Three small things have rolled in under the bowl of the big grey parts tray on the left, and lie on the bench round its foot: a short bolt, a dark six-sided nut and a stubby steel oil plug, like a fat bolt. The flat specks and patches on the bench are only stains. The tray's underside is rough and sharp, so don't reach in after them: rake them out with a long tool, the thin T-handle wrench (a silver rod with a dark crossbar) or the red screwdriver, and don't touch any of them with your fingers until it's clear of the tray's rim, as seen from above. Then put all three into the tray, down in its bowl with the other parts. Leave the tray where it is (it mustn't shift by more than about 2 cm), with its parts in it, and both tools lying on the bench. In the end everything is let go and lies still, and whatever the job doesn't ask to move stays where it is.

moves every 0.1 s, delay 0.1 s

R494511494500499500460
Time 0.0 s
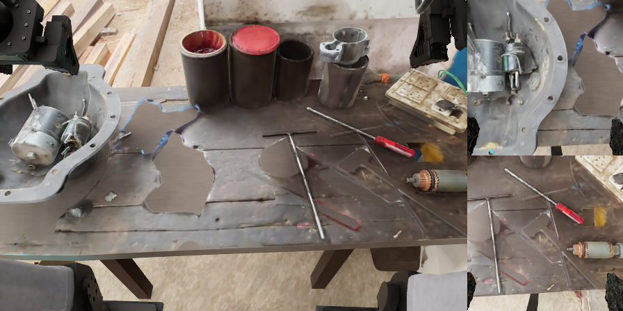C552 R570562337502588548600500497094 L432565340500590544600501498094

R488522489500498501460
R480537480500497501466
R473539476503495501485
R470541476505496501493
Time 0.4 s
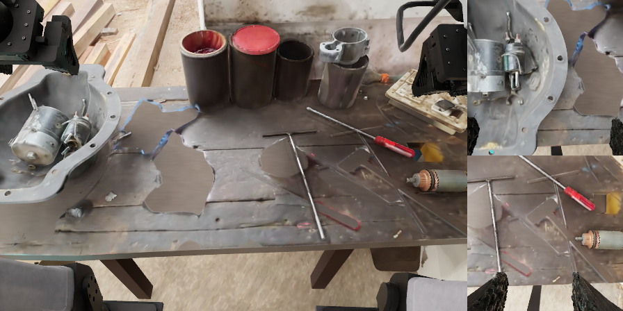C552 R566573331498591542600502500044 L432565340500590544600501498094

R471542479506497501500
R472544481506497501500
R474546482505498502500
R475546482505499502500
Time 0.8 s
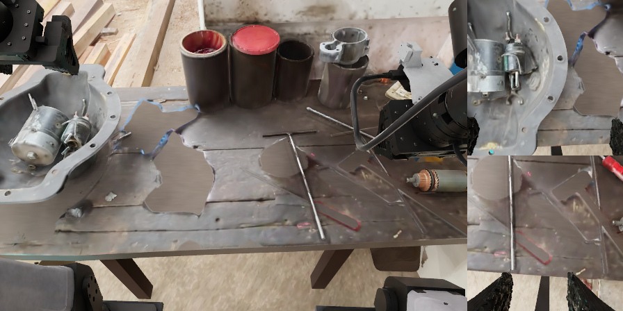C552 R554590320492591541599504509041 L432565340500590544600501498094

R475545483505500502500
R474546484505500502500
R475546485505502502500
R479548494506504501500
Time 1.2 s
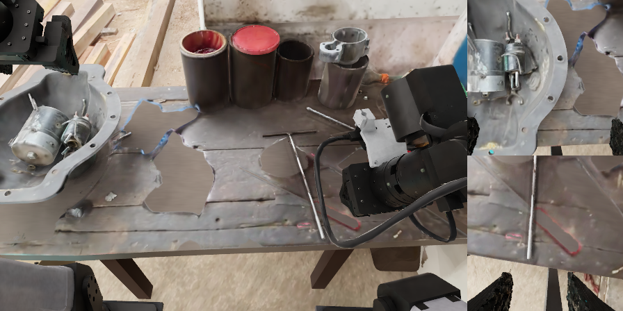C552 R545608311488591539598505518041 L432565340500590544600501498094

R483548504508506501500
R490543519510509500500
R492538529511510500500
R495519529511509501500
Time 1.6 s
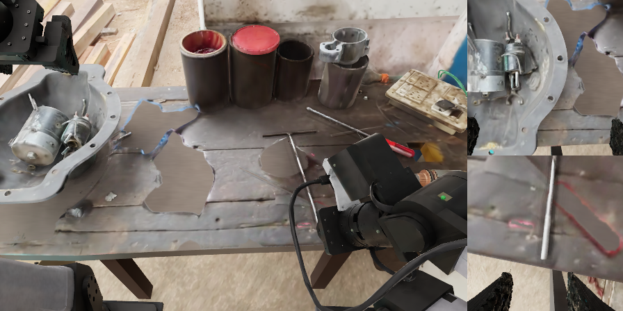C552 R539627307489592538598503519041 L432565340500590544600501498094

R495504524511506502500
R495493518510504503500
R497493513508503502500
R499495508505502501500
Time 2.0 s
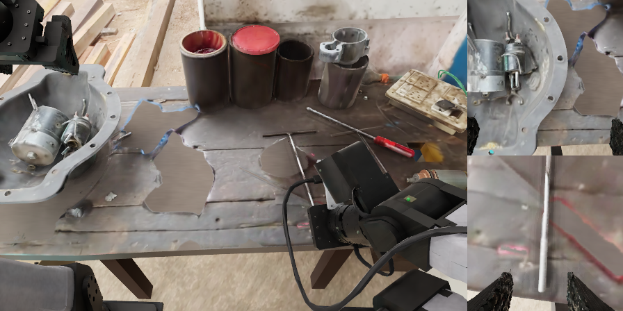C552 R538631312491590543599502515041 L432565340500590544600501498094

R500497506504502500500
R501498504503502500500
R501499502
hold
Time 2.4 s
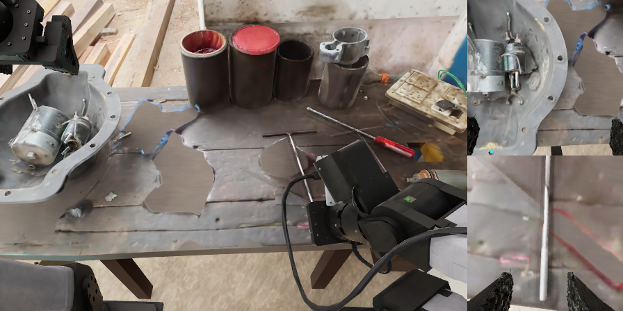C552 R538630314492588546599502514041 L432565340500590544600501498094

hold
hold
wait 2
R499505504
R499510508501500499500
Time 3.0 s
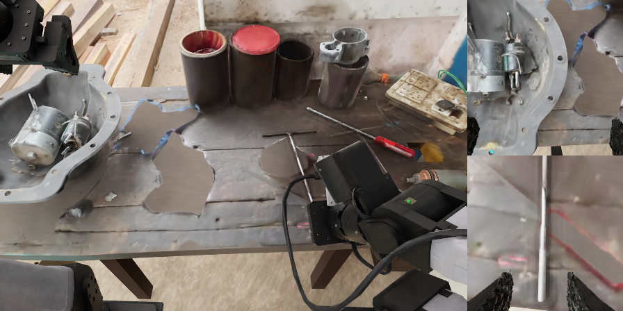C552 R538630314492588547599502513041 L432565340500590544600501498094

R499513510
R500514511501501498500
R499511512
R499508512
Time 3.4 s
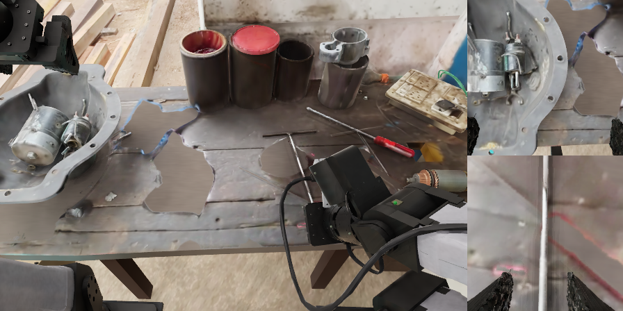C552 R538634316493588547599501512041 L432565340500590544600501498094

R499507511
R500507510
R501508509
R502509506
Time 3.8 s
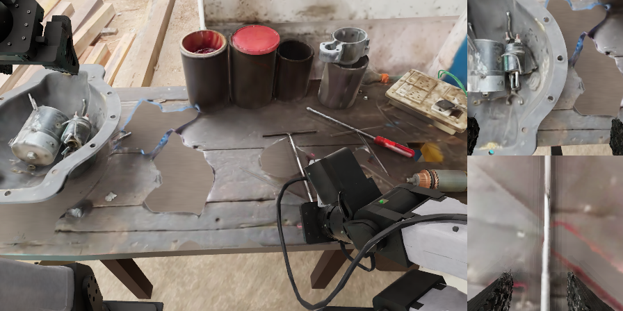C552 R537637317493588547599501512041 L432565340500590544600501498094

R503509502500500498460
R504509498498500498460
R504509496496499498483
R505509494496499498495
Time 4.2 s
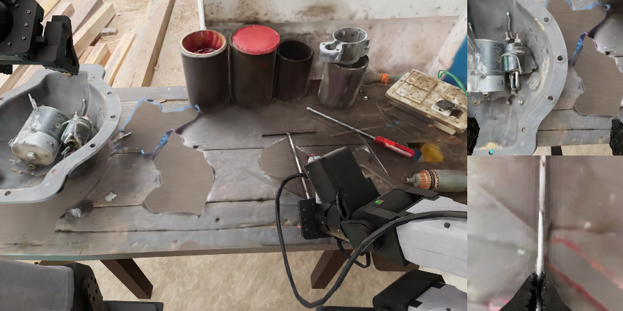C552 R537637321493585552599501511006 L432565340500590544600501498094

R504509494496499498495
R504509494496499498495
R504508494496499498495
R504508495496499498495
R504508494496499498495
R504507494496499498495
R504507495496499498495
R504507494496499498495
R504507495496499498495
R504507494496500498495
R504507494496500498495
R504494495497500498495
R504481495498500499495
R504461495498498498495
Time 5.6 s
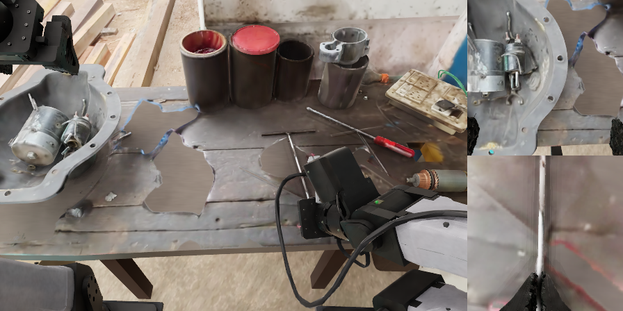C552 R537637321493585552599501512005 L432565340500590544600501498094

R502441498500497498495
R496435498501490498495
R492439494501484498495
R492459486498479497495
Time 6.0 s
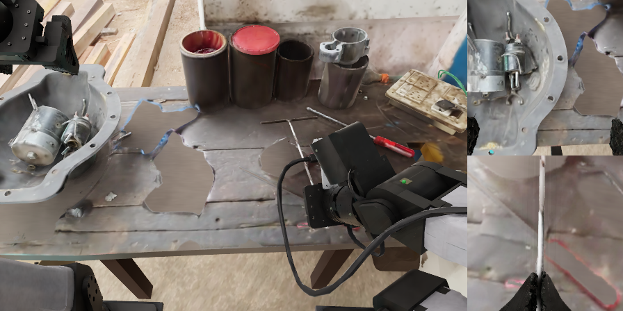C552 R537625320493586551599500514005 L432565340500590544600501498094

R489474483495475496495
R486481485495473497495
R482480490496472498495
R478477497498472499495
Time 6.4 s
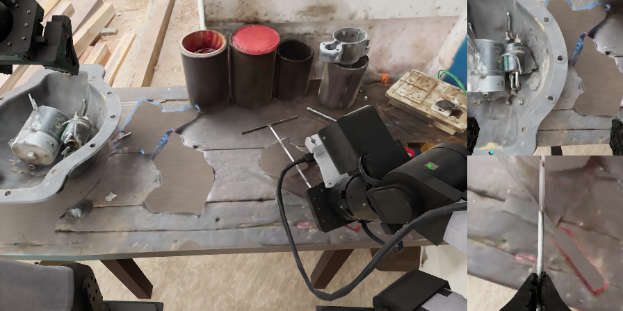C552 R535618315487589544593495537005 L432565340500590544600501498094

R476476501498472500495
R474476504499472501495
R472477504498472501495
R465479510499473501495
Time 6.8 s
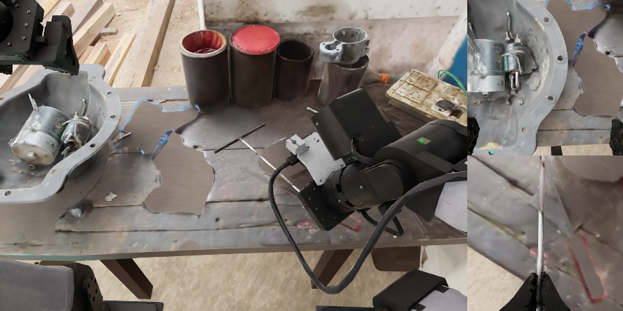C552 R531616314482592535581494559005 L432565340500590544600501498094

R458480515499473502495
R452487522500478503495
R448491527502483505495
R458488524504489507495
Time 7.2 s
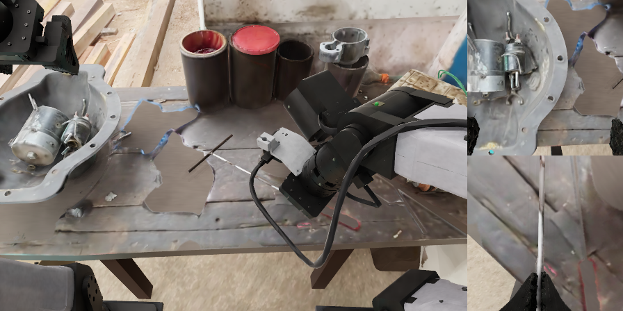C552 R522617317481595523566495575005 L432565340500590544600501498094

R469483519506494509495
R477478514506496510495
R480478511506496509495
R481479510505496508495
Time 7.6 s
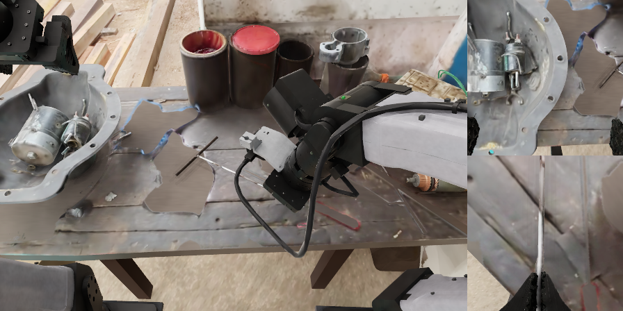C552 R518618320480595522562495578005 L432565340500590544600501498094

R482479510505497508495
R484482508504497507495
R489489504503498505495
R495495501501499503495
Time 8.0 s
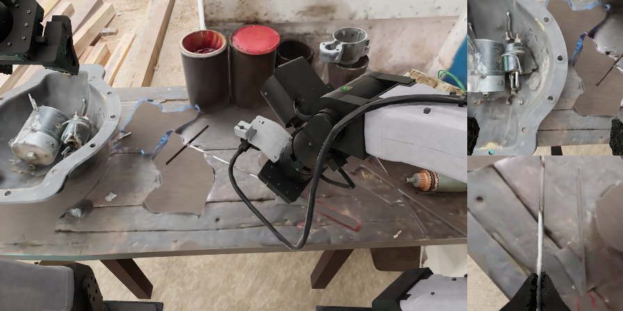C552 R514614323474593525561496579005 L432565340500590544600501498094

R499498500
R500498500
R501498501
R501498501
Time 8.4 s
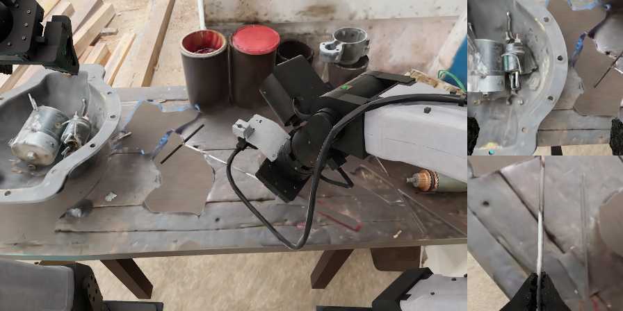C552 R513614323472593525560497580005 L432565340500590544600501498094

R501498501
R501498501
hold
hold
hold
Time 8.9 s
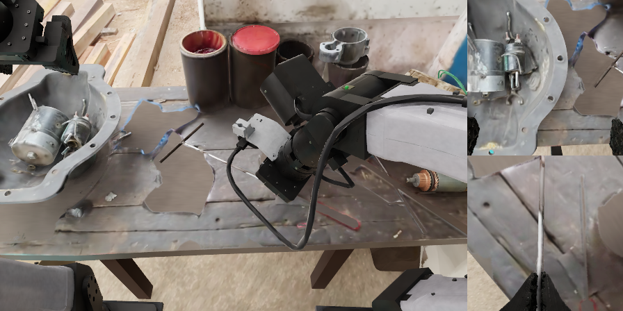C552 R513613323472592525560496580005 L432565340500590544600501498094

hold
R491503513502502499495
R482505525504503498495
R467511535504503498495
R457518538503503497495
R455520538502503497495
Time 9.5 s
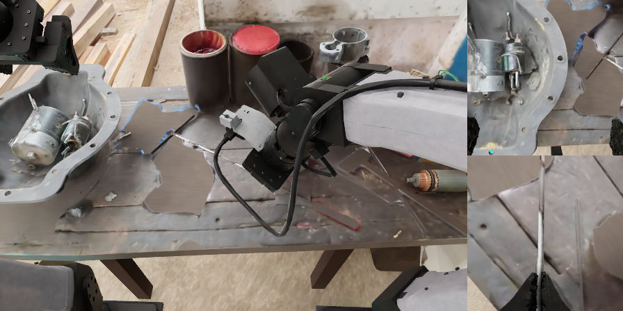C552 R506614329471592527560495580005 L432565340500590544600501498094

R456518537502504498495
R459515536502504499495
R461515534502504499495
R462517533502503499495
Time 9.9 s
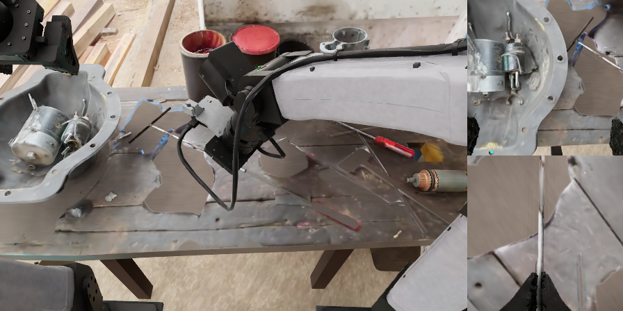C552 R493617339471592528559495580005 L432565340500590544600501498094

R463519531501503499495
R463519531502503499495
R463519531502503499495
R478529518501503498495
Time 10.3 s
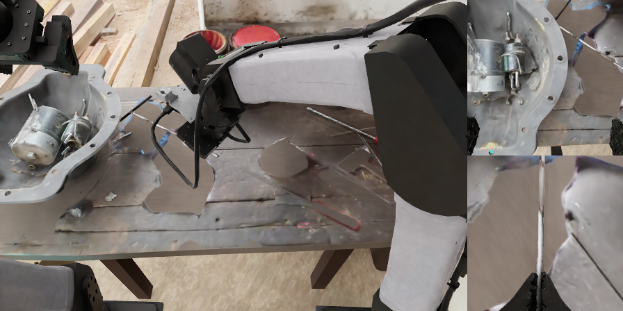C552 R478619350468590530560495580005 L432565340500590544600501498094

R493541506499503496495
R504546497497503495495
R507549495497502494495
R508550493496502494495
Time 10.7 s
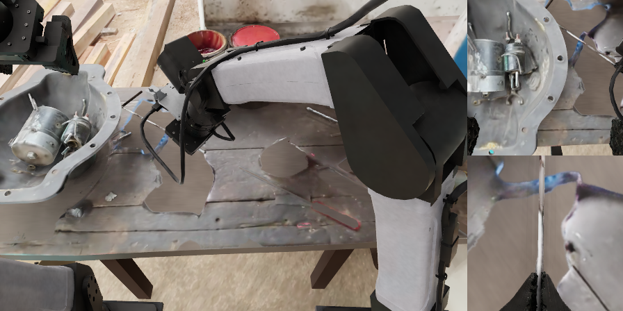C552 R473623355466589532560494580005 L432565340500590544600501498094

R508548493497502494495
R514538490497501496495
R521529487498500497495
R529524480498500497495
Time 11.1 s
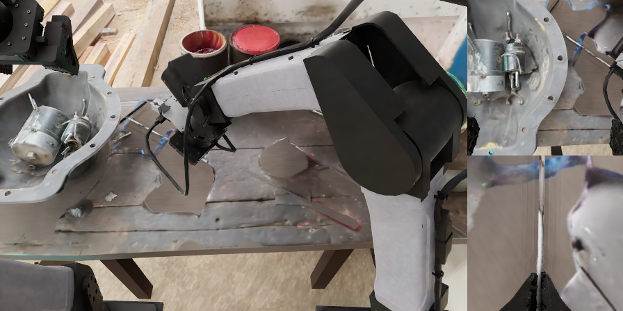C552 R474630353467589531560495580005 L432565340500590544600501498094

R534516474498500497495
R543513468497500496495
R545512468497500496495
R546513468497500496495
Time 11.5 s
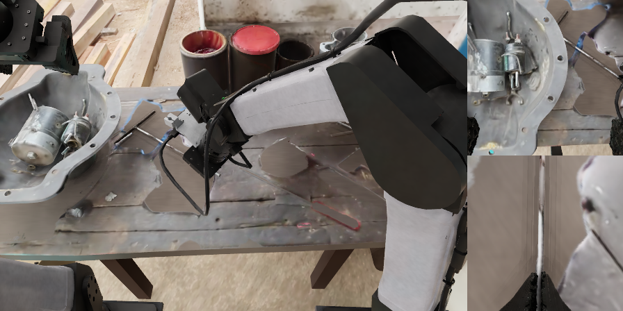C552 R481632347467589531560495580005 L432565340500590544600501498094

R544513469497500496495
R544513468497500496495
R544513467497499496495
R544514466497499496495
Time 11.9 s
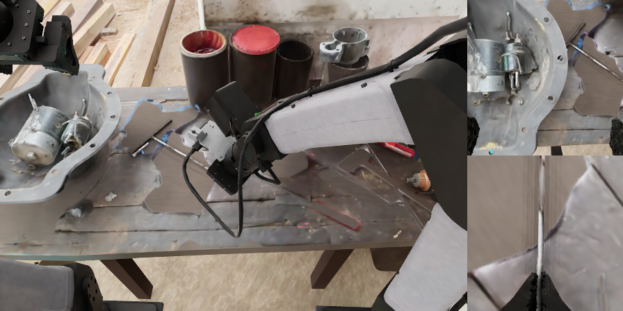C552 R493632338467589531560495580005 L432565340500590544600501498094

R544514466496499496495
R545516463495500495495
R547517460493500494495
R529499474496500496495
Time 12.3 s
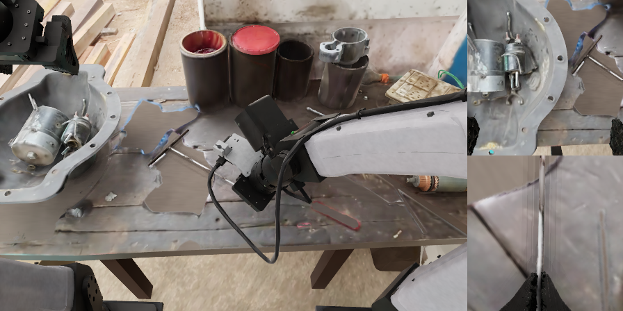C552 R504633330468589531560494580005 L432565340500590544600501498094

R511481490498500498495
R501465497
R499453499497499498495
R512453504495496496495
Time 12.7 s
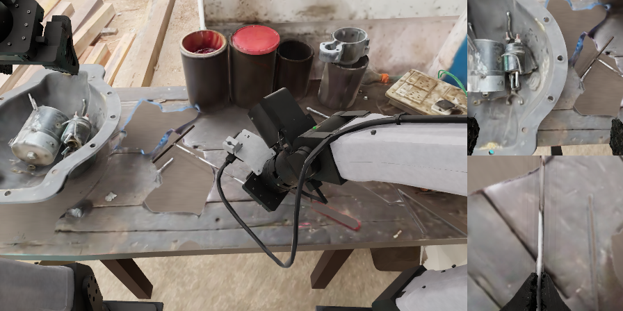C552 R507624329467588533560493580005 L432565340500590544600501498094

R528462508491493493495
R542481517488489489495
R545496522486484486495
R517517516485484488495
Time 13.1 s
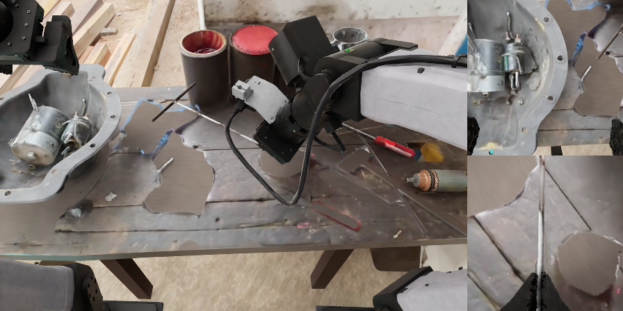C552 R513605340466588535558490581005 L432565340500590544600501498094

R491530507486485491495
R483529493488489494495
R488521488490493497495
R496513488492496498495
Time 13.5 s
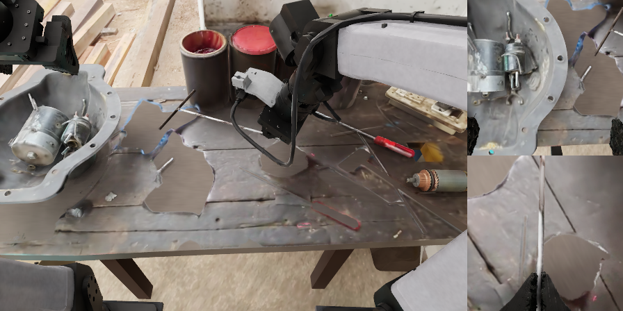C552 R513609347470592525548492587005 L432565340500590544600501498094

R500511490493498498495
R500511490493498498495
R500512489493498498495
R500512491493499498495
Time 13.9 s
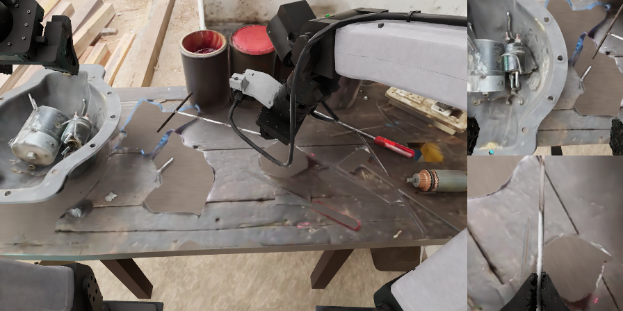C552 R513609346470592524547492588005 L432565340500590544600501498094

R500509493495499499495
R499505495497499499495
R499501497
hold
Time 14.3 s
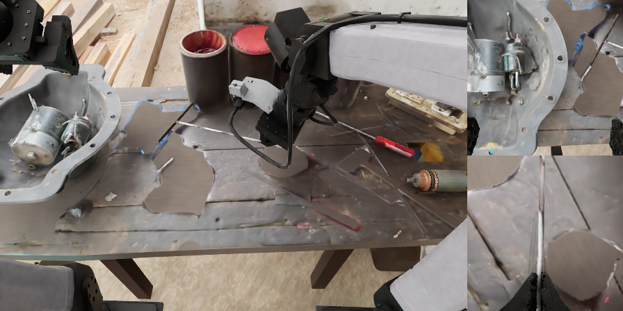C552 R513611344471594519546496589005 L432565340500590544600501498094

hold
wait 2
R489503508501502500495
R478505515501503499495
R463509522501503499495
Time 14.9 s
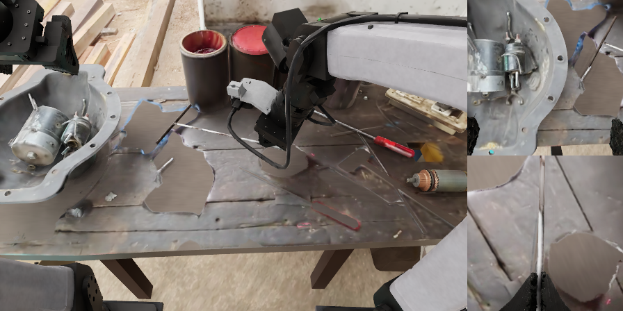C552 R512611344471594518545497589005 L432565340500590544600501498094

R455511529502504498495
R453512533504505499495
R453511535505506499495
R456509535506506501495
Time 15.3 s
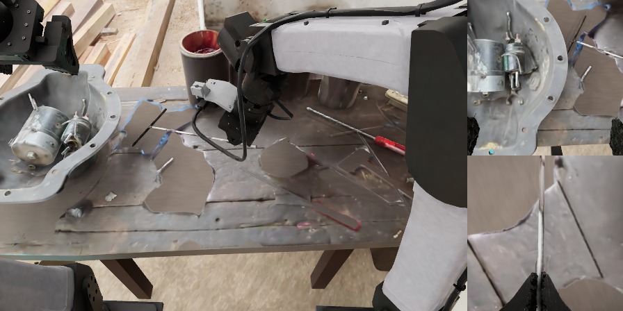C552 R495616350472595514542499591005 L432565340500590544600501498094

R458508535507506502495
R460507534507505502495
R460508533506505502495
R459508534506505503495
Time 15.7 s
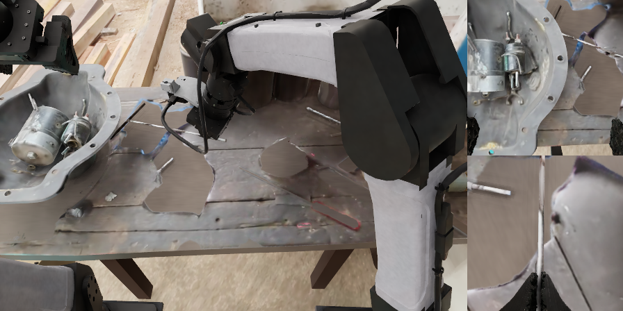C552 R480620357470594516542498591005 L432565340500590544600501498094

R460509533506505503495
R461509532506505503495
R461509531506505503495
R476519521504505501495
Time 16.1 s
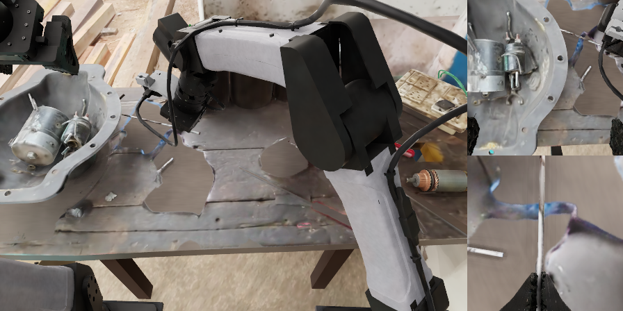C552 R466622366466592519542497591005 L432565340500590544600501498094

R492530511502504499495
R504534506501504497495
R505534507502505498495
R504533507502504498495
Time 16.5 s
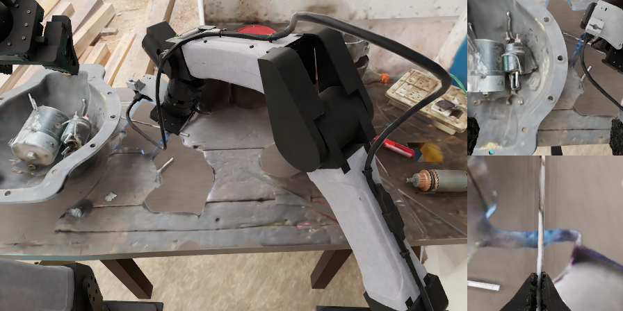C552 R461627367465592519542498591005 L432565340500590544600501498094

R504531508503504499495
R511521506503503501495
R520515502503502501495
R533512494
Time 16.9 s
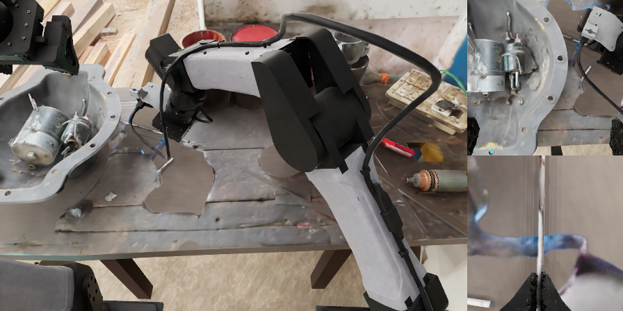C552 R460633368462590520542497591005 L432565340500590544600501498094

R543504488
R551499485502502497495
R554499485502502497495
R552499483502501498495
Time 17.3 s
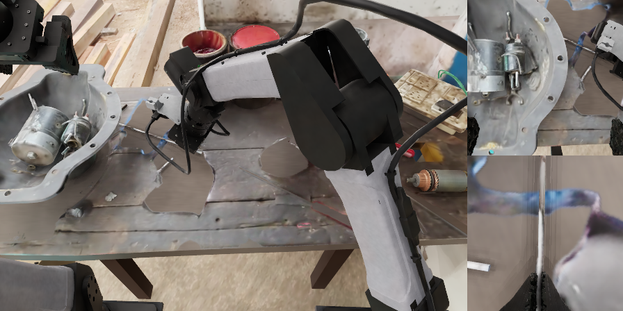C552 R470636362462590520542498591006 L432565340500590544600501498094

R549498483
R549498484
R548497484502501499495
R547496484
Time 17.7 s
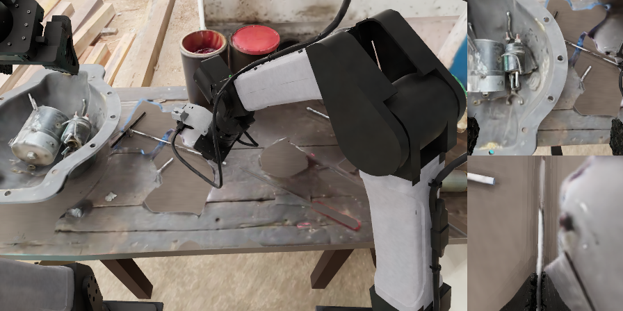C552 R483636355463591519542499591006 L432565340500590544600501498094

R546496483
R545496482
R545496482
R544496483503501500495
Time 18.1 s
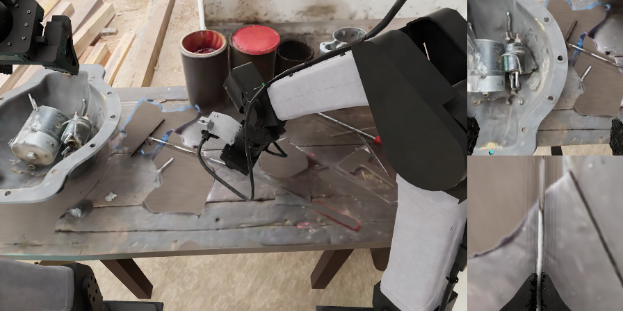C552 R497636348464592518542499591005 L432565340500590544600501498094

R543497483503501500495
R527481494504502500495
R511465503505503500495
R501447507505502500495
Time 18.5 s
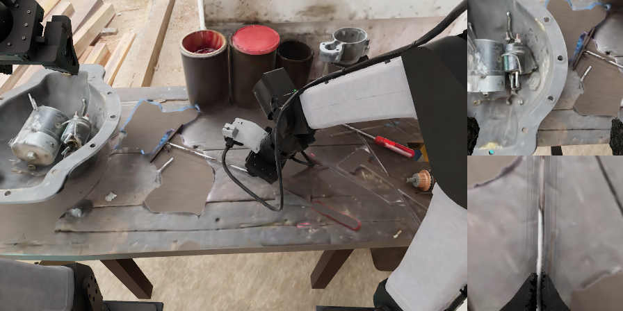C552 R507635344465592518543499590005 L432565340500590544600501498094

R500433508505502499495
R505440491503496499495
R510455471500490498495
R513478451495483496495
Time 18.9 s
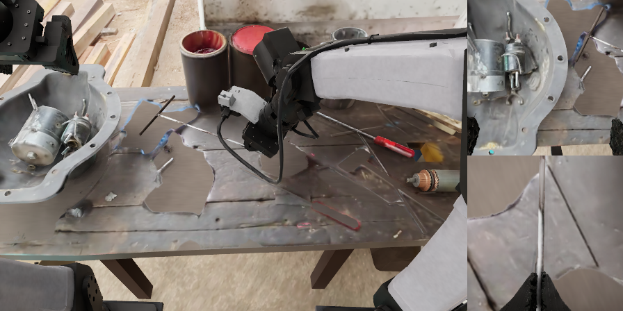C552 R505619348462590522543496590005 L432565340500590544600501498094

R511491444494478497495
R505496442494475499495
R503499440494474500495
R495503440494474500495
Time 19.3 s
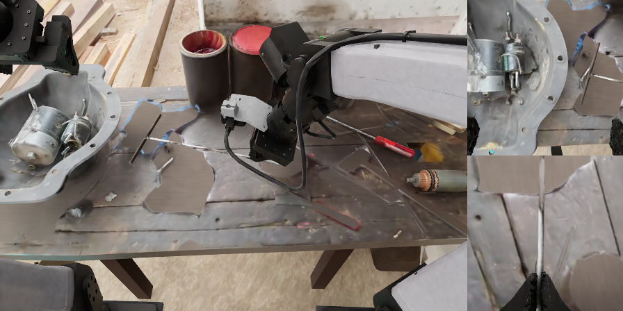C552 R507612334461591511523498597005 L432565340500590544600501498094

R488506440494474501495
R475511453495481501495
R467515466495488501495
R477513481497496501495
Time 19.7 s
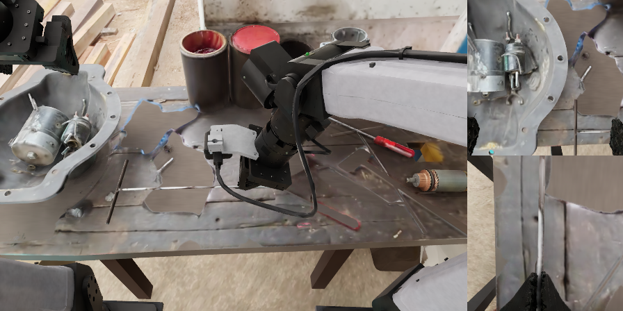C552 R500613319460592498497501600005 L432565340500590544600501498094

R489512493497501500495
R498508501498504501495
R501507501499504501495
R501507501499504500495
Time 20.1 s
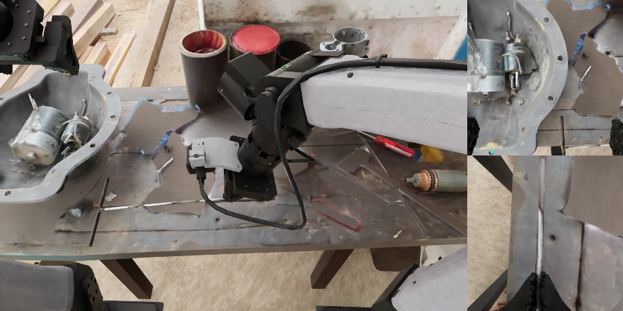C552 R496614315460591494492503600005 L432565340500590544600501498094

R502507500498503500495
R503506500498503500495
R502505499
R501504499
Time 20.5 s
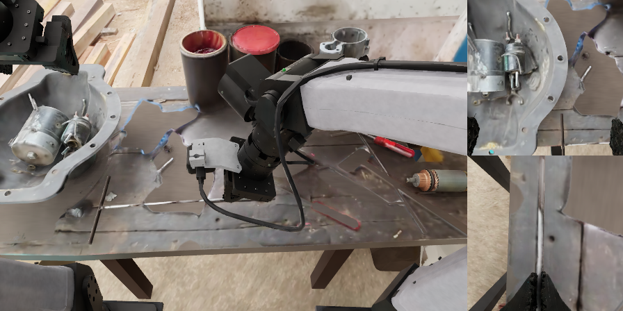C552 R496615315460591495494503600005 L432565340500590544600501498094

hold
hold
hold
hold
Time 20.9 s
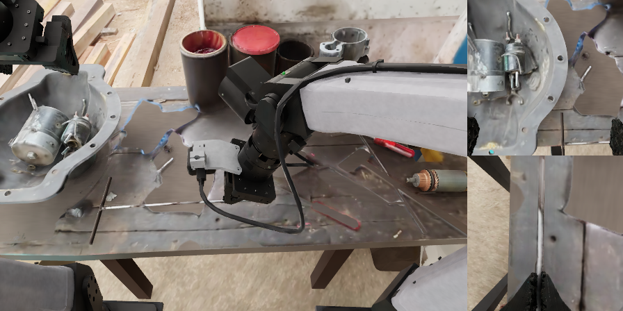C552 R495616315459591494495504600005 L432565340500590544600501498094

hold
R489501507503502494495
R477501513507505489495
R458501513508504488495
R445497511509503490495
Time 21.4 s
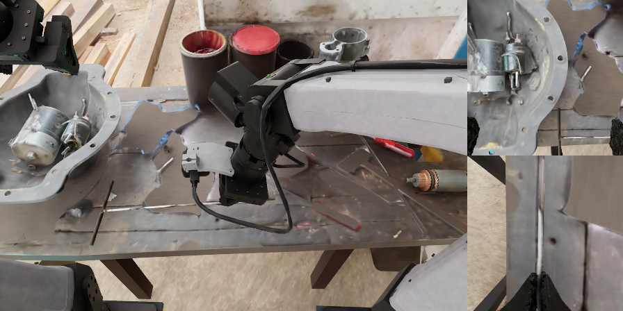C552 R492619315465593494497505600005 L432565340500590544600501498094

R442496509508502494495
R445498507507503497495
R448497506506503499495
R447496507507502501495
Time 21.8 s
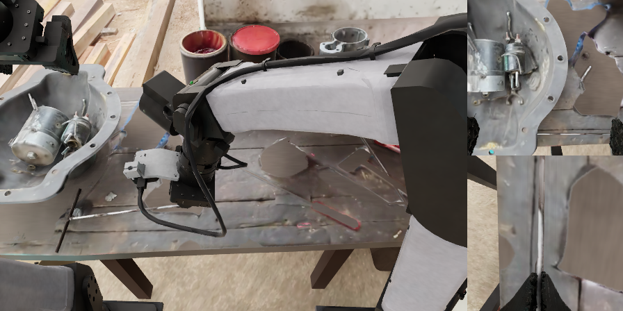C552 R474621315471596495496504600005 L432565340500590544600501498094

R463506506507501501495
R481518504506500501495
R495524504505500499495
R499527504504500499495
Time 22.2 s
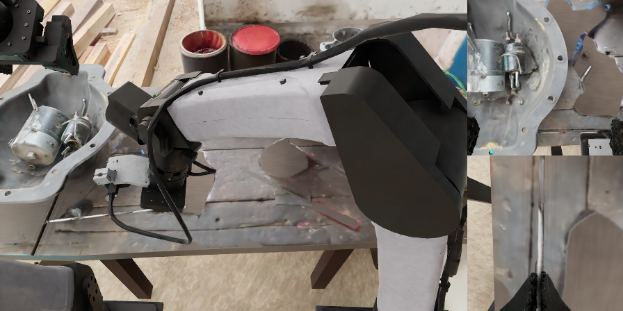C552 R464625315469595496496503600005 L432565340500590544600501498094

R499526503504500498495
R498522503504500499495
R507512504504498500495
R518507504502497500495
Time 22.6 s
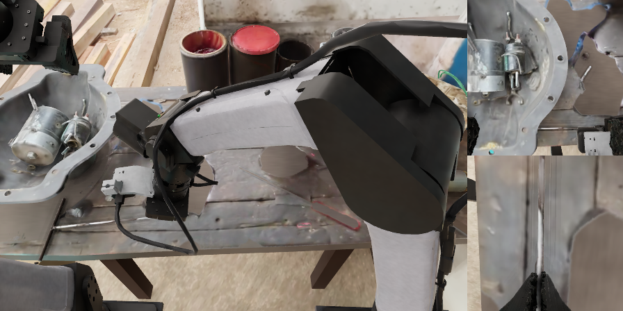C552 R464631315469595497496502600005 L432565340500590544600501498094

R533505502502497499495
R545500501502497497495
R553497499502497496495
R553495500502497496495
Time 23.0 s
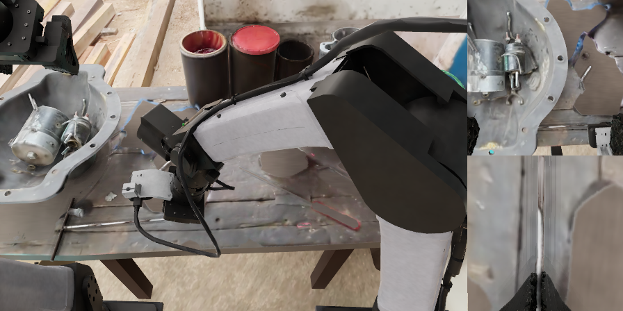C552 R471635316466594496495502600005 L432565340500590544600501498094

R553495499502497496495
R553495497502496495495
R554495494500496495495
R556495490499495494495
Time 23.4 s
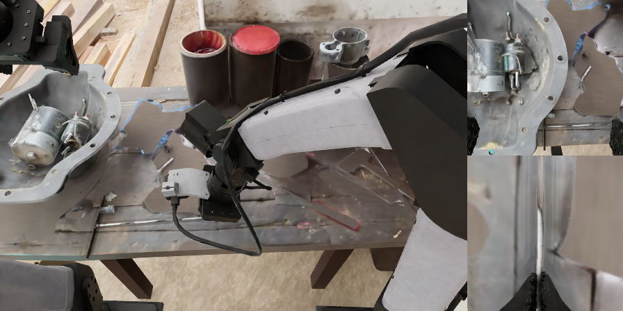C552 R487635317467594496496502600005 L432565340500590544600501498094

R555495491498496494495
R553495491499496495495
R531484496501497497495
R510472500503498499495
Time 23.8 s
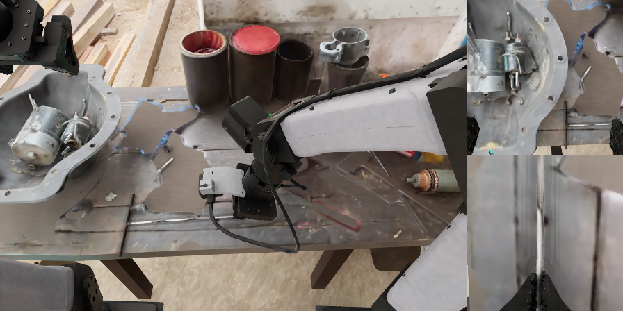C552 R500635317468595496497503600006 L432565340500590544600501498094

R498460499503498499495
R495449500503497499495
R495445498503497499495
R497448492501497498495
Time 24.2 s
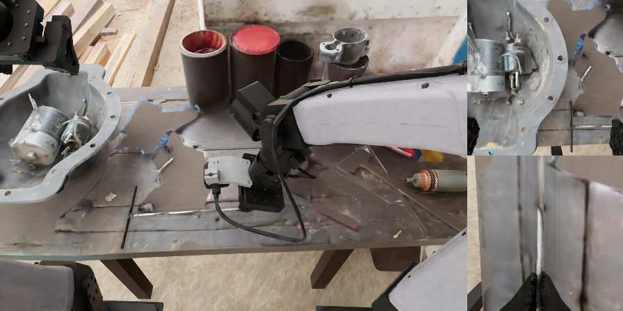C552 R502627319468595497497503600006 L432565340500590544600501498094

R502465489499498497495
R504477489499498496495
R505485491499499497495
R503485494
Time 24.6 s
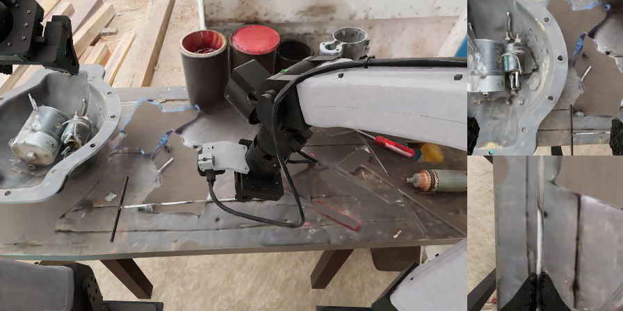C552 R501620318469595495497504600005 L432565340500590544600501498094

R501485496
R500484498503498499495
R499486499503498500495
R500490500503499500495
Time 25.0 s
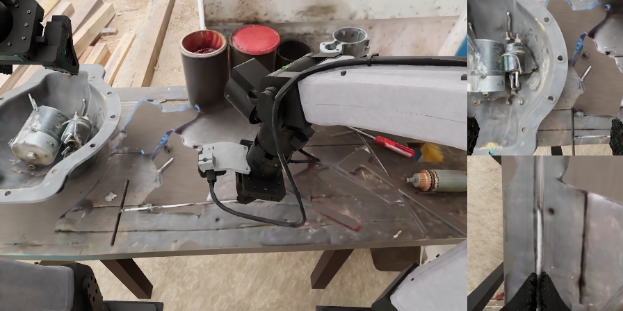C552 R501617316469595494496505600005 L432565340500590544600501498094

R502497500
R503501500
R501502501
hold
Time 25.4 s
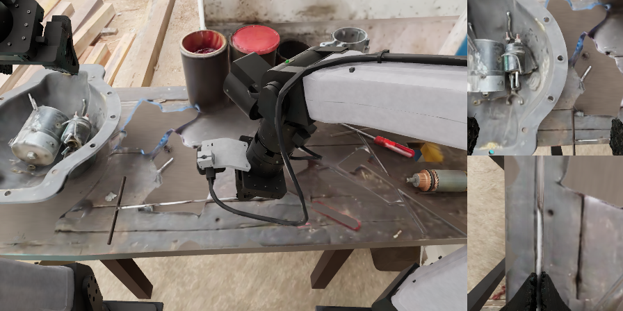C552 R502615316470595496495503600005 L432565340500590544600501498094

hold
hold
hold
R509504501501506500495
R519507502502513501495
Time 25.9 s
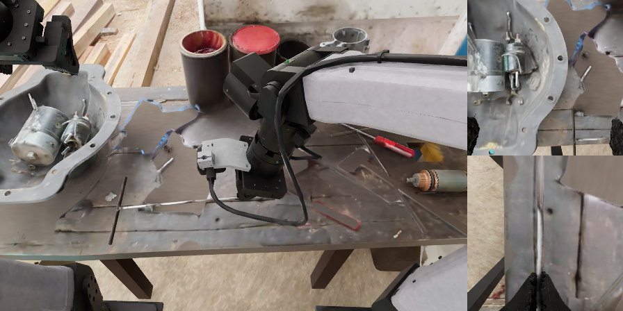C552 R502615316470595496496503600005 L432565340500590544600501498094

R532509497501520501495
R540509496501525501495
R540507497502528501495 L507509504497504501460
R537507497502528501495 L514517507494508502460
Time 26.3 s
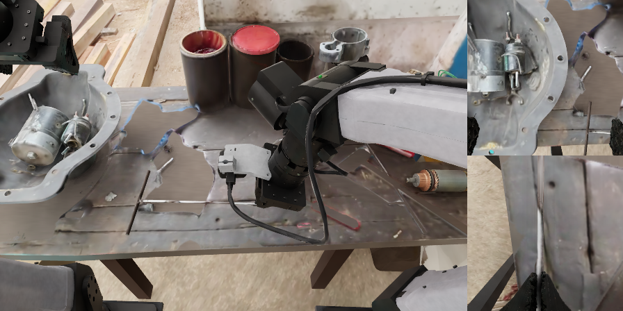C552 R509617314470595500509502600005 L432565340500590544600501498094

R534508497502528501495 L525531513490514503462
R533509498501529501495 L531541518487518505481
R531510499501529500495 L533546521486520506490
R529510500501529500495 L533545523487521507500
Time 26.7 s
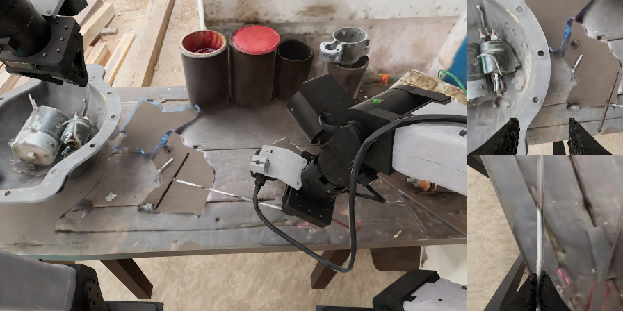C552 R521617311470595512538500593005 L441574343504594533599502483037

R526510500501529500495 L532548522488521507500
R526510501501530500495 L532553521488521507500
R524510504501530500495 L528559518488519506500
R522510506501531500495 L525562517490518505500
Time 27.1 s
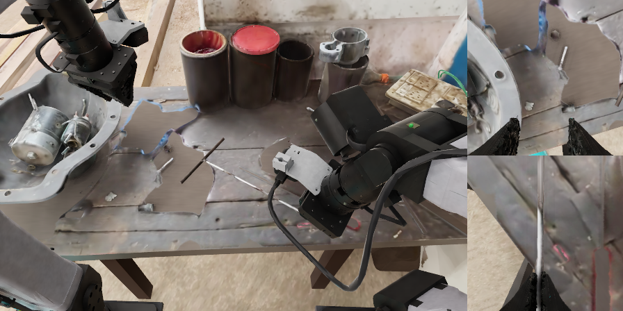C552 R528618310474594521560499580005 L452589349504598518592503462037

R519511507501530500495 L519564513493514504500
R516510509502530500495 L515564511495512503500
R514510513503530500495 L510563509498508502500
R513510517503531500495 L507563509500506502500
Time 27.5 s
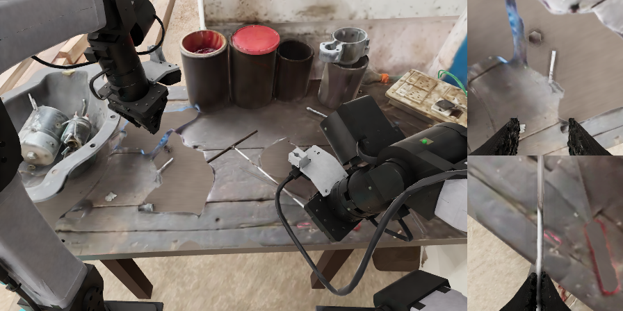C552 R533619309480594526579500561005 L457610351502600507587502450037

R510508523505530500495 L505561508501504501500
R508506526506530501495 L505558508502504501500
R505504531507529501495 L504539508503503500500
R504501536507529502495 L504521506503503500500
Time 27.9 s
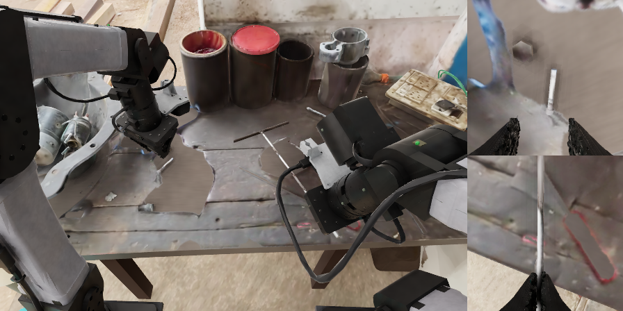C552 R535621313488594531593500538005 L458628352501600505586502449037

R503501538508527501495 L504507506503503500500
R503498541509525502495 L503504502501503500500
R501508534510517502495 L502505498499503501500
R499521525509509501495 L501505496498503501500
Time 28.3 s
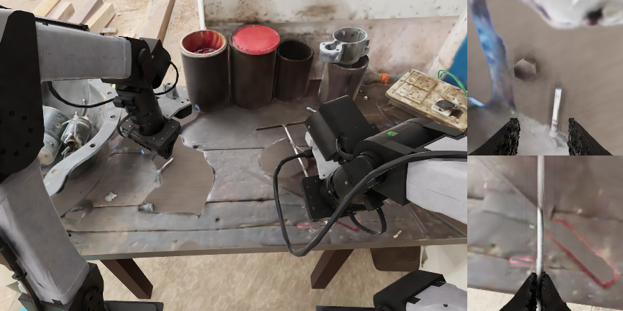C552 R536624318495595532599500517006 L459631354502600509586503448037

R500532516507504500495 L501505495498502501500
R503541508504503499495 L500505495
R504536504502503498495 L500504496
R503528504502502499495 L500503498
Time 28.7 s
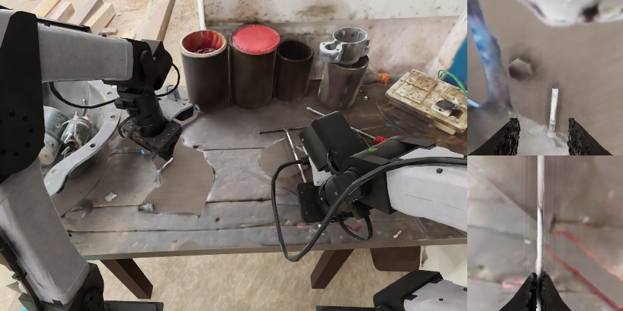C552 R536633319496594533599500513006 L459631354501600508584503447037

R502517507504502499495
R503512504503502499495
R504510502502502498529
R505509502501502498529
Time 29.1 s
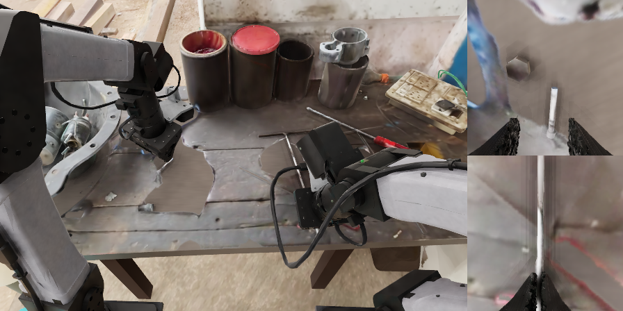C552 R536636320495594535599501513009 L459632353501600508584503446037

R505509501501502498520
R506510500500502497500
R507509499500502497500
R506506499
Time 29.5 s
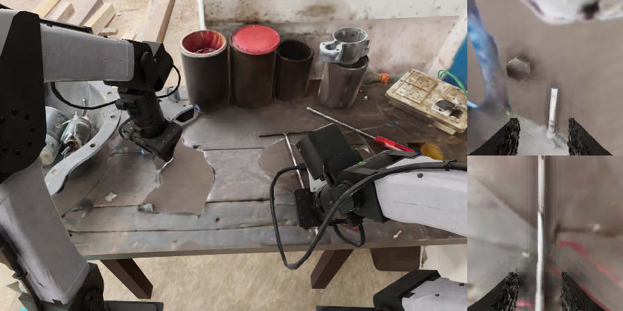C552 R536637321495593536599501512033 L459632353501600508584503446037

R505489500500501498500
R504473502501501498500
R504455500
R501438501504500500500
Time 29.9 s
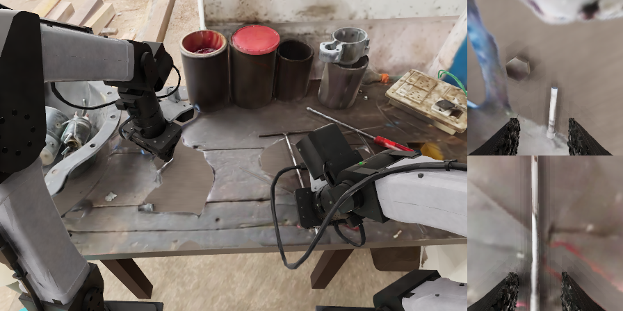C552 R537635321497593536599499511033 L459632353501600508584503446037

R501430499506500501500
R503433491506499501500
R505441488504499500500
R505446489505500499500
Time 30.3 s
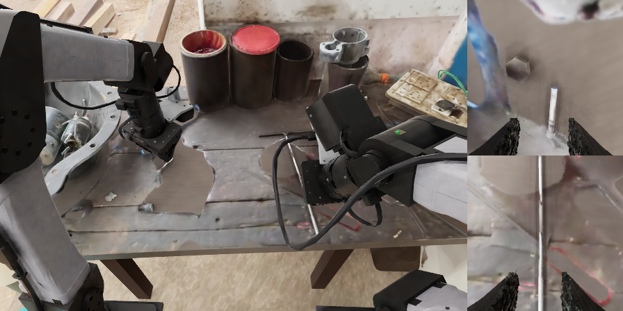C552 R536616324494589545599501511033 L459632353501600508584503446037

R504462491
R503476492
R504486494
R503487496
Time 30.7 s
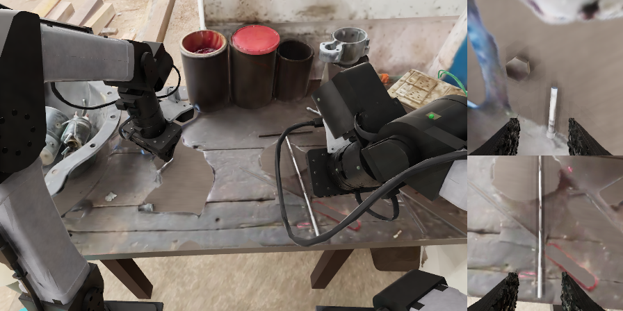C552 R536608322496588547599499511033 L459632353501600508584503446037

R501486498
R500485499
R499486500
R499490501
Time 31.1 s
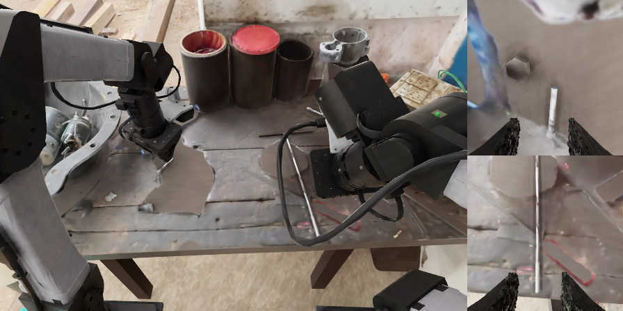C552 R537606321496588547599498511033 L459632353501600508584503446037

R500496500
hold
hold
hold
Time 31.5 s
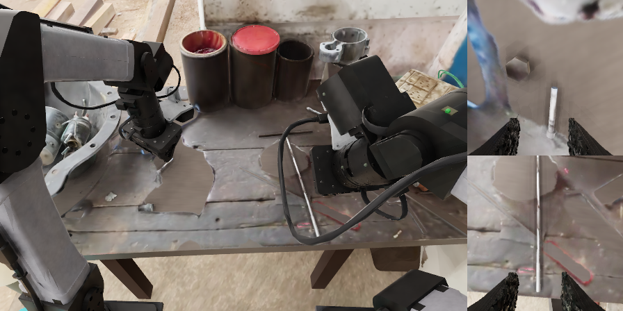C552 R537605321496588548599499511033 L459632353501600508584503446037

hold
L501506498497500500500
L502512495495501501500
L502515495494501501500
L502512496495500501500
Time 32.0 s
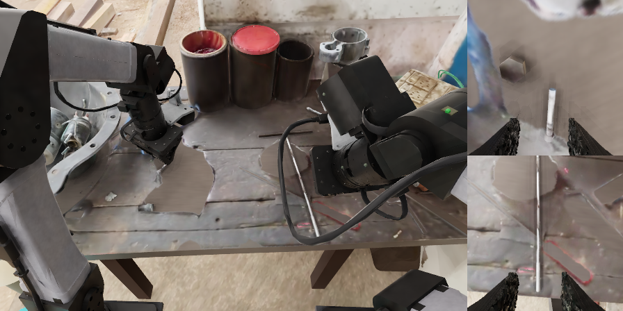C552 R537605321496588548599499511033 L459634352500600504584502446037

L501509497497500501500
L500507498497500500500
L499507498
L499508498497499500500
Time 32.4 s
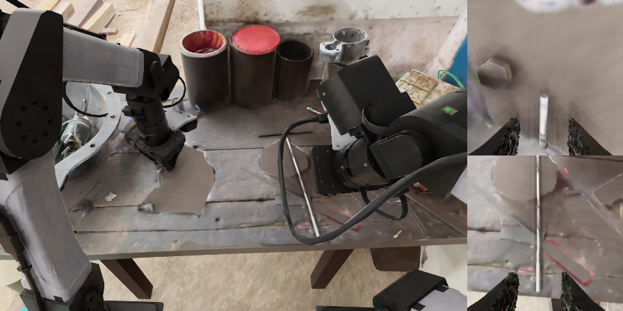C552 R537605321496588548599499511033 L460638351499600500584500445037

L499505499498499500464
L499505499498499500464
L499505499498499501486
L498505498498499501495
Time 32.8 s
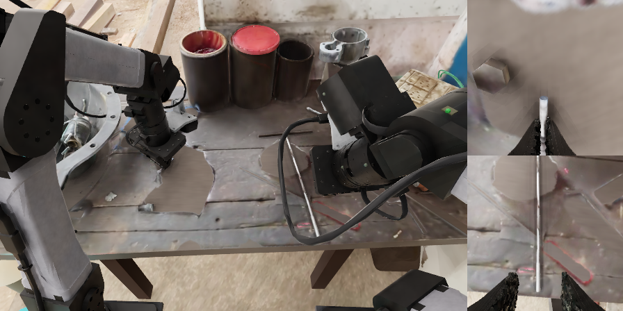C552 R537605321496588548599499511033 L460638351500600500584500445006

L498505498498499501495
L498505498498499501495
L498505498
L499505498
L498505498
L498505498
L499505498
L499505498
L498505498
L498505498
L499491498
L499478499
L499456499
L499436500
L496422498500498500495
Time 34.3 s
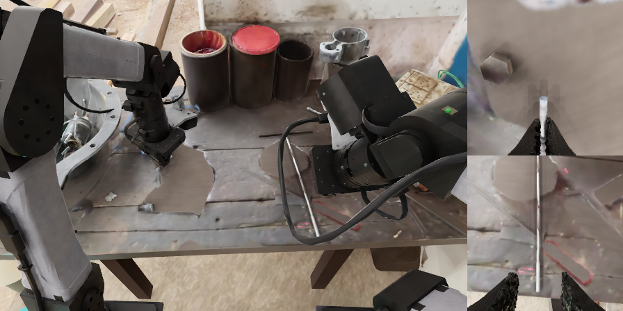C552 R537605321496588548599499511033 L460634352499600498584499445006

L492414492501497500495
L479415484502493499495
L468420478503489499495
L451435470504484498495
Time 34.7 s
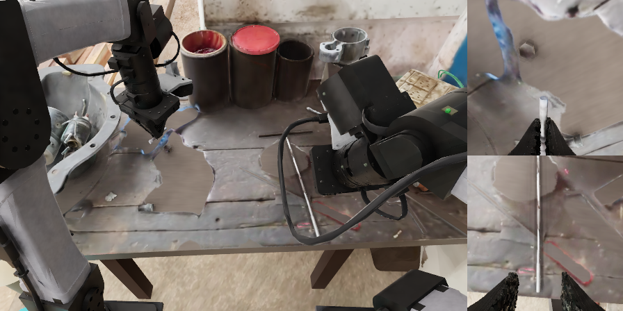C552 R537604321496587548599499511033 L458614354499600501585501447006

L442447468506481498495
L437462467508479497495
L437475465509480497495
L439486465509481496495
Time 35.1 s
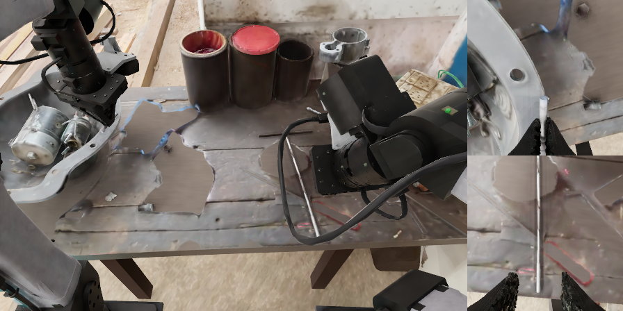C552 R537604321496587548599499511033 L438601347499600507595504468006

L442488471511482496495
L444488478514483496495
L444487483516484497495
L454503489516488498495
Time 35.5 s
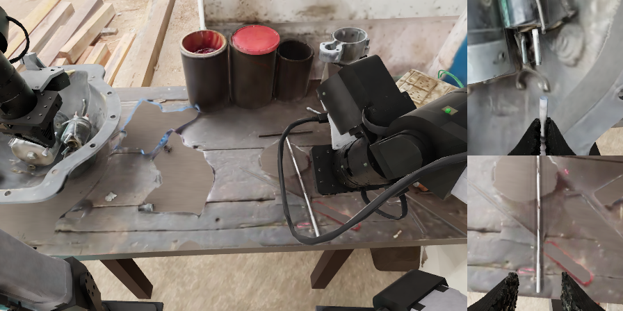C552 R537604321496587548599499511033 L416601335499600510600502494006

L464519494516492499495
L482532501513498500495
L491533510513501501495
L493523516514503503495
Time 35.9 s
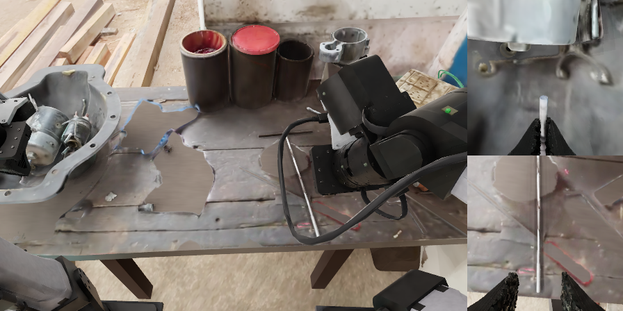C552 R537604321496587548599499511033 L406612327501599512600498507006

L493516518513502504495
L495508511509502502495
L498504503505501501495
L501501498502501499531
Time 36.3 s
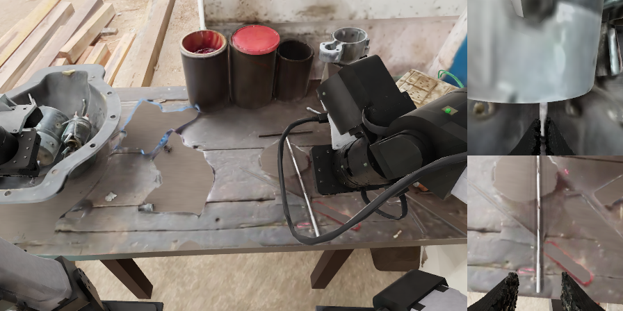C552 R537604321496587548599499511033 L404618333498597523600501506007

L501500496501500499531
L501499496501500499521
L500496498
L500496499
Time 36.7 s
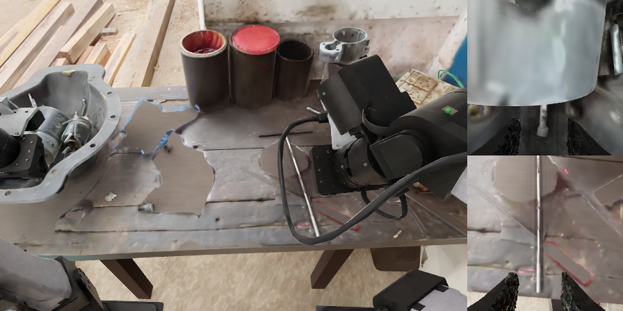C552 R537604321496587548599499511033 L405620332498597522600501506036

L501495500
L501496500
L501496500
L501496500
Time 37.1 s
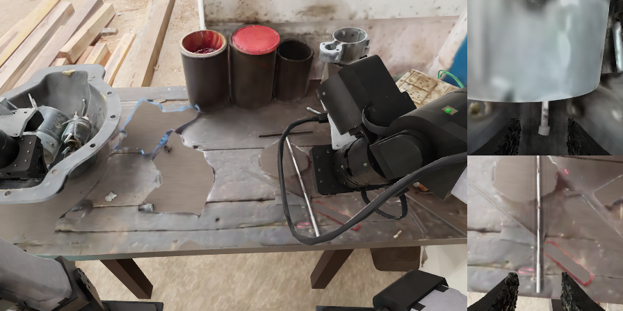C552 R537604321496587548599499511033 L404620332498597523600500505036

L501496500
L501498501
hold
hold
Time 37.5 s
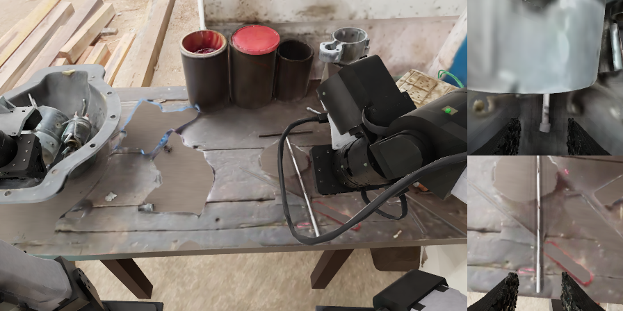C552 R537604321496587548599499511033 L404619332498597524600501505036

hold
L501485500
L501471500
L505449505500502500500
L509433511501503502500
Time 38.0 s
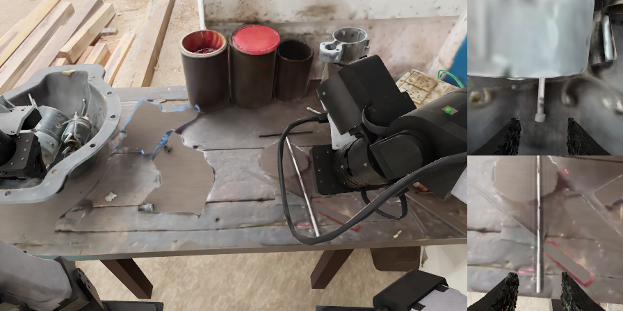C552 R537604321496587548599499511033 L405615331499597522600499505036

L529443520499508502500
L550462524495512501500
L561484526491514500500
L557495528489512502500
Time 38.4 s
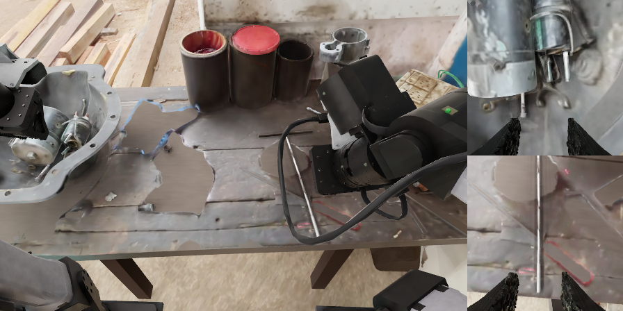C552 R537604321496587548599499511033 L416597340501597526600502491036

L552502532489510504500
L551505536489510505500
L550505537491510506500
L549506538492510506500
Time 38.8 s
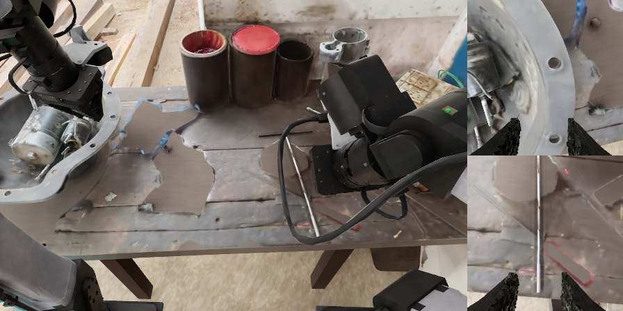C552 R537604321496587548599499511033 L437597350505598517596500471036

L546517535493509506500
L544527533493509506500
L533543526494507506500
L524553524496505506500
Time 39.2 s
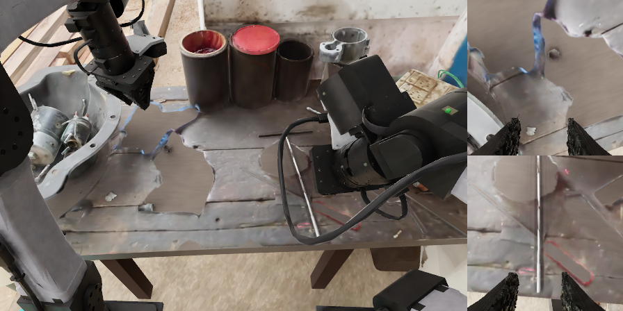C552 R537604321496587548599499511033 L455601360506599508590498456036

L512559520499501506500
L505566518501500505500
L501567516503499505500
L500565517504498504500
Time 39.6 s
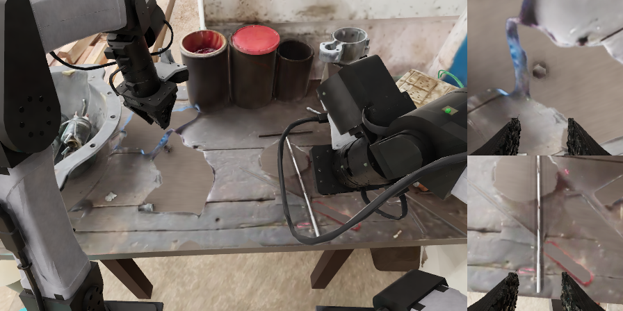C552 R537604321496587548599499511033 L459618361505600502588497452036

L501545518505498504500
L501527519506498504500
L500514517505499504500
L500511512504499504500
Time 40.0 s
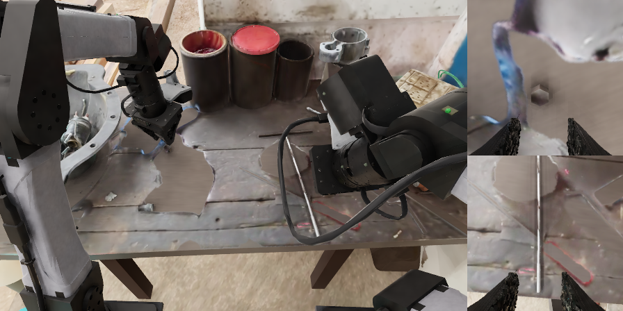C552 R537604321496587548599499511033 L459629363505600503588498452036

L499512508502499504500
L499512507501499504500
L499511505500499503500
L499509502
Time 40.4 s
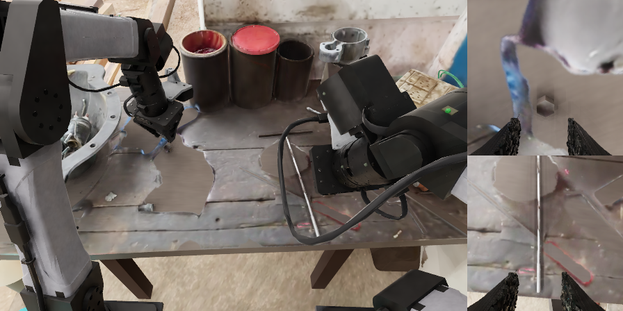C552 R537604321496587548599499511033 L460630365503600506588500452036

L499504502
hold
hold
hold
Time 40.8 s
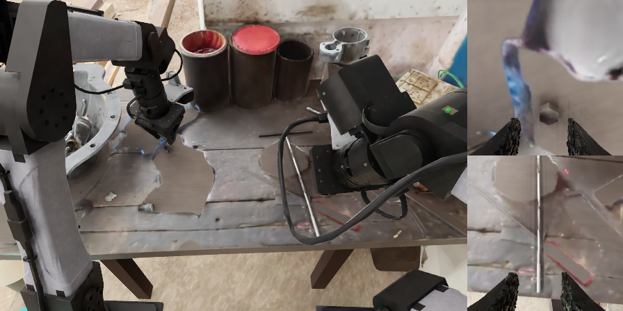C552 R537604321496587548599499511033 L459632365501600506588502453036

hold
L501507497497502501500
L501515494495504501500
L501519493494505501500
L500517493494505501500
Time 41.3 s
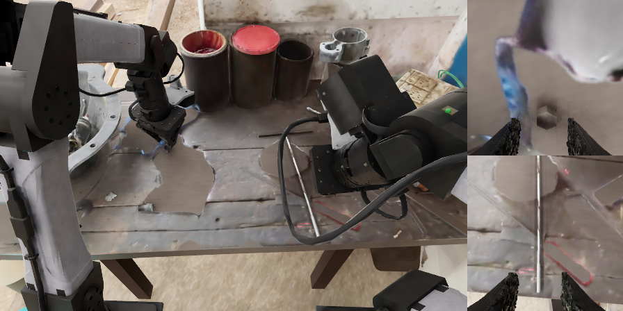C552 R537604321496587548599499511033 L459634364501600503588501453036

L499513494495504501500
L500511495496504501500
L500507497497503500464
L500505497498503500464
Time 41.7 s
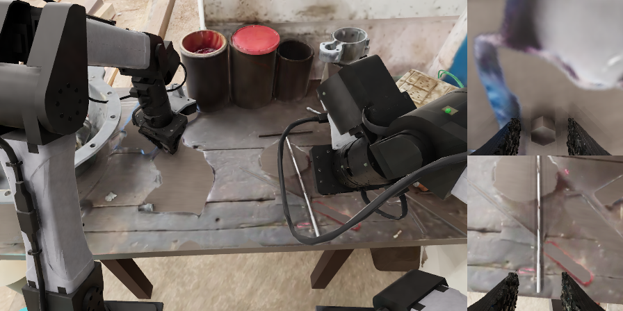C552 R537604321496587548599499511033 L459638363500600499588500452025

L500505497498503500486
L500505497498503500486
L500505496498503500486
L500505496498503500490
L500504496498503500490
L500505496498503500490
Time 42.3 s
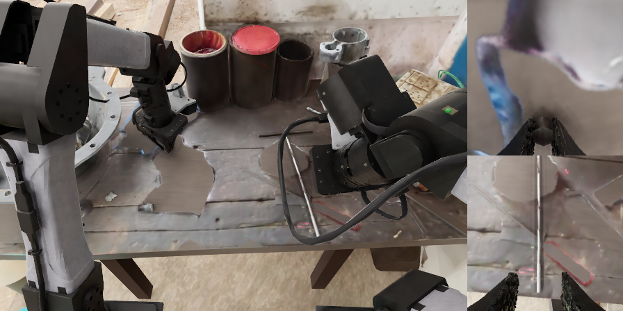C552 R537604321496587548599499511033 L459638364499600500587501451015

L500504497498502500490
L500504497
L500504496
L500504497
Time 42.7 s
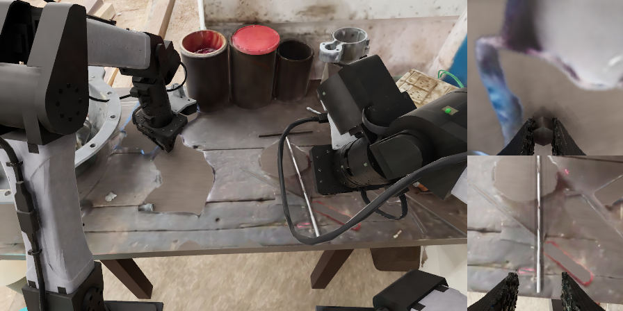C552 R537604321496587548599499511033 L459638364499600500587501450015

L500504497
L500490497
L500476497
L500454498
L500432499
L497418497500499499490
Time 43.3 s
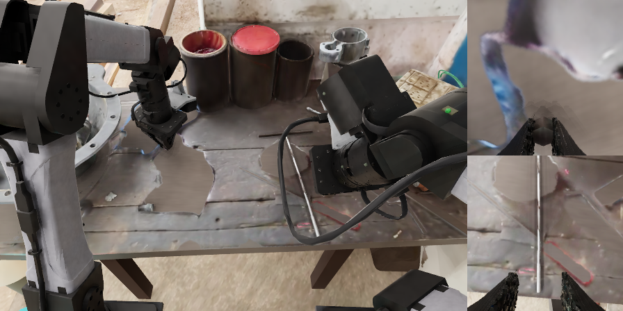C552 R537604321496587548599499511033 L459634364499600498586500450015

L492411489500498499490
L478412476501494499490
L466413468504491498490
L450427460506486498490
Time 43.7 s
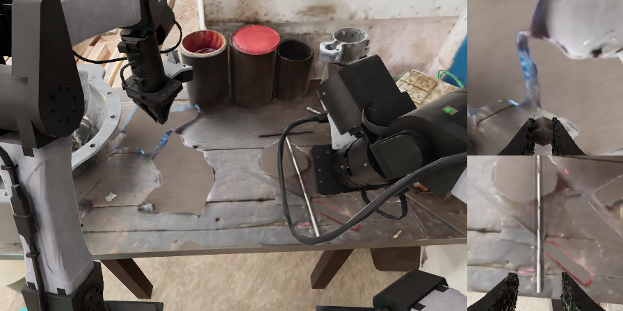C552 R537604321496587548599499511033 L458615365499600499587501451015

L441440457508482497490
L438460453509481497490
L440475452509482496490
L443483456510482496490
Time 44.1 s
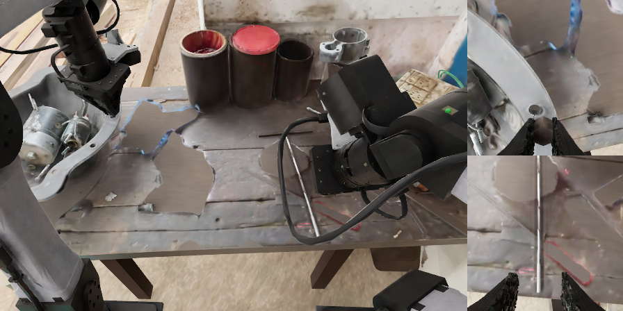C552 R537604321496587548599499511033 L438602354499600505595503470015

L445483465514483496490
L445483470517484497490
L445482472518484497490
L453497477518487498490
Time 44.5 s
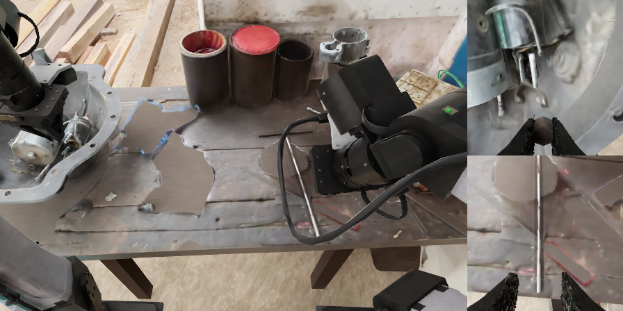C552 R537604321496587548599499511033 L417602339500600509600501493015

L461513483517490499490
L480529494514496500490
L491533506513500502490
L495524514513502503490
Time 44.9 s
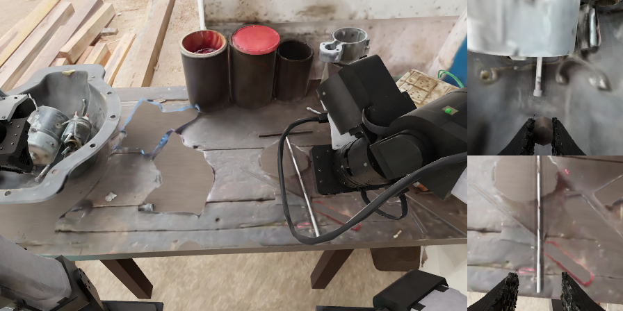C552 R537604321496587548599499511033 L406612329502599513600497507015

L494515517513502504490
L493501517513501504490
L496497511510500502490
L498495507507500501523
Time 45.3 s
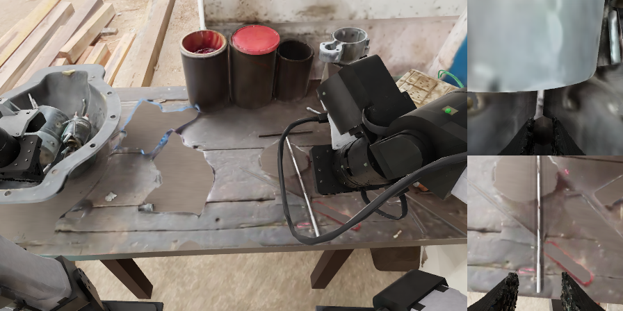C552 R537604321496587548599499511033 L405620331500598518600499505015

L499494506506500501523
L499493505506500501517
L499493504505500501500
L500492503505500500500
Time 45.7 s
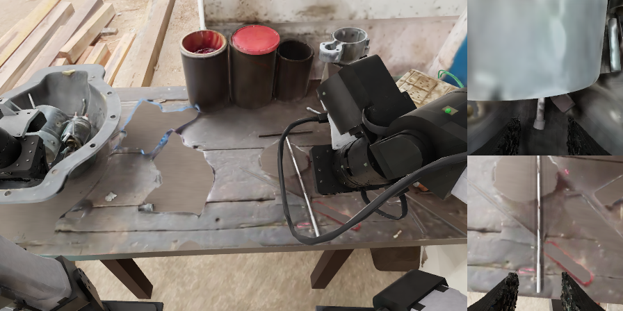C552 R537604321496587548599499511033 L405620332500598520600500505036

L500492503504500500500
L500492502504500501500
L499493502
L499496501
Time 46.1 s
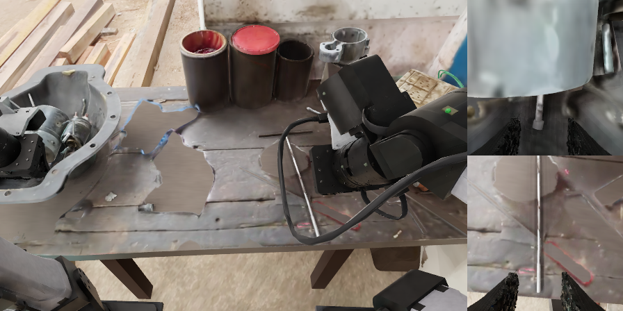C552 R537604321496587548599499511033 L405619333499597523600500504036

hold
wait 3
L500486500
L499472500
L502450500499503500500
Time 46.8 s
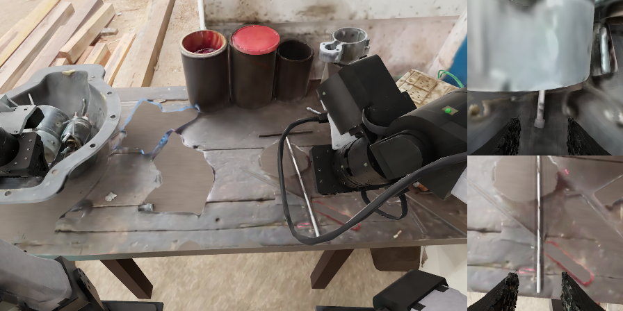C552 R537604321496587548599499511033 L405618333499597524600500504036

L506433499499506501500
L517444494498514501500
L529464487495520501500
L538486484492525500500
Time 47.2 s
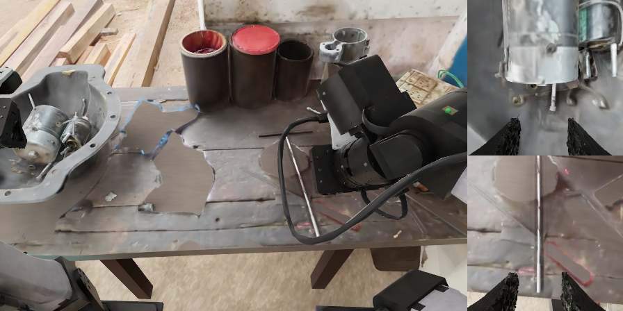C552 R537604321496587548599499511033 L403601336495595530600505501036

L538495487492527501500
L533496490494527503500
L531496491495527504500
L531498489495527505500
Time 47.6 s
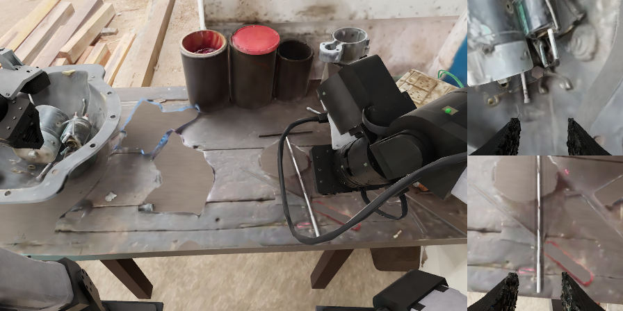C552 R537604321496587548599499511033 L414598334500597526596507472036

L530501488494527505500
L529503486493527505500
L527503486493527506500
L527504486493526507500
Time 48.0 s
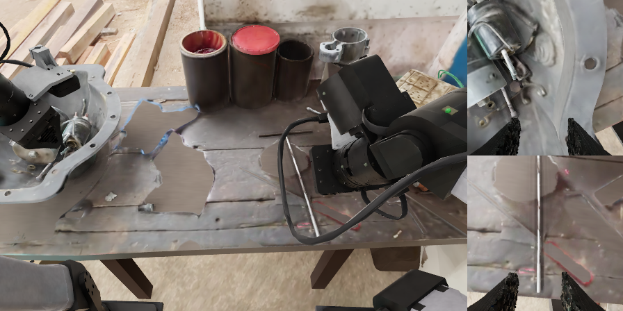C552 R537604321496587548599499511033 L423596334504597526584511447036

L526504485493526507500
L525503485493526508500
L523503485493526508500
L523503485493526508500
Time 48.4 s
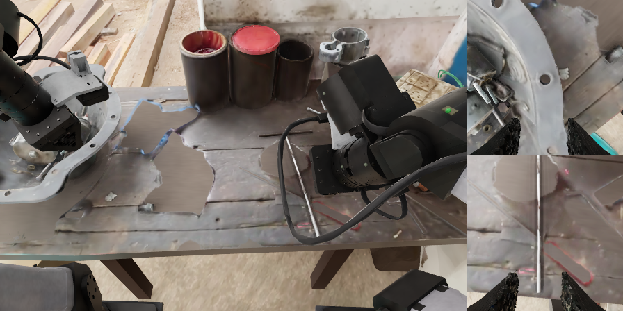C552 R537604321496587548599499511033 L432596334505597524566514426036

L522504485493526508500
L522504485493526509500
L521504485493525509500
L521505485494525509500
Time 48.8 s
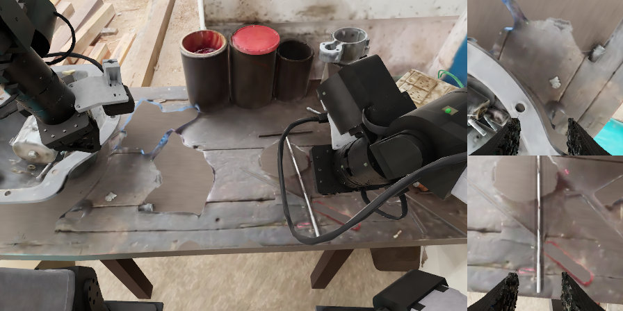C552 R537604321496587548599499511033 L441597333506598521542516411036

L520507485494525510500
L519516485494525510500
L519524486494525510500
L514539489495522509500
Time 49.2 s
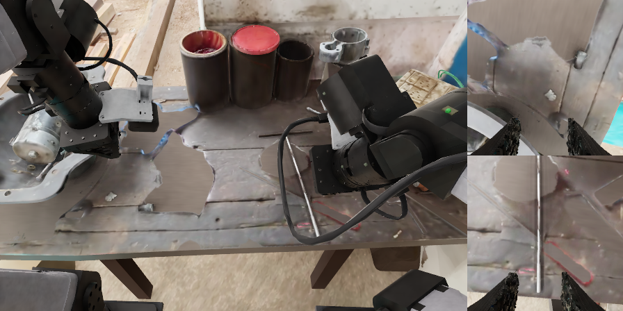C552 R537604321496587548599499511033 L450599330506598516516515402036

L511550495498519508500
L505557500500512507500
L502557506502508506500
L500554510504504505500
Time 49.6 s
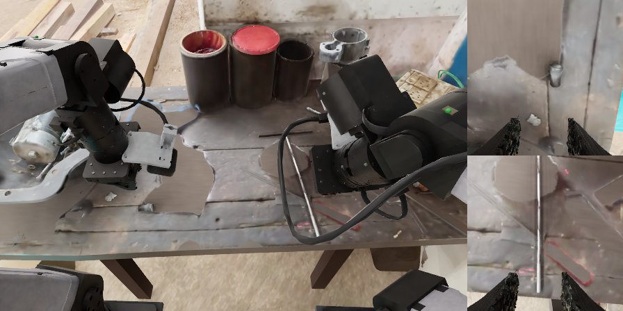C552 R537604321496587548599499511033 L454616325504599509498509400036

L499553512504503504500
L499536511503502504500
L499518511503502503500
L499506510503501503500
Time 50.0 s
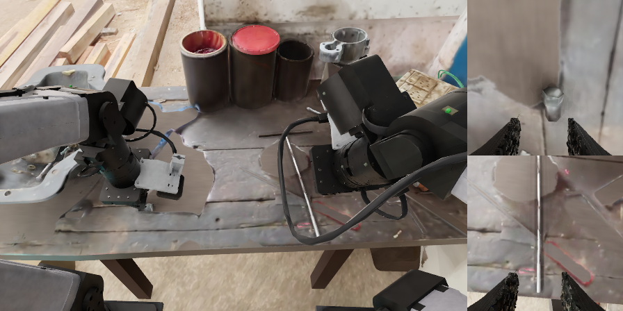C552 R537604321496587548599499511033 L454630326504599510496511401036

L498504505501501504500
L497505500499501504500
L496505498498501504500
L497505497497501504500
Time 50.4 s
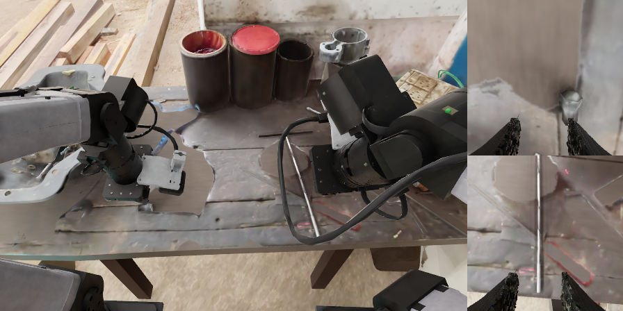C552 R537604321496587548599499511033 L454630329504599514495515401036

L498504497498500503500
L499502497
hold
hold
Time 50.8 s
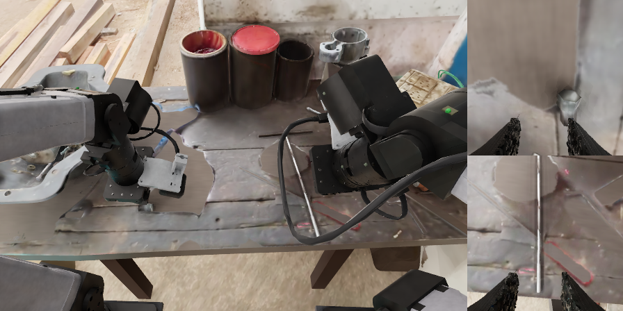C552 R537604321496587548599499511033 L454631328501599513494513401036

hold
hold
L500504496498501500516
L501507493496502501516
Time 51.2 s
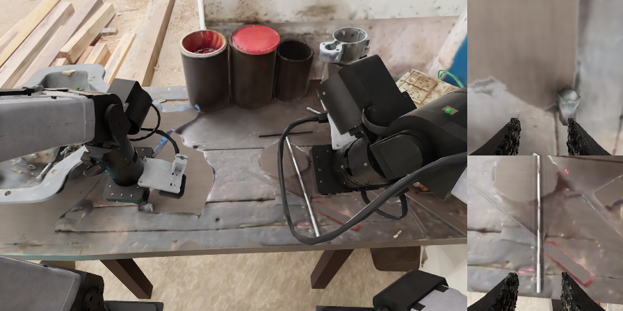C552 R537604321496587548599499511033 L453631328501599513494513401039

L500513491493502501509
L499517489491501502500
L498516490491501502500
L499513492492501501500
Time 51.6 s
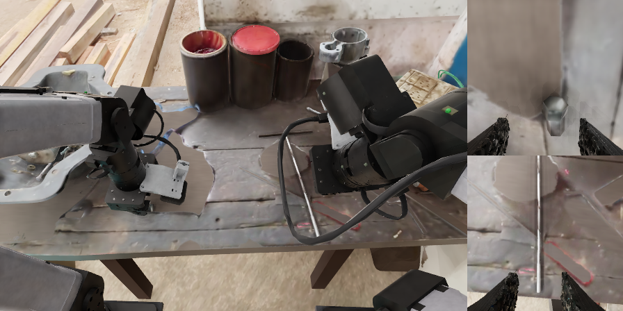C552 R537604321496587548599499511033 L453635325500600506493506400052

L499510494494500501500
L499509494494500501500
L500506496496501500460
L500504497497501500460
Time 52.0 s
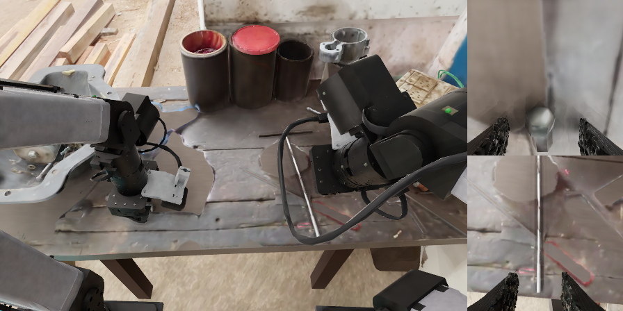C552 R537604321496587548599499511033 L453638324498600500493500400042

L500504497498500500468
L500504497497500500483
L500504497497500500484
L500504497497501500484
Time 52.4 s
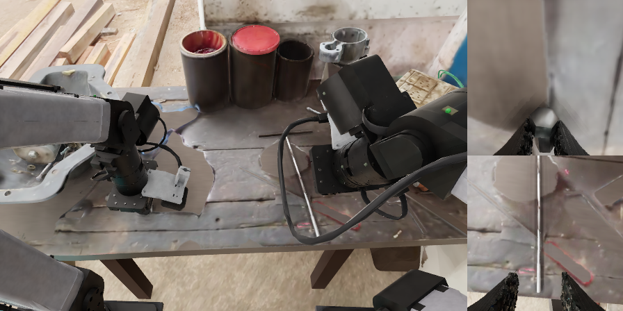C552 R537604321496587548599499511033 L453638324498600500493500400017

L500504497
L500504497
L500504497
L500504497
L500504497
L500504497
L500504497
L500504497
L500493497498496500490
L500482497498491500490
L500465498498483500490
L500448500499477500490
L500438501500474499490
L498437495499472499490
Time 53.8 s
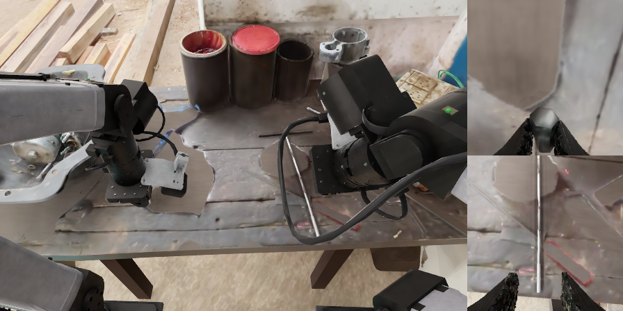C552 R537604321496587548599499511033 L453630326498600501507501400017

L494443489497471499490
L491447486496470499490
L487452487496469498490
L483455490498468498490
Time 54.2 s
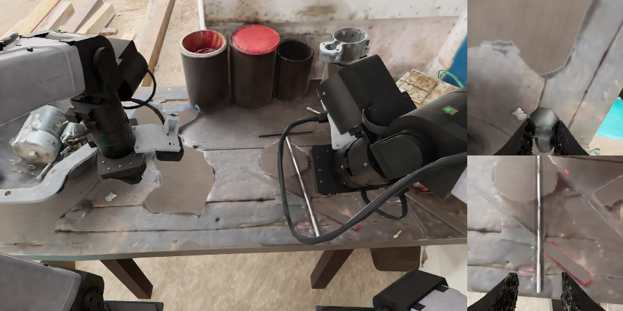C552 R537604321496587548599499511033 L453614327498600503531503405017

L479460492499469497490
L478463493500470496490
L474468494502470495490
L473472496503471495490
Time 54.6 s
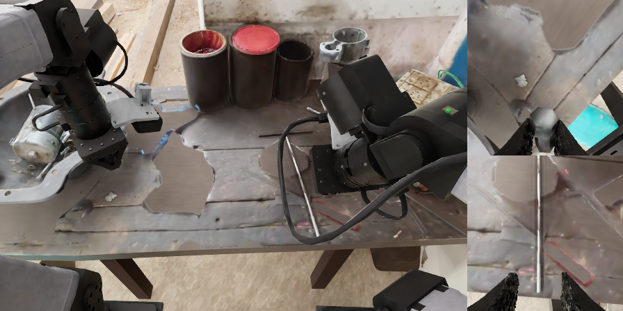C552 R537604321496587548599499511033 L445604328498600503558504419017

L471477497504472494490
L470481500506473494490
L467484502507473493490
L466486505509474493490
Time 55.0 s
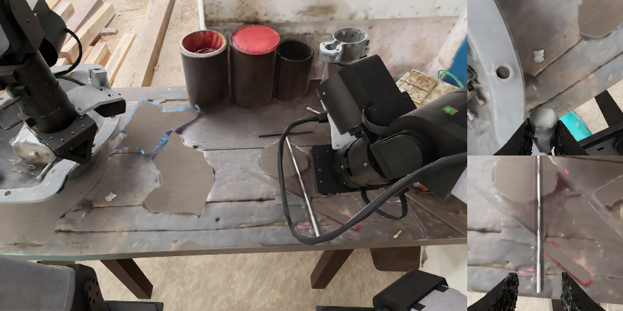C552 R537604321496587548599499511033 L435601328498600505577504436017

L465486509510475494490
L465486513512475495490
L464487517513475495490
L462489519513475495490
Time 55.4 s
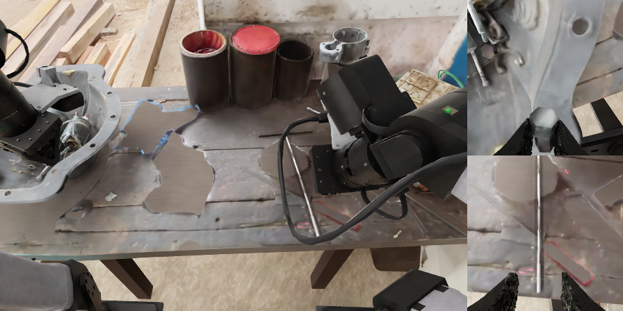C552 R537604321496587548599499511033 L422600326500600508593503463017

L461490520512475495490
L460491521512475495490
L463505521512477496490
L466520520512478497490
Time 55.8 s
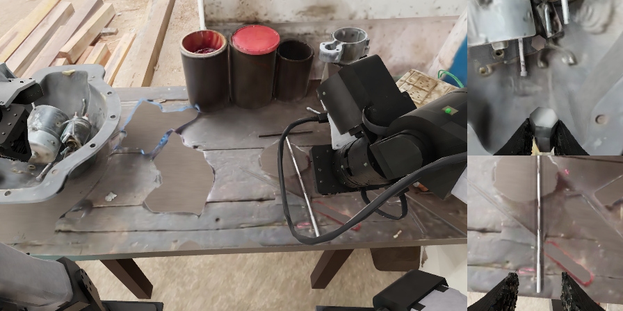C552 R537604321496587548599499511033 L409600328500599514599502489017

L478535517510486498490
L488545513508491497490
L493537514508496498490
L492526516508497500490
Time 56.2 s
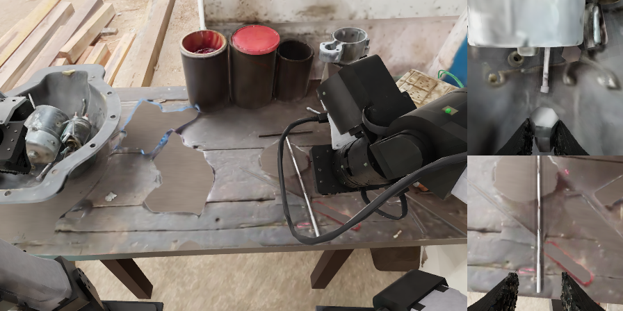C552 R537604321496587548599499511033 L405613329500599516600500502017

L491510517509497501490
L492502514508497500490
L494498511506498499517
L496498508505498499517
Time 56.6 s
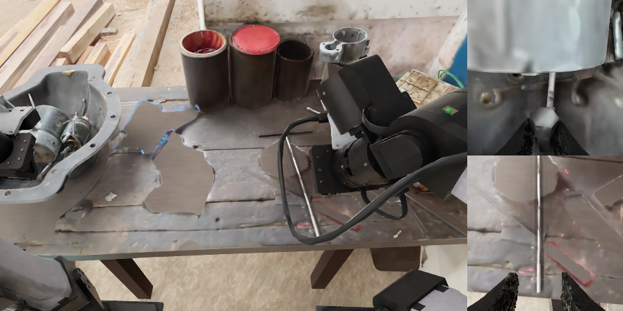C552 R537604321496587548599499511033 L403618331498598519600501503017

L497499507505498498514
L498499507504498498500
L498499505503498498500
L498500504
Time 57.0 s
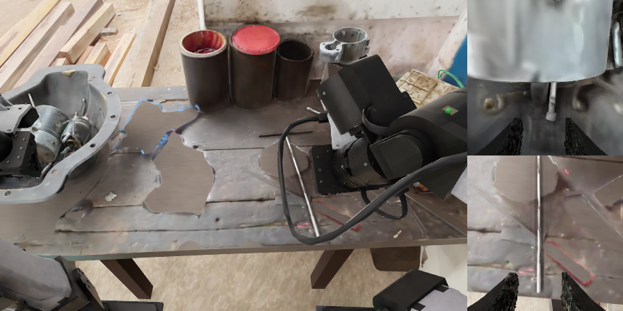C552 R537604321496587548599499511033 L403617332499598522600501504033

L498499502
L498499502
L497499501
L497499501
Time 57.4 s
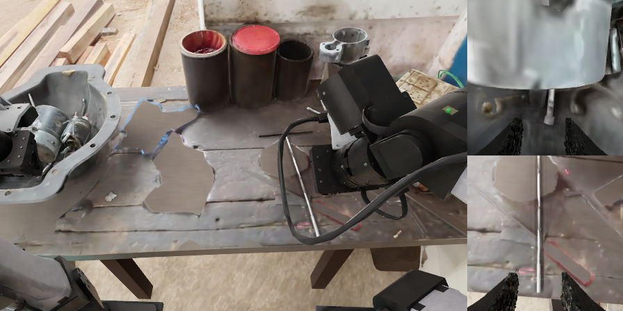C552 R537604321496587548599499511033 L403617333500597523600499505033

L497499500
L497499500
L497499500
L497499500
L497499500
L497499500
L497499500
L497499500
L498499500
L498487500
L498476500
L499458499502500501500
L505448493502501499500
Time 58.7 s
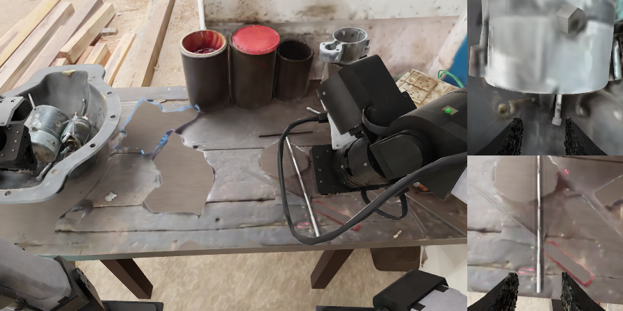C552 R537604321496587548599499511033 L400613335497596526600501507033

L513443486503502497518
L518438482506503497518
L522440482508504496509
L525444483509505495500
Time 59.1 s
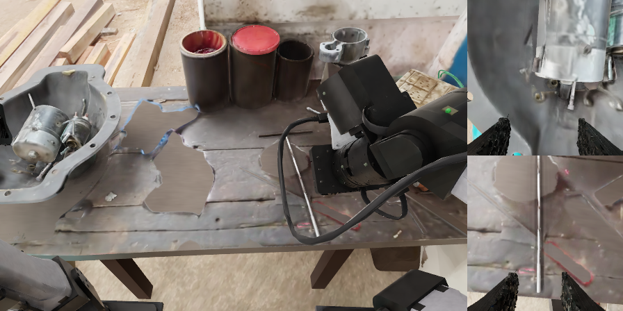C552 R537604321496587548599499511033 L396598335493595531599505510050

L526465487506506494500
L526483490502506493500
L526495492500506493500
L523496494501505494500
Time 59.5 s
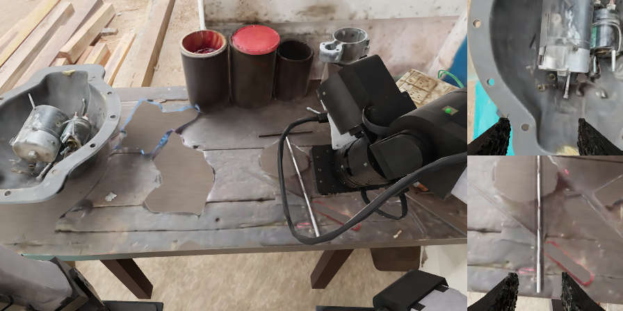C552 R537604321496587548599499511033 L397585332492592538599505510050

L520495495501505496500
L519495496502505496500
L517495496501504497500
L512496497501503498500
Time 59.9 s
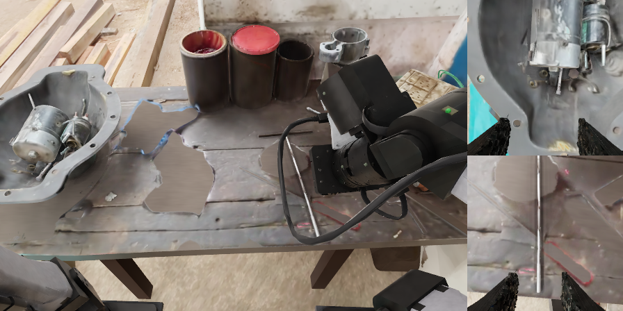C552 R537604321496587548599499511033 L400585331496592538600501508050

L508499499
L504501500
L502502501
L501502501
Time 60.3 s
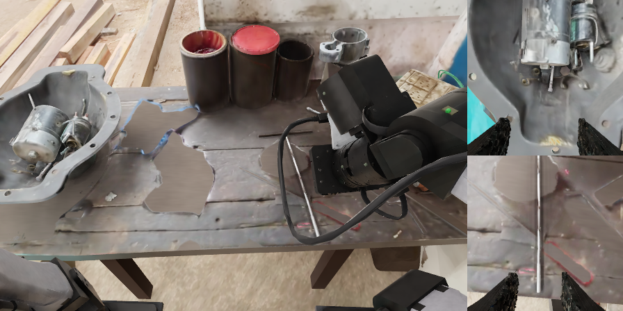C552 R537604321496587548599499511033 L402584330498592539600500506050

hold
hold
hold
hold
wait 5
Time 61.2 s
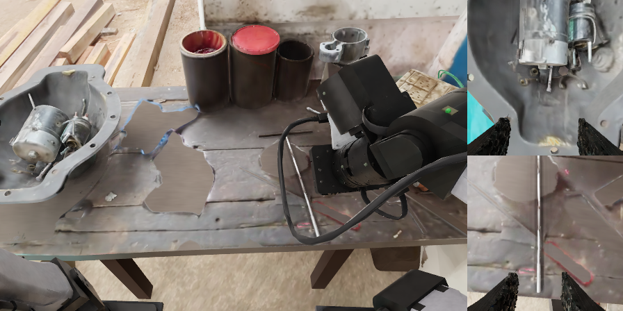C552 R537604321496587548599499511033 L402584331498592538600499505050

hold
hold
hold
hold
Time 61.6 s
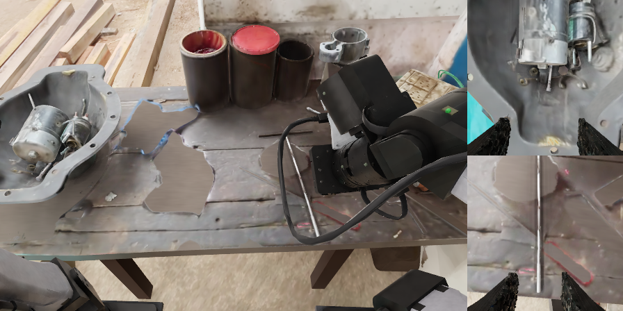C552 R537604321496587548599499511033 L402584331499592538600499505050

hold
hold
hold
hold
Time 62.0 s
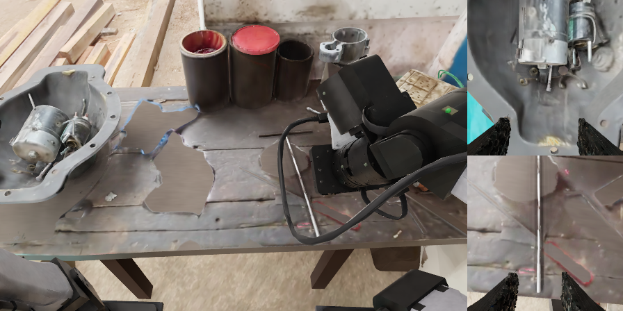C552 R537604321496587548599499511033 L402584331499592538600499505050

done
